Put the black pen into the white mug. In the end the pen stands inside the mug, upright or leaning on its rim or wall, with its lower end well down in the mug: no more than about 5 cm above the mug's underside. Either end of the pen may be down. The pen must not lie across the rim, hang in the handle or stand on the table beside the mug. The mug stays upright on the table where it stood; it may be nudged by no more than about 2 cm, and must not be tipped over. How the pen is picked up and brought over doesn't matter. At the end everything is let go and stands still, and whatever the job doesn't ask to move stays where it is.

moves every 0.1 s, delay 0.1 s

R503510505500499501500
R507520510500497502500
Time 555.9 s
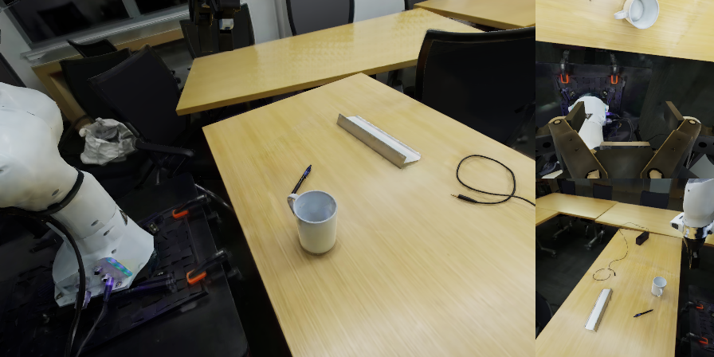C542 R474537358488595470550480416088e373467331

R512531517500495502500
R517539522500494503500
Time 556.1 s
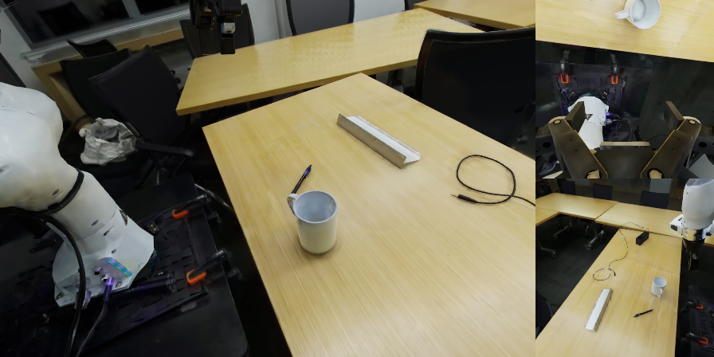C542 R474539359488595470551480417088e374467331

R519543525500494504500
R515533520500495503500
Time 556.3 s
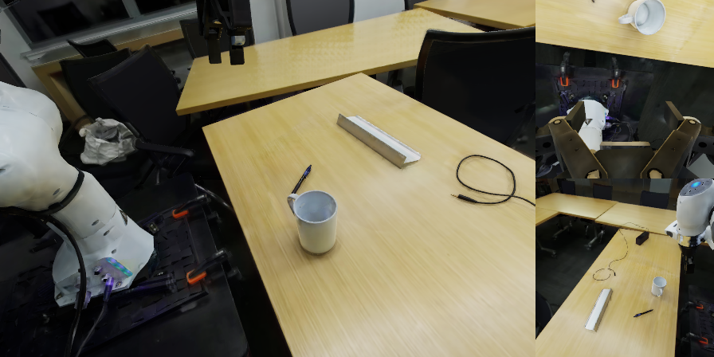C542 R476545362488594470554481418088e377466332

R516532521501495503500
R517532523501495503500
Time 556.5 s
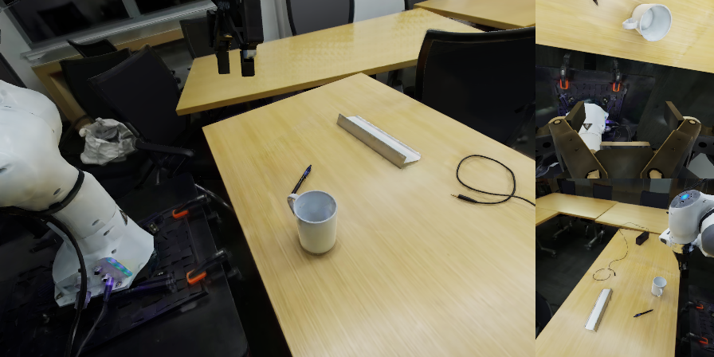C542 R478550364487594469556481420088e382465334

R519535526502494503500
R515528522502495503500
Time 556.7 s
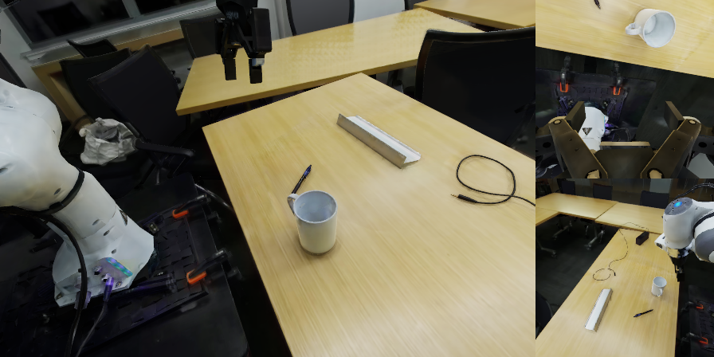C542 R481555367486594468558482421088e385465336

R516530524501495503500
R517531526502495504500
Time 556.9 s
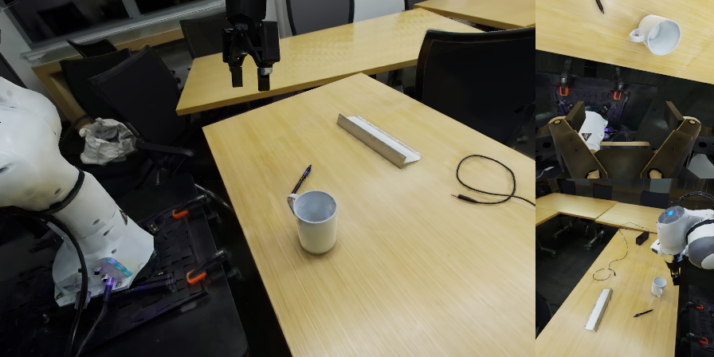C542 R482560369486594468561482422088e389464338

R520533530502494504500
R518526525502495503500
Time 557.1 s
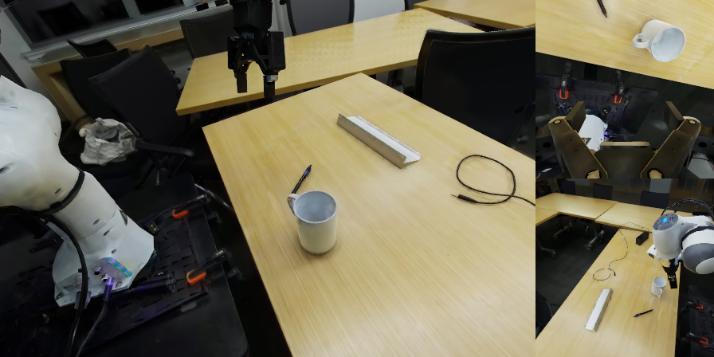C542 R484564372486594468563483424088e393464339

R519528527502495504500
R521529528502495504500
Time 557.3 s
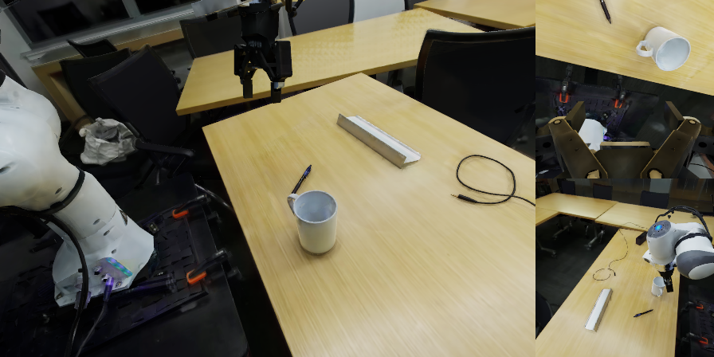C542 R486569375485593467565484426088e397465342

R523533531502494504500
R519527526501496503500
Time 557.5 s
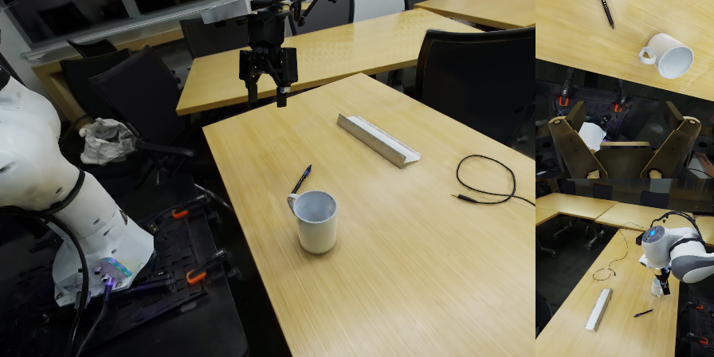C542 R488573378485593467567485427088e402465344

R519529527501496504500
R521531528501495504500
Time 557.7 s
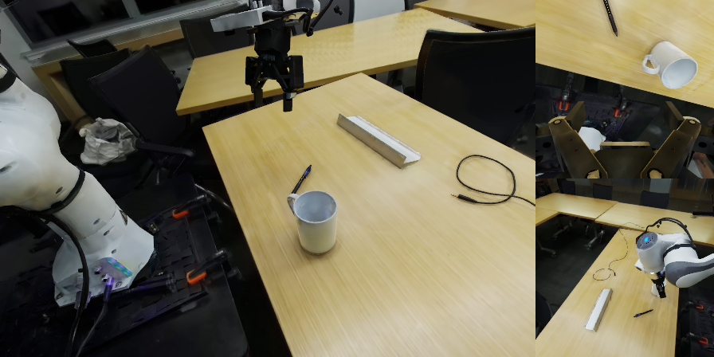C542 R490578381484593467569486429088e406466347

R523534530502494504500
R520527525501495503500
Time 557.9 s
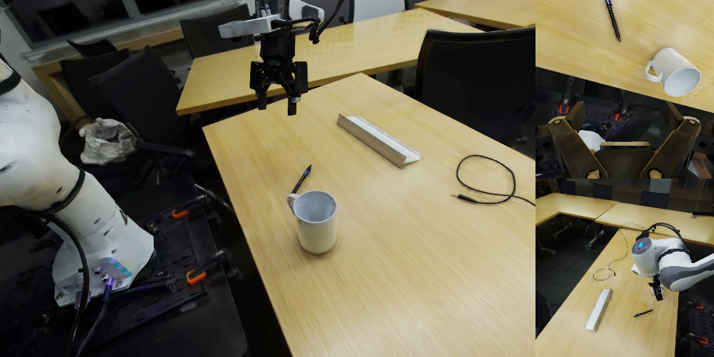C542 R492582384483593467571487430088e411467349

R520530525501495503500
R521532526501495503500
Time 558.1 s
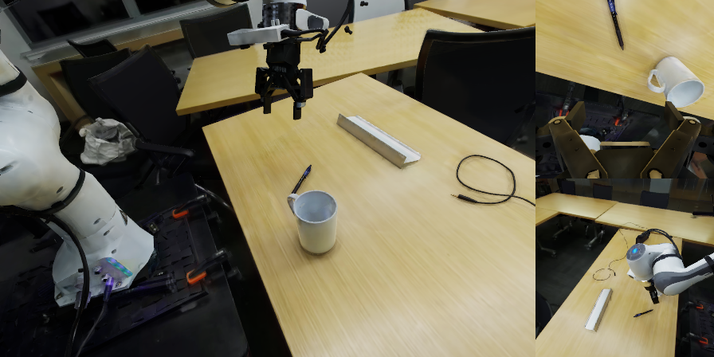C542 R494586388483593466572489432088e416469352

R524536528501494503500
R520529523501495503500
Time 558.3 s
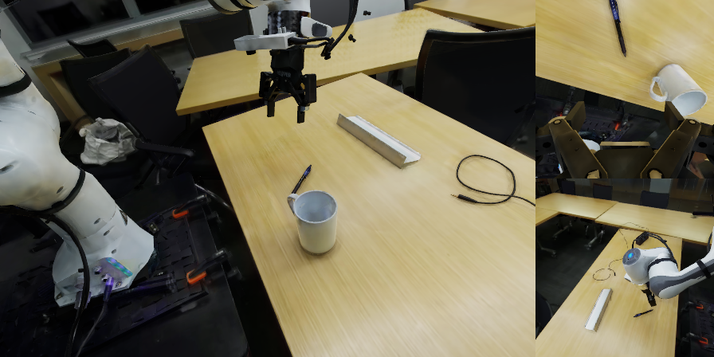C542 R496591391482592466574490433088e420471355

R521531522500494503500
R522534523500494503500
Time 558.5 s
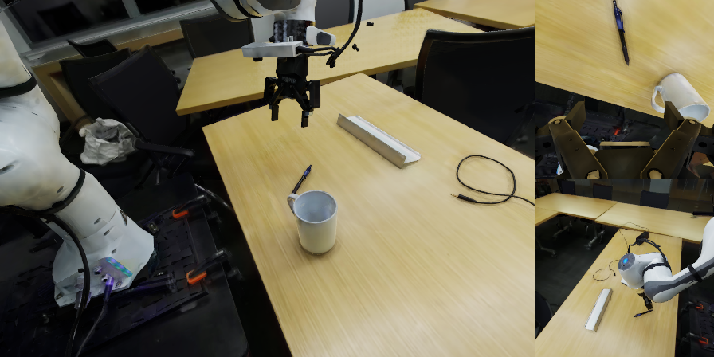C542 R498596394481592466576492435088e424474357

R524538525500493502500
R521531520500494501500
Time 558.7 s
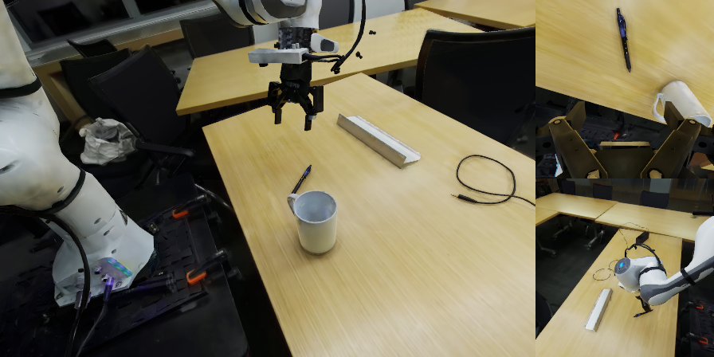C542 R499600396480592466577493437088e428476360

R521534519500494502500
R521536518500493502500
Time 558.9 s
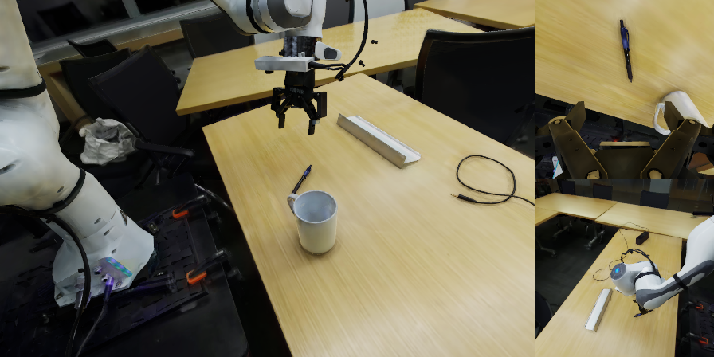C542 R501605399480592466579494439088e432479362

R522540519500492502500
R519533516500494501500
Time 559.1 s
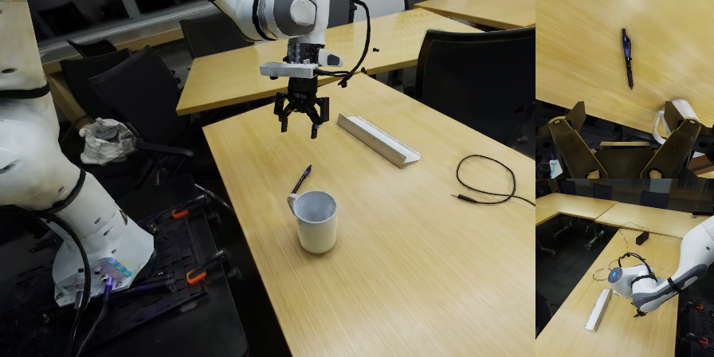C542 R503610401479591465580496441088e436482365

R517537514500494502500
R516540512500493502500
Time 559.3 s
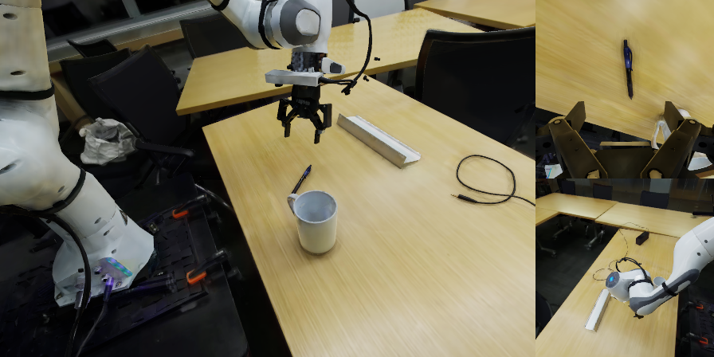C542 R504616403479591465582497443088e439486367

R516542511500493502500
R515536509500494501500
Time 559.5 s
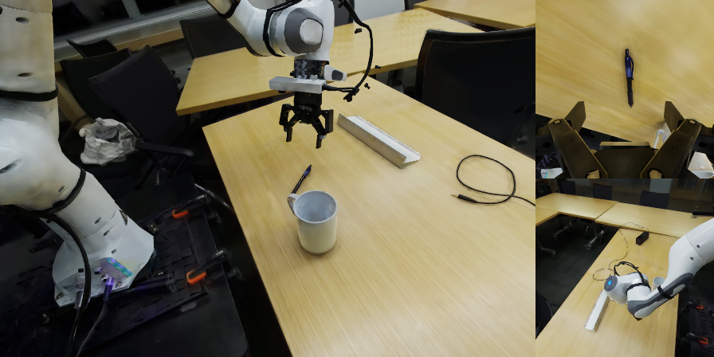C542 R505621404478591464583498445088e442489369

R512533506500495501500
R511527504501495500500
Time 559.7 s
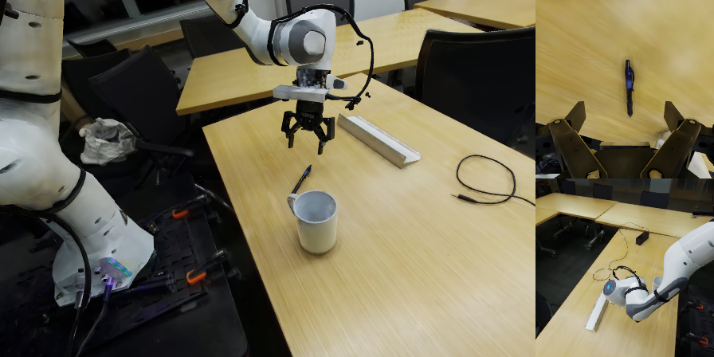C542 R506627405478591464584499446088e445493370

R510523502501495500500
R509520501501496500500
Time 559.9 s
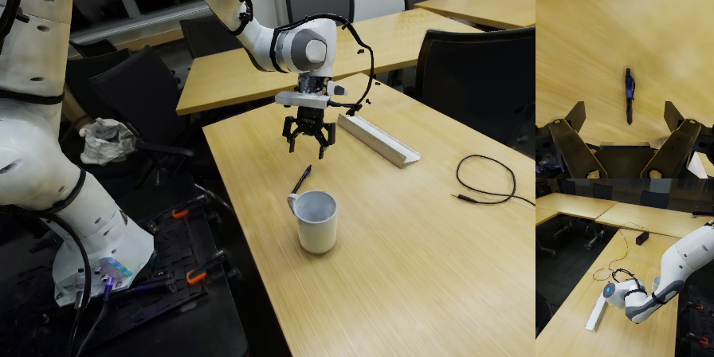C542 R506631405478590463585500448088e446495371

R509516501500497500500
R509512501
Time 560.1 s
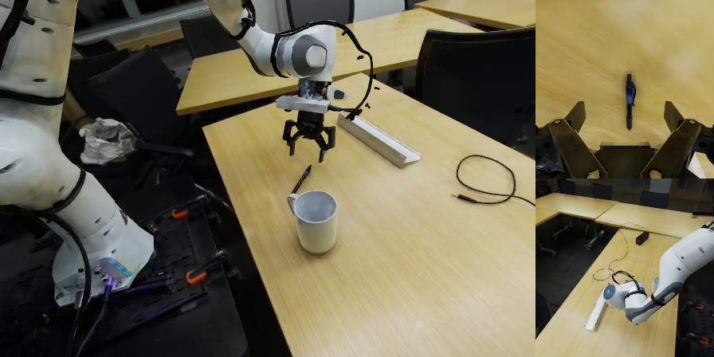C542 R506634405478590463586500449088e447497372

R509510500
R509510499
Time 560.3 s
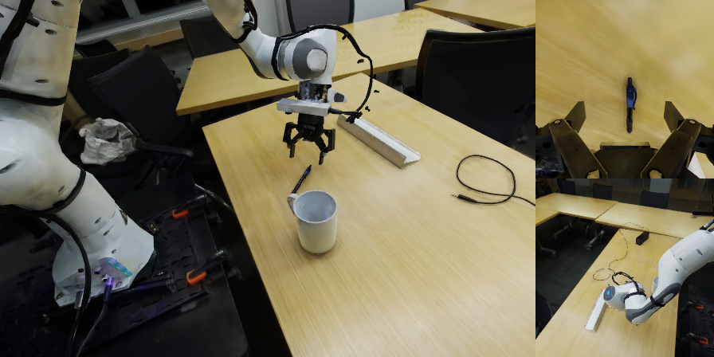C542 R505635405477590463586501449088e448498372

R508510498
R508511497
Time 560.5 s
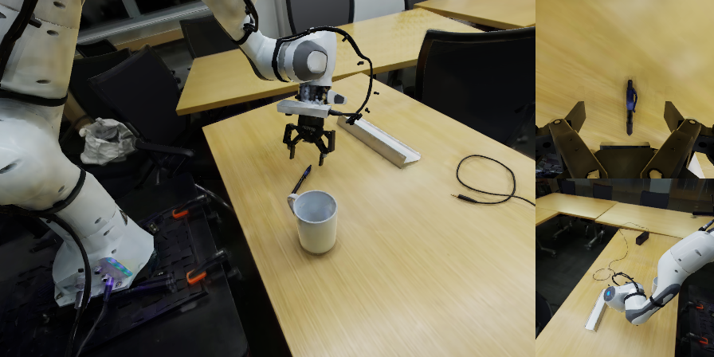C542 R505636405477590463586501449088e449498373

R508510497
R508508497
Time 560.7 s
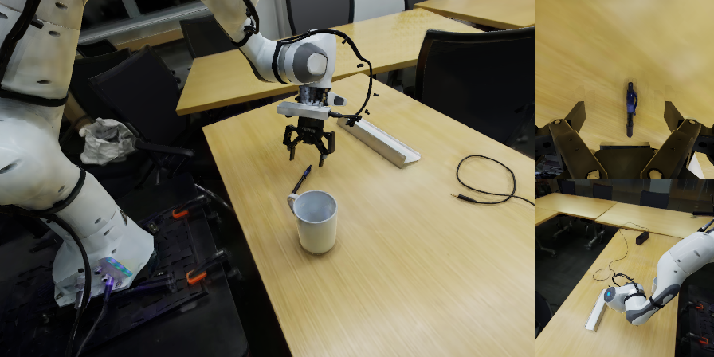C542 R505637405477590463586501449088e449499373

R508505498
R509503498
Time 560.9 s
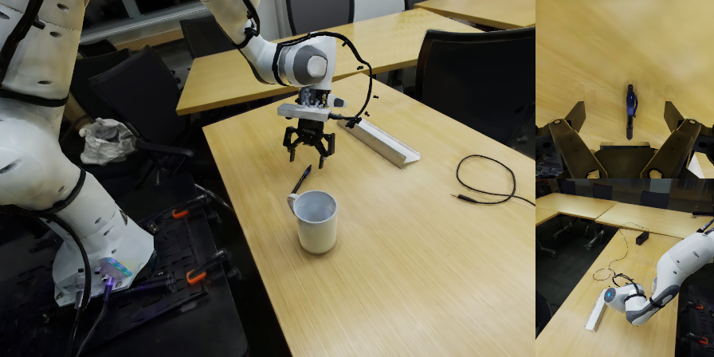C542 R505638404477590463586501449088e449499373

R509502498
R509502498
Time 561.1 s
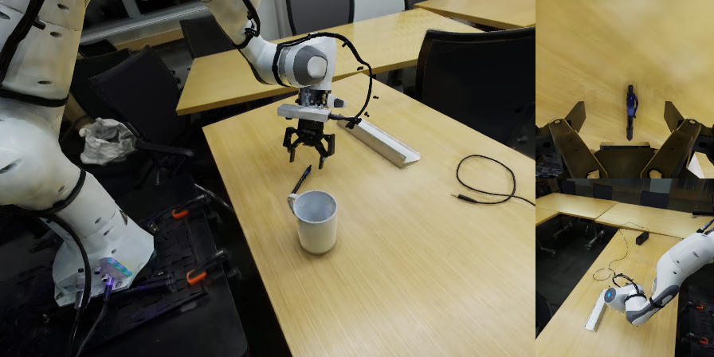C542 R505639404477590463586501450088e449500373

R507502499
R505502499
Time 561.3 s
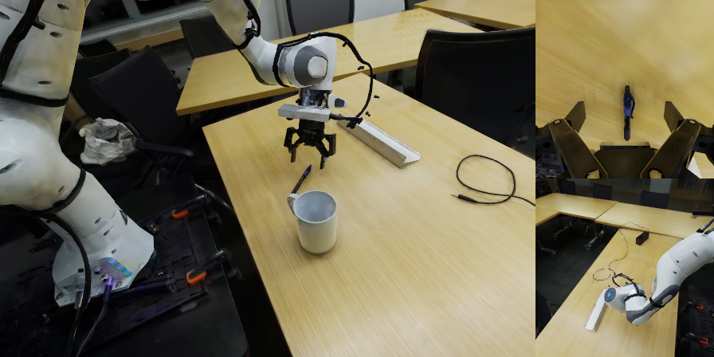C542 R506639404478590463587500450088e449500373

R503501500
hold
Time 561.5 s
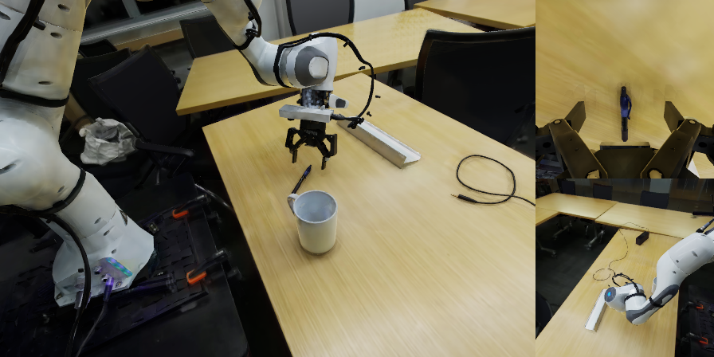C542 R507639404479590463587500450088e450500373

hold
hold
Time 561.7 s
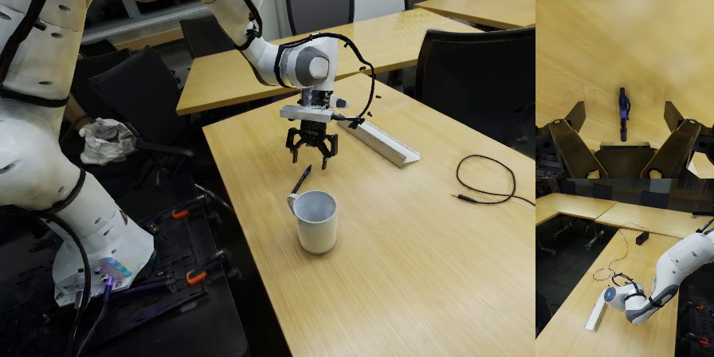C542 R507639404479590463587500450088e450500373

hold
hold
R498502500500499500460
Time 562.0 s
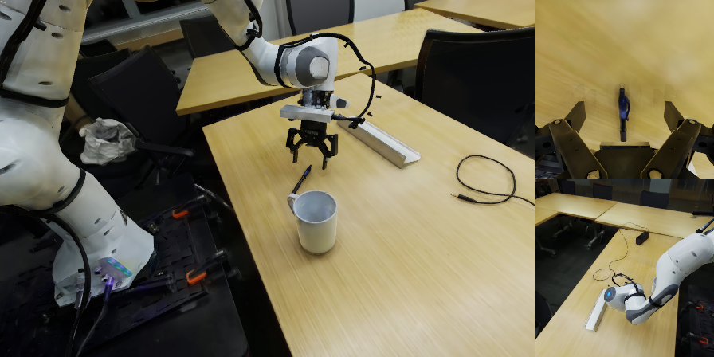C542 R508639404479590463587500450088e450500373

R498503500500499500460
R498503500500500500460
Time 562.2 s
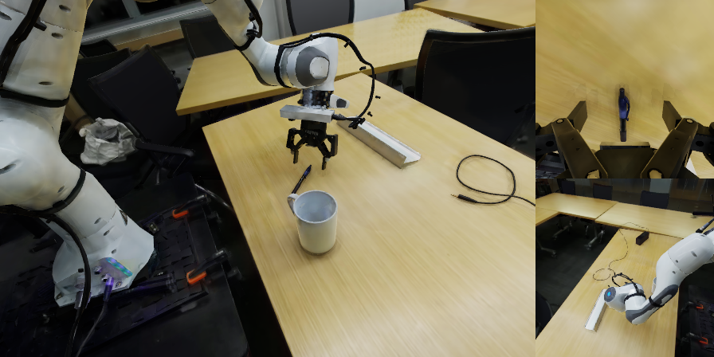C542 R508639404479590463587500451080e450500373

R498503501500500500460
R498501501500500500460
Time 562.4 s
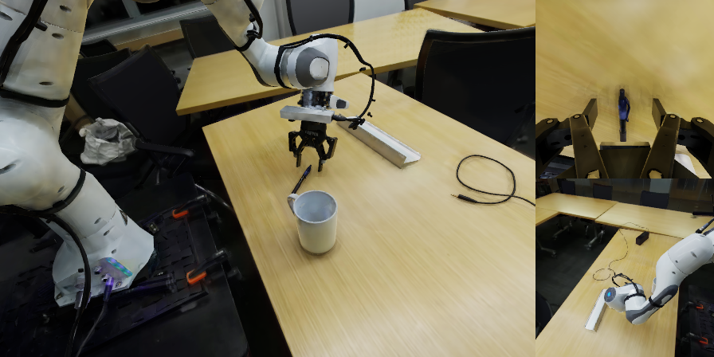C542 R507640404479590463587500451059e450500373

R498501501500500500460
R499500501500500500460
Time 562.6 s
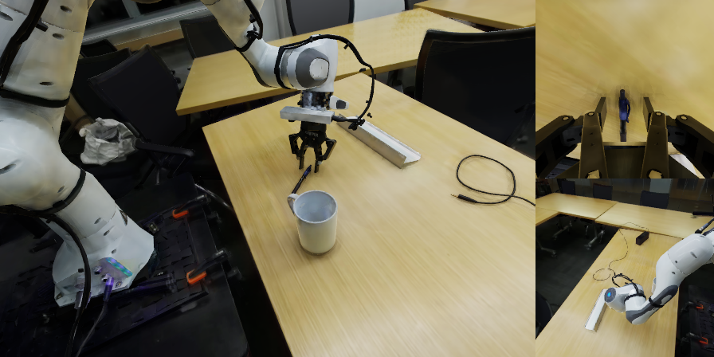C542 R507640404479590463587500451039e450501373

R499500501500500500467
R499500501500500500477
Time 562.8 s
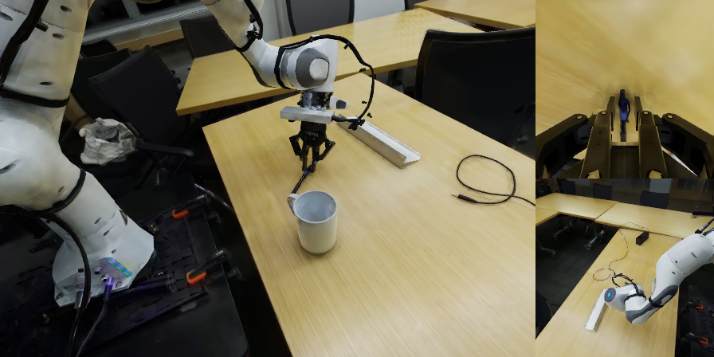C542 R507640404479590463587500451019e450501373

R499500501500500500486
R499500501500500500486
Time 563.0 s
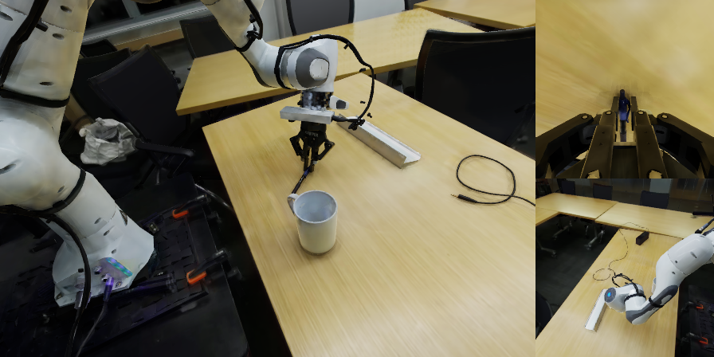C542 R507640404479590463587500451015e450500373

R499500501500500500486
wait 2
R499491500500502498490
R499481500500503497490
R499469498500509492490
R499458495500515487490
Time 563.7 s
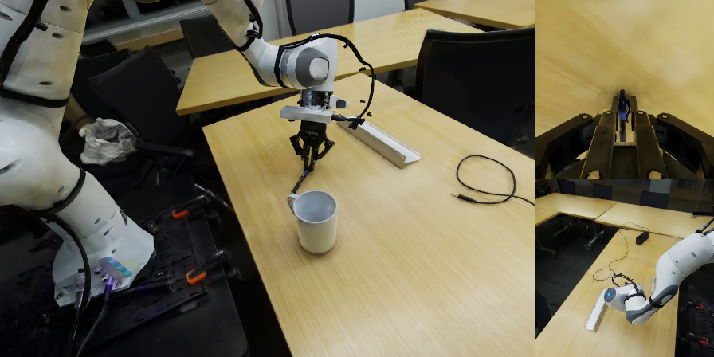C542 R508639404480591463587499450015e450500373

R496452490500520483490
R494449485500522482490
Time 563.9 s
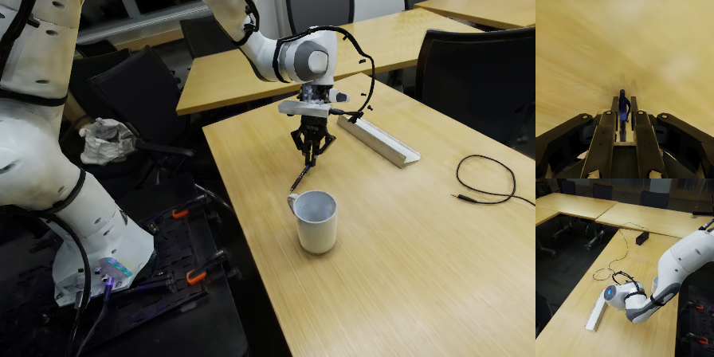C542 R509635405483592465583494444015e448497372

R492449479500523481490
R491451476500523481490
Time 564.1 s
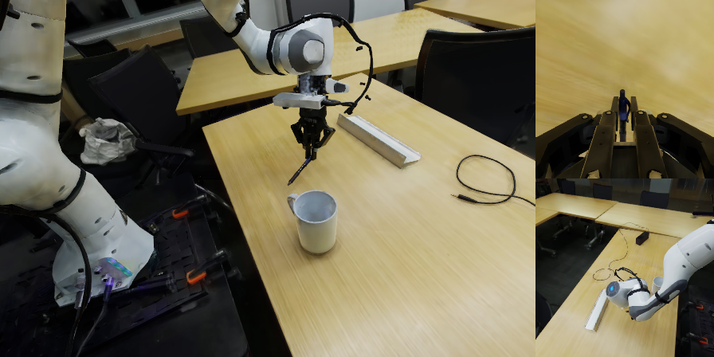C542 R510628405487593467576488436015e444492370

R490453473500523481490
R490454472500523481490
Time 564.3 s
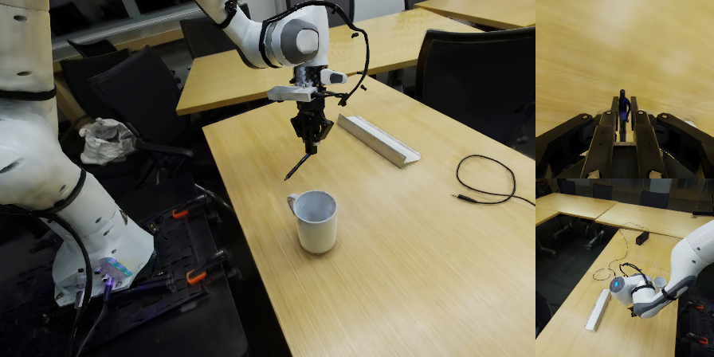C542 R510622403492594468567481428015e439486368

R490456471500523480490
R490457470500523480490
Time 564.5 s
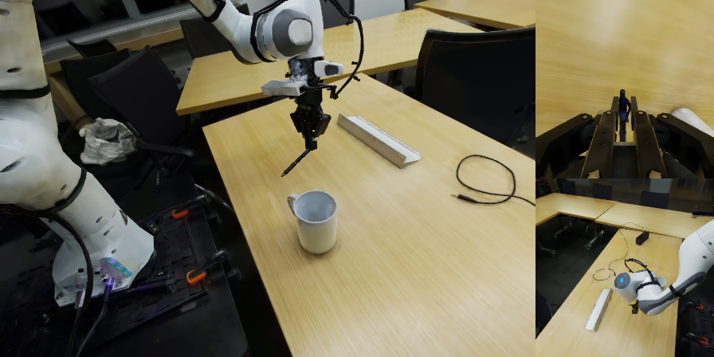C542 R511616400498595468557475422015e434482365

R490458468500523481490
R489460467501523481490
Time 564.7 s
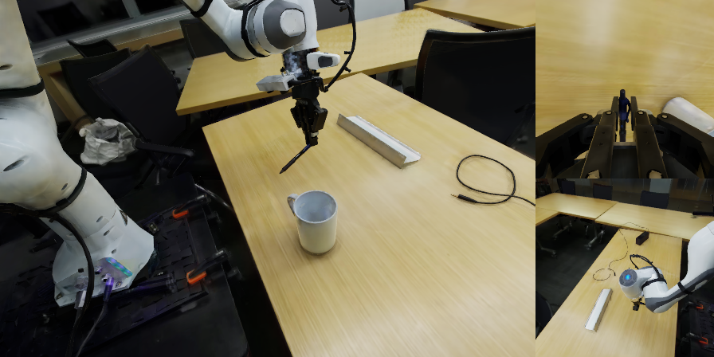C542 R511611397503595468546470416015e429478362

R490461466501523481490
R490463465501523481490
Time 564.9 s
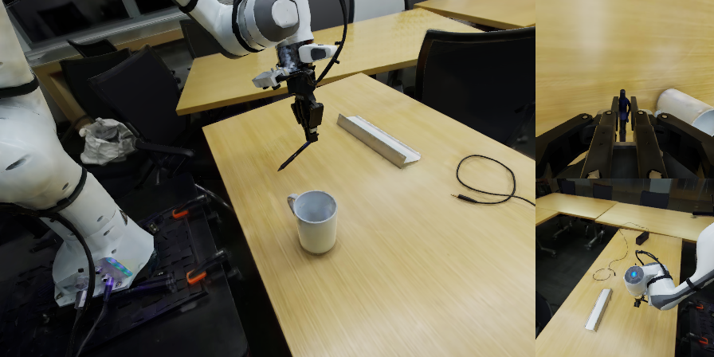C542 R511605393509594467534466412015e425474359

R490464464502523481490
R490466464502523481490
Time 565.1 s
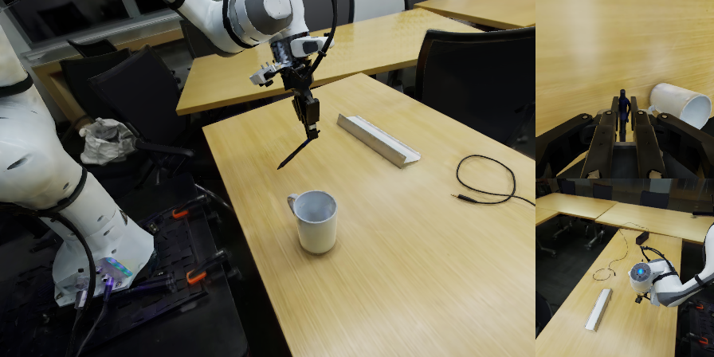C542 R511600389514593465521463409015e420472356

R490467462502523481490
R490469462502523481490
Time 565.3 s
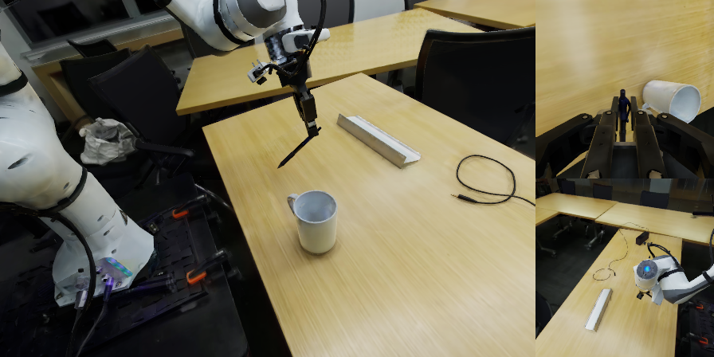C542 R511595384519591464507462408015e416470353

R490471461502523481490
R490472460502523481490
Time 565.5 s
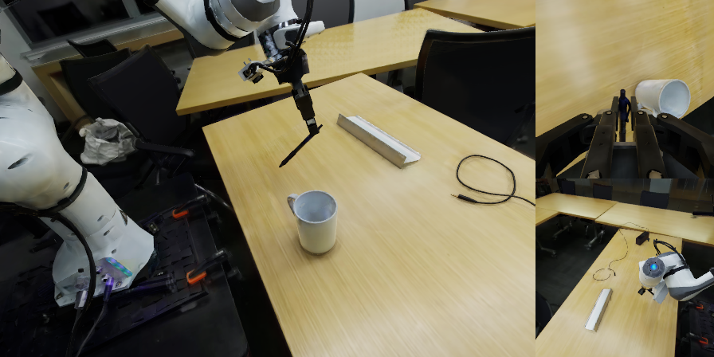C542 R512591379524589462493462408015e412468350

R490473458502523482490
R490474456502524482490
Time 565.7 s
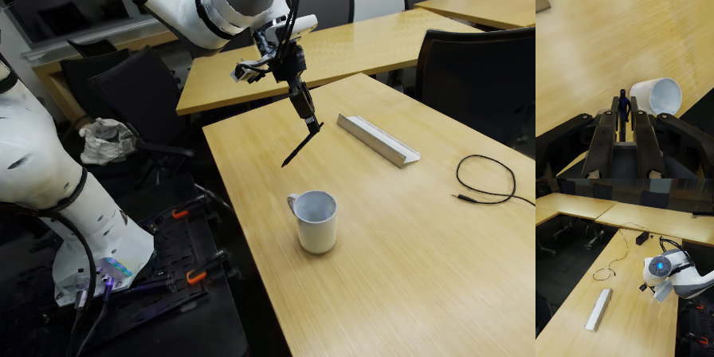C542 R512588375528587460480464409015e409467347

R490475453501524482490
R490476451501524482490
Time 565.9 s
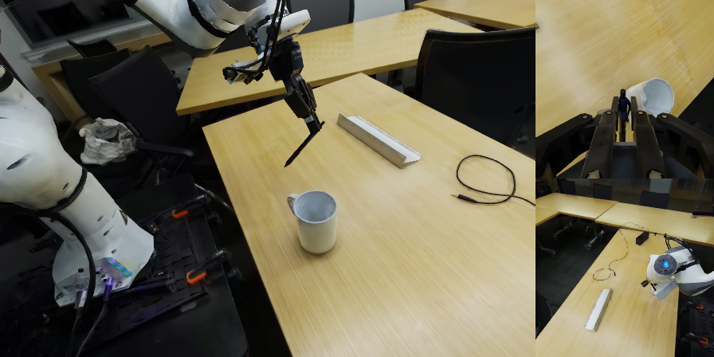C542 R512584370532585457467468411015e405466344

R490479450500524482490
R490481450501524482490
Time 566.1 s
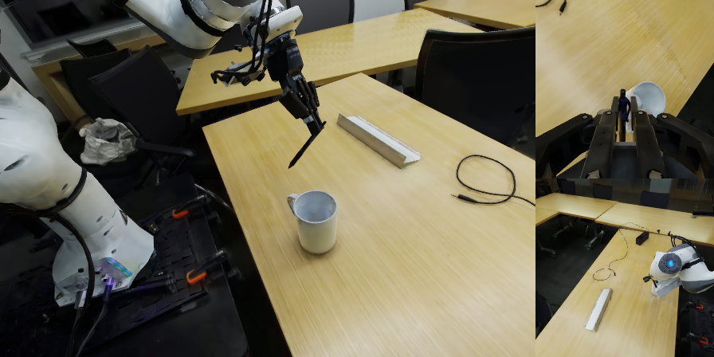C542 R512581365535582454455471415015e402465342

R491483450501524482490
R491485450501523482490
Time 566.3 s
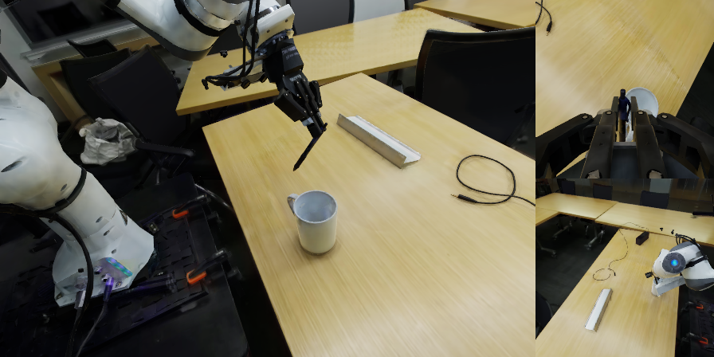C542 R512578359537579450444476421015e400465340

R490490461500517487490
R490493464500516488490
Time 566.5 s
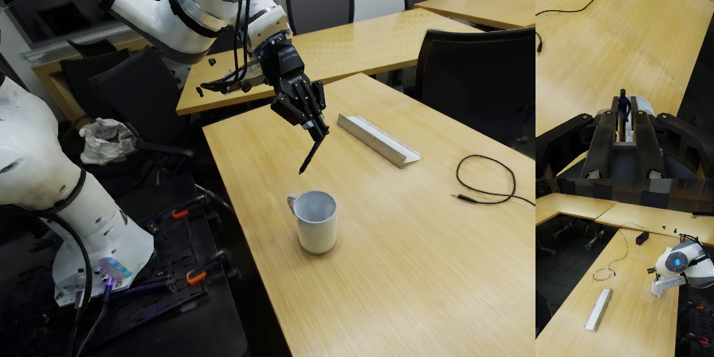C542 R512577353538576447434482427015e398465339

R490496466500516489490
R491497467500515489490
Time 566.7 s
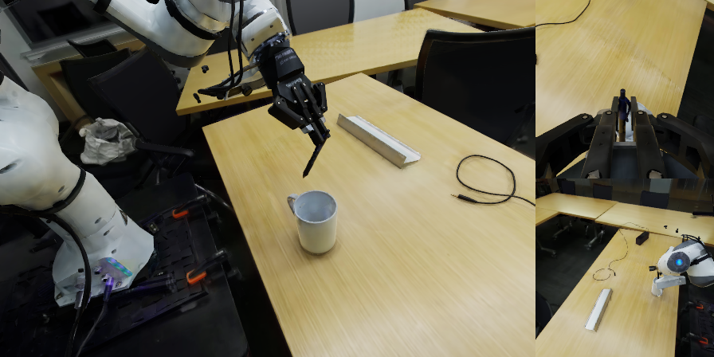C542 R512576349539574445429486431015e397465338

R491497473499512492490
R491499475499510493490
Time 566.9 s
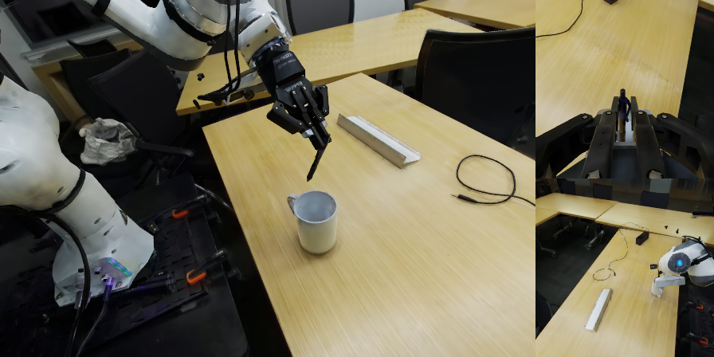C542 R512576346539572442424490436014e397465338

R491499478499510494490
R492500478500509494490
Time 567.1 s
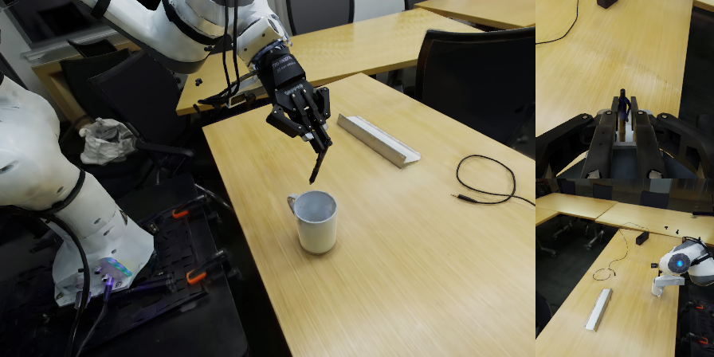C542 R512576343539571441421493439014e397465338

R492501479500509494490
R492501481499507495490
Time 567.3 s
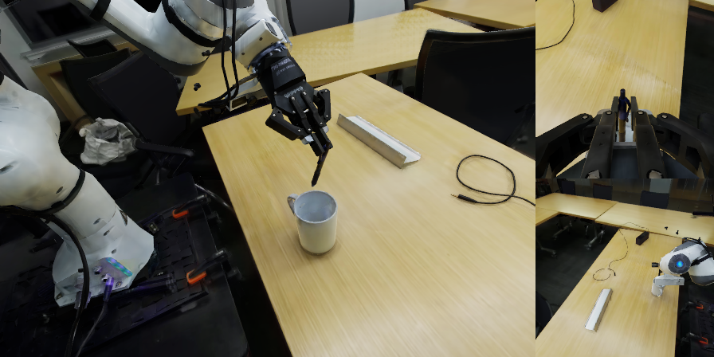C542 R512576342539570440419495442014e397465338

R492502482499507496490
R492503482499507496490
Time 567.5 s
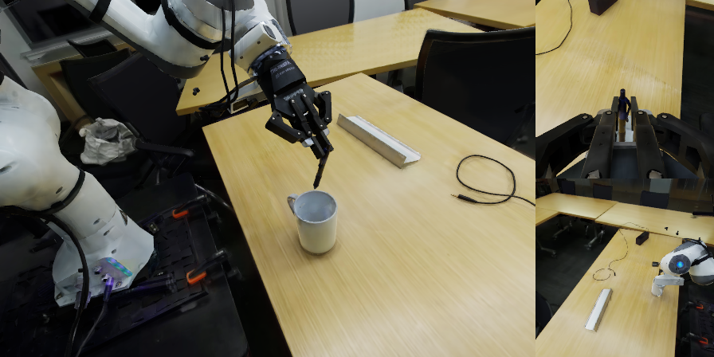C542 R512576340539569439417497444014e397465337

R493503483499507496490
R493503485499506497490
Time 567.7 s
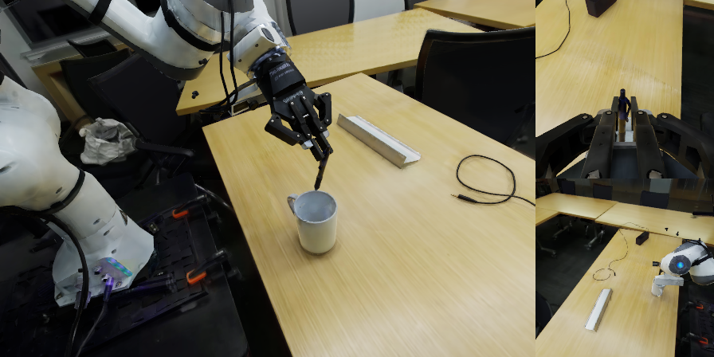C542 R512577339539568438416499445014e397465337

R494502488499504498490
R494502490499504499490
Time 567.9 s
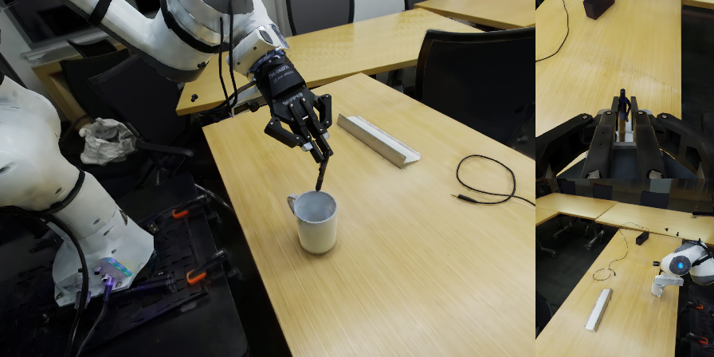C542 R511577338539568438415500447014e397465337

R494502490499503500490
R494502490499503500490
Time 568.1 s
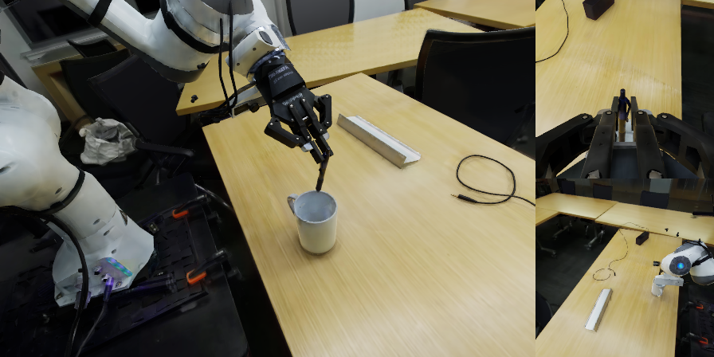C542 R511577338539568438415500447014e397465337

R495501492
R496500495
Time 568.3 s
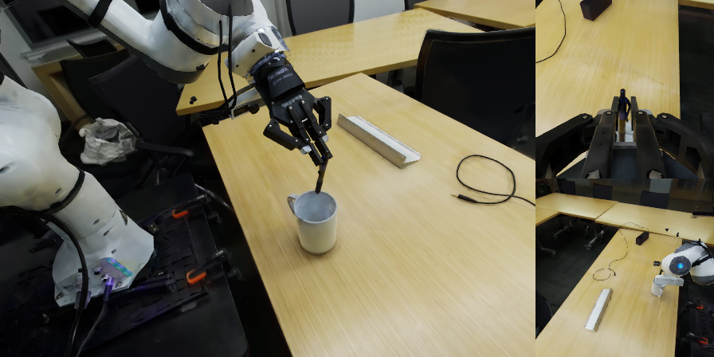C542 R511577337538567437414500448014e397465337

R498499498
hold
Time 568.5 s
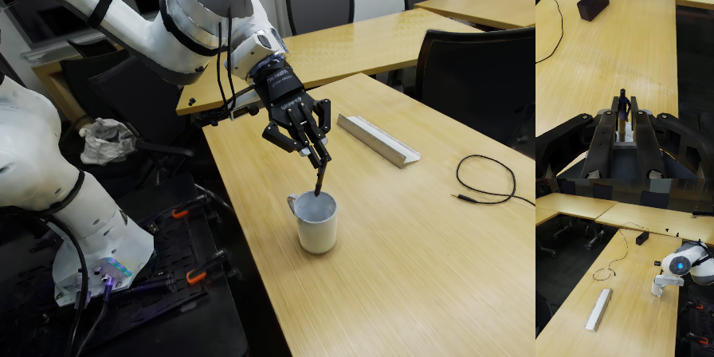C542 R510578336538567436414500449014e397465337

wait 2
R499510501
R498521503
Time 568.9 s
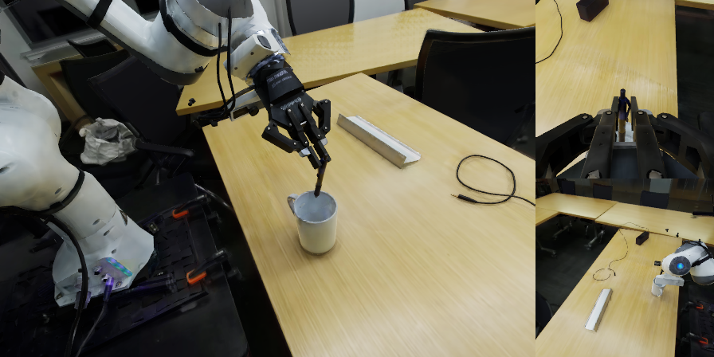C542 R510578336537567436414500449014e397465337

R497535504
R498547507
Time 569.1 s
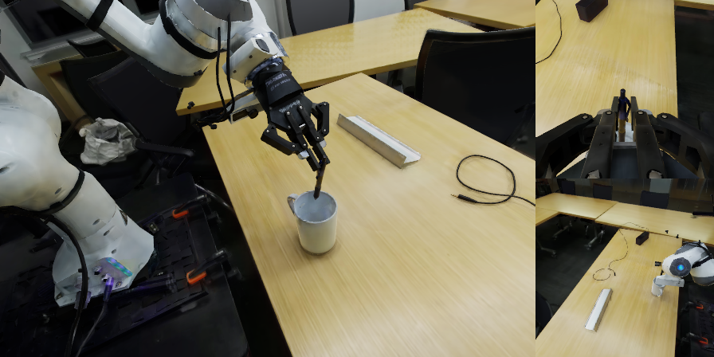C542 R509579335538566435414500450014e398465338

R500548509
R501550510
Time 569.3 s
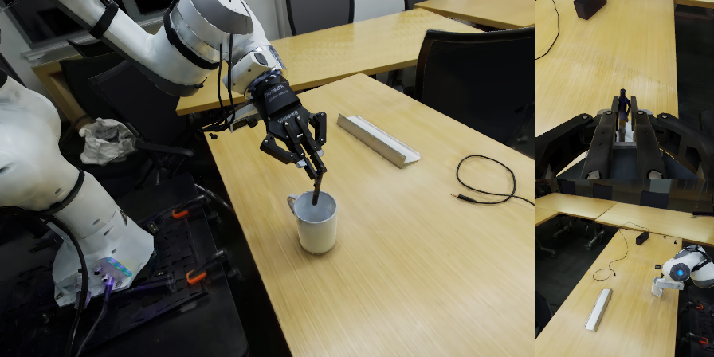C542 R508585335538566435414500450014e401465339

R503548510
R503544509
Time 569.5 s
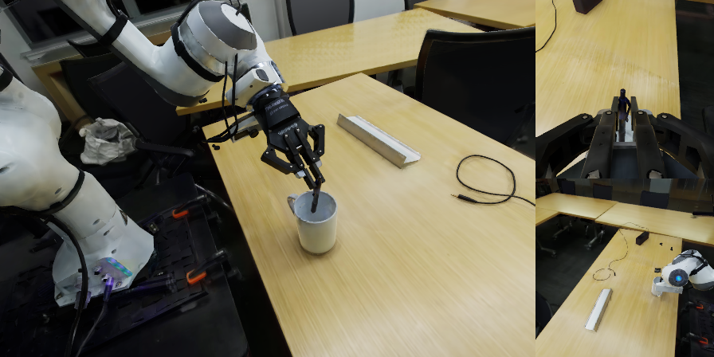C542 R507591336538566435414500450014e405466342

R504536508
R506531508
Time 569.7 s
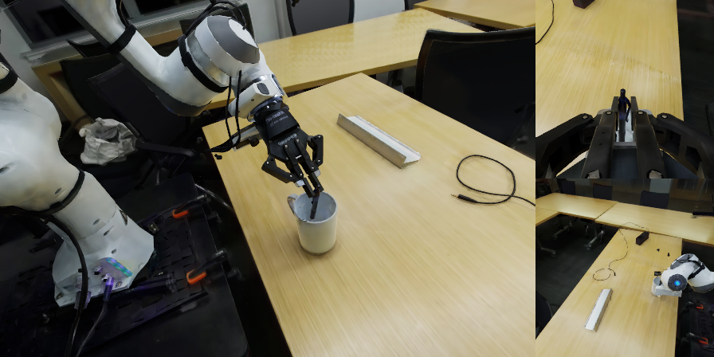C542 R506597337538566435414499450014e409466344

R507526508
R508523508
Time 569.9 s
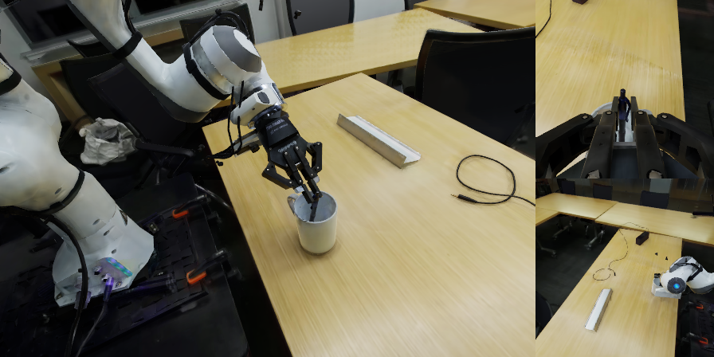C542 R506600337537566435414499450014e412467345

R508521508
R507520508
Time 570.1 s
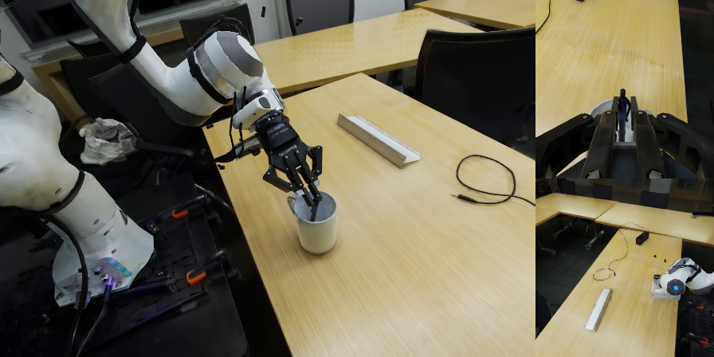C542 R506602337538566435414499450014e414468346

R507516507
R507516507
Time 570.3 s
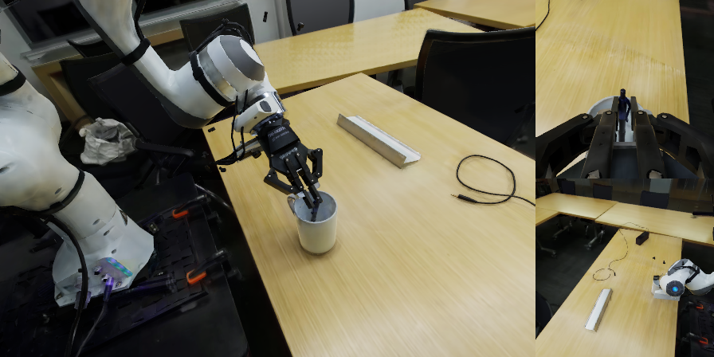C542 R506604337538566435414499450014e416468347

R507516507
R507516507
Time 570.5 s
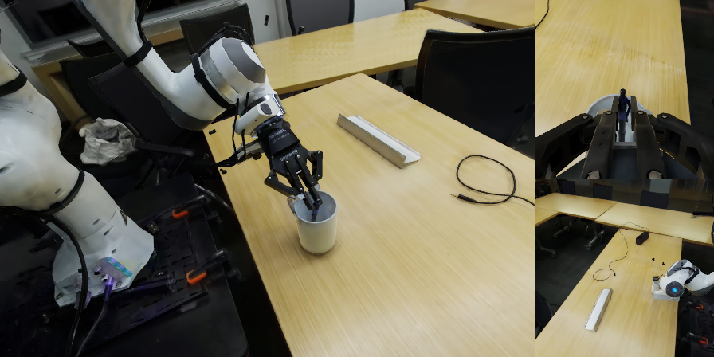C542 R506605337538566435414499450014e417469347

R506515507
R506512507
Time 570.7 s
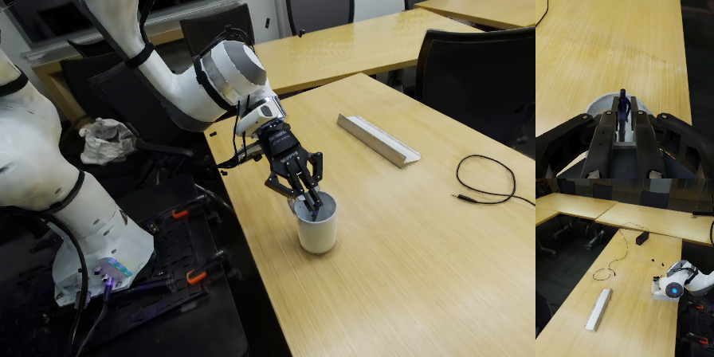C542 R506607338538566435414499450014e418469348

R507510507
R507508507
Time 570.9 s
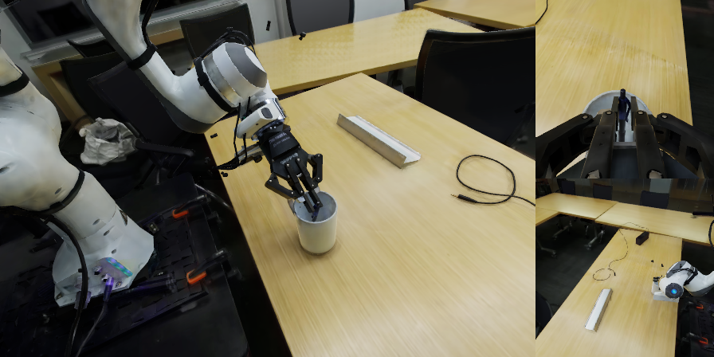C542 R506607338537566434413499450014e418469348

R507507506
R506507506
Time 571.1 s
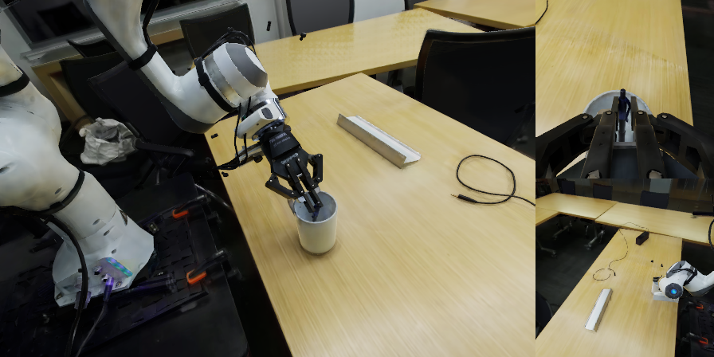C542 R506608338538566435414499450014e419470348

R505507504
R504505502
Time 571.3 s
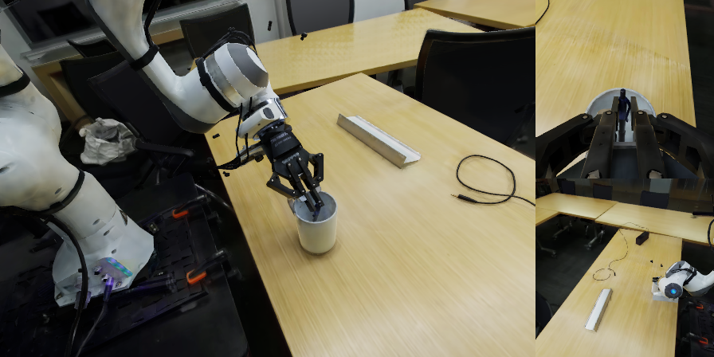C542 R507608339538566436414500449014e419470349

R502503500
hold
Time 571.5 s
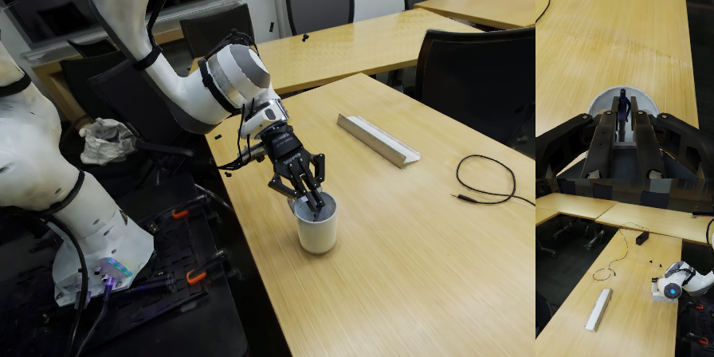C542 R507609339538567436414500449014e420470349

hold
hold
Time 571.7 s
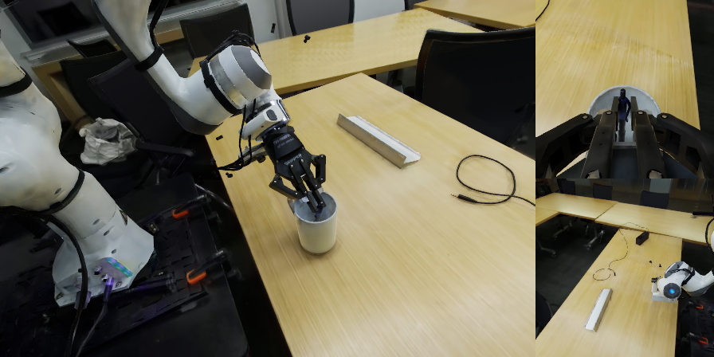C542 R508610339538567436414500449014e421471349

hold
hold
R499499500500500500518
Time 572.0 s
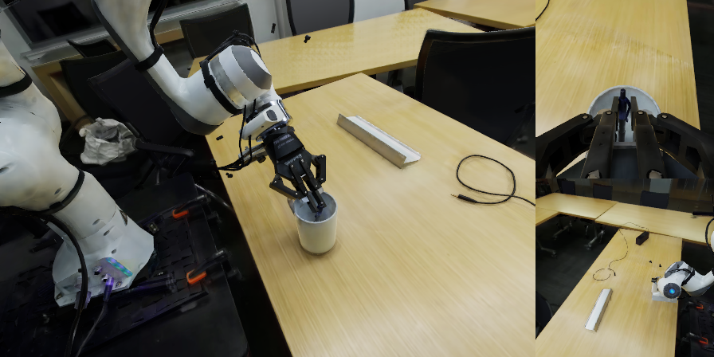C542 R508610339538567436414500449014e421471349

R499499500500500500518
R499499500500500500518
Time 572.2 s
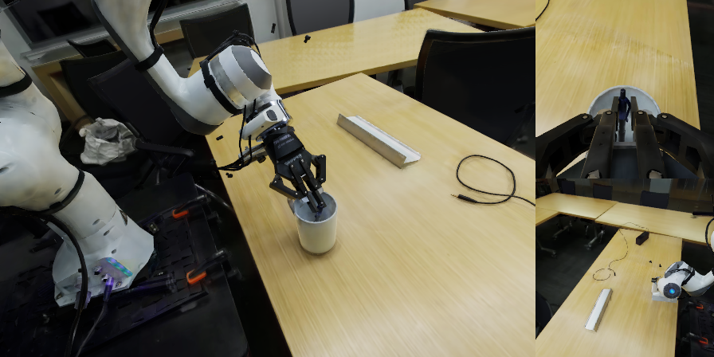C542 R508610339538567436414500449019e421471349

R499499500500500500508
hold
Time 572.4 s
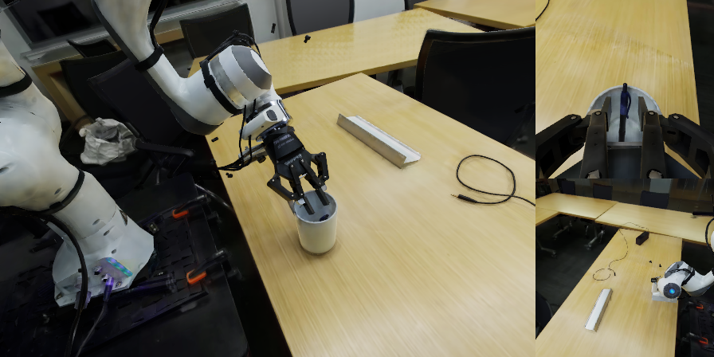C542 R508610339538567436414500449032e421471349

hold
hold
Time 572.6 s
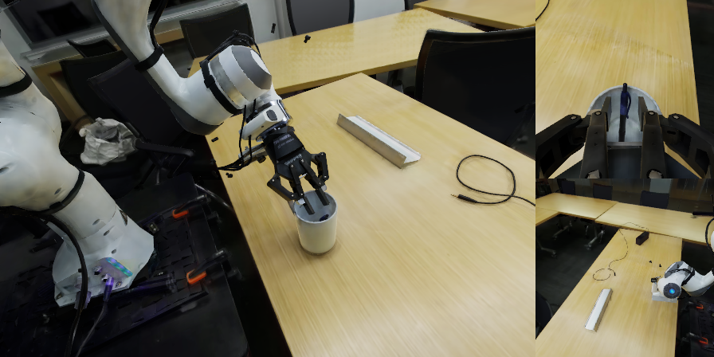C542 R508610339538567436414500449032e421470349

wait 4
R496490505
R493481511
R486467520500500500540
R479455527499500501540
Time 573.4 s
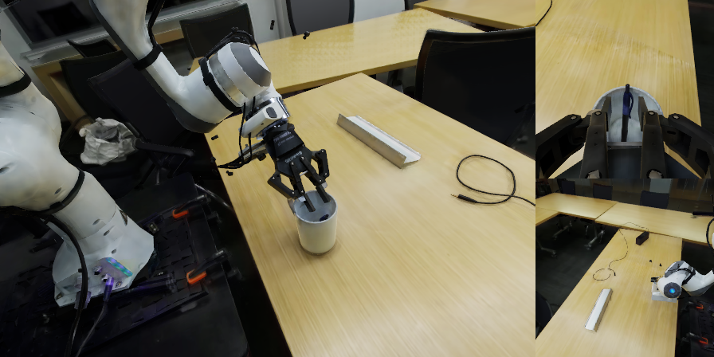C542 R508608341539567437414501449034e419470349

R475452528498500502540
R474453525498500502540
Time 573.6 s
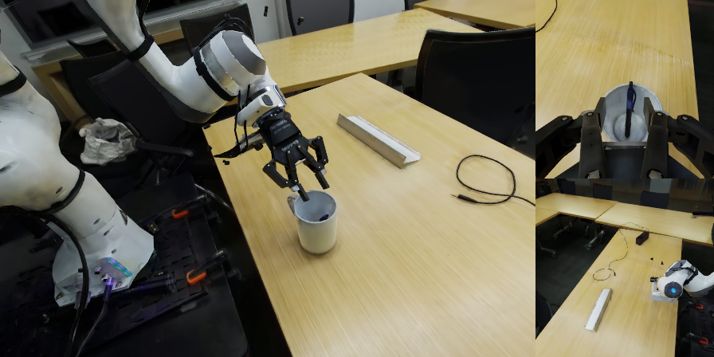C542 R507602345539568437414502449050e414468348

R478468514498501502533
R483481504498501503524
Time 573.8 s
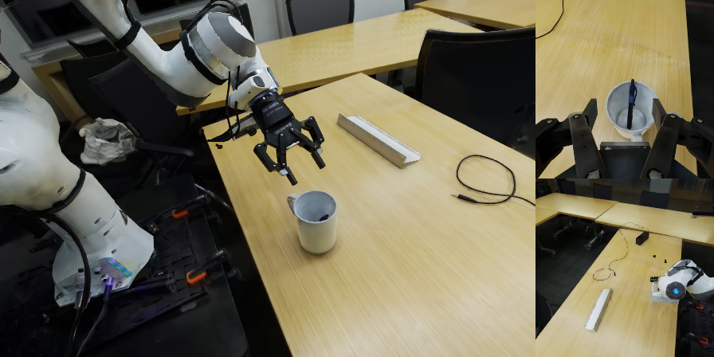C542 R505596350540567438414503448069e409467346

R487493498497501503514
R489498496497501504500
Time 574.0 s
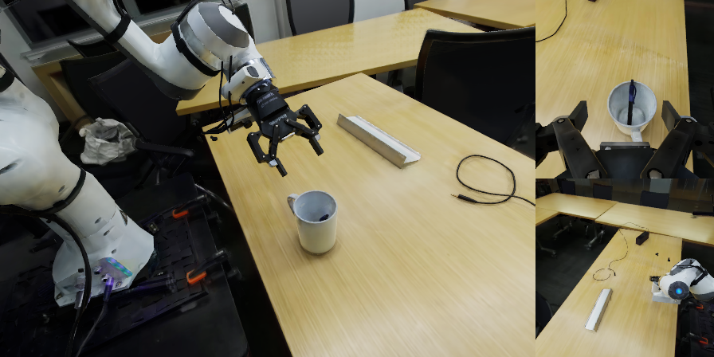C542 R504593351541567438415504448086e405466345

R491500497497502504500
R492499497497502503500
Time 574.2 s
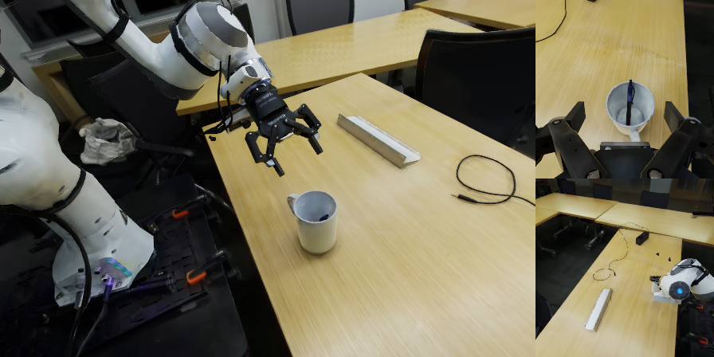C542 R503593351540567438414503448088e405466344

R494499499498501502500
R496499501
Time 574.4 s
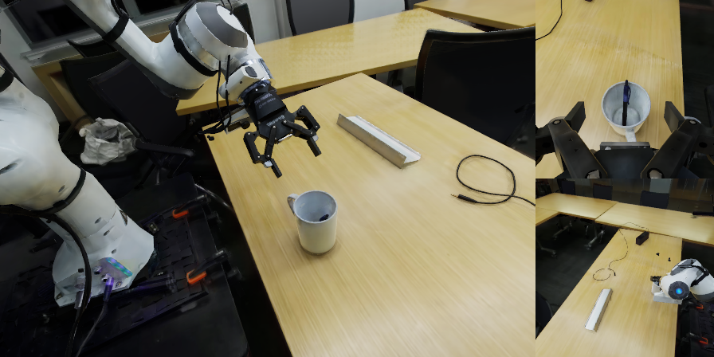C542 R502593350538567437414501449088e405466344

R498499501
hold
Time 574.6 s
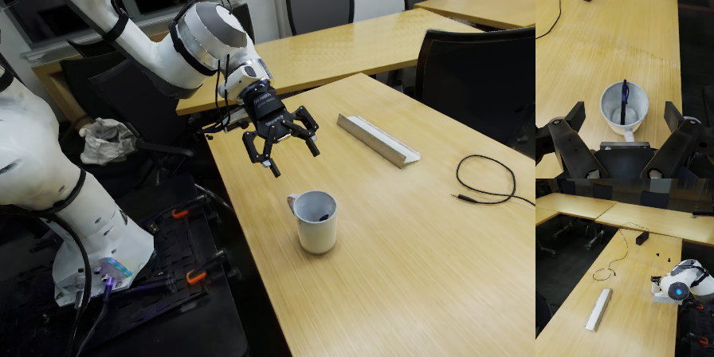C542 R501593350538567436414500449088e405466345

hold
hold
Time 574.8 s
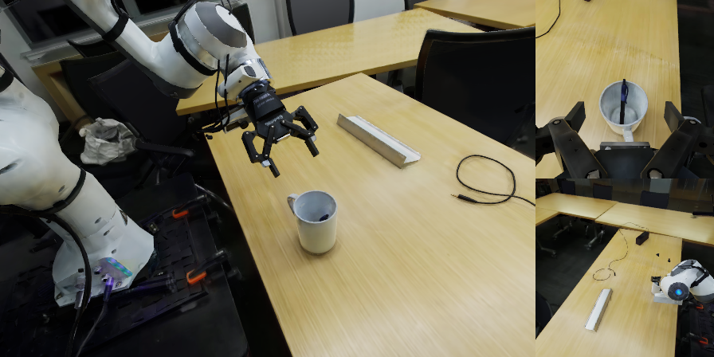C542 R501593350538567436414500449088e405466345

hold
hold
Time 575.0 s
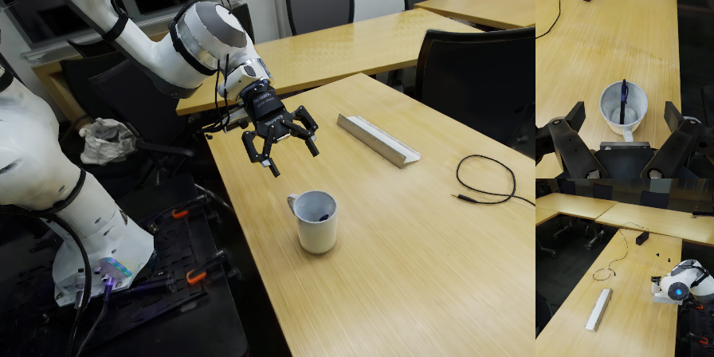C542 R501592350538567436414500449088e404466345

hold
hold
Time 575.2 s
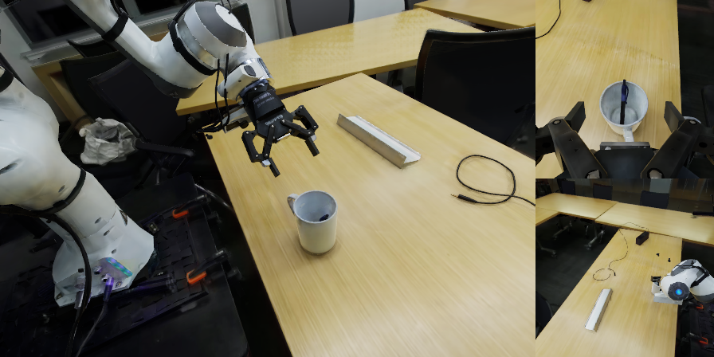C542 R501592350538567436414500449088e404466344

hold
hold
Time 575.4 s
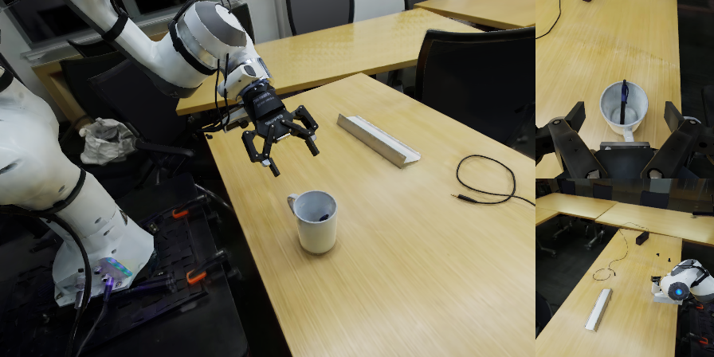C542 R501592350538567436414500449088e404466344

hold
hold
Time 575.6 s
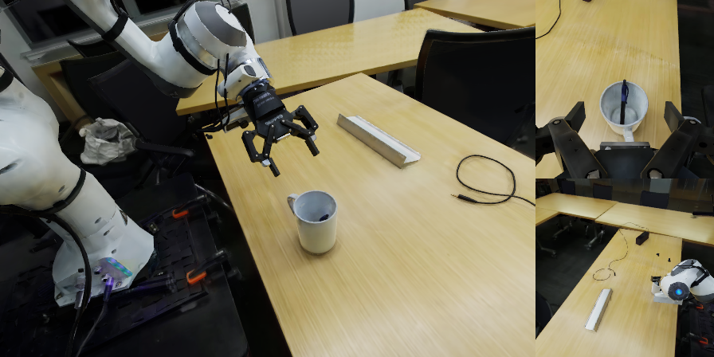C542 R501592350538567436414500449088e404466344

hold
hold
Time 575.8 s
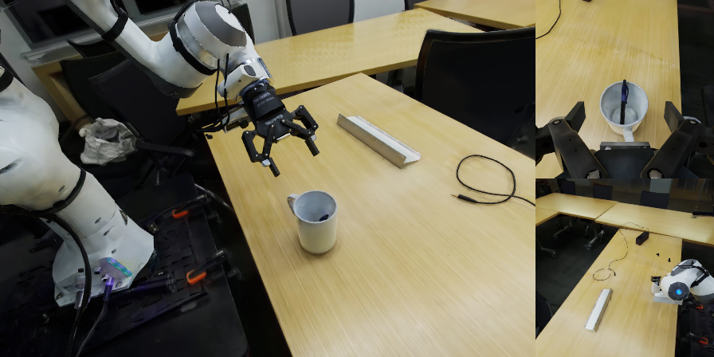C542 R501592350538567436414500449088e404466344

done
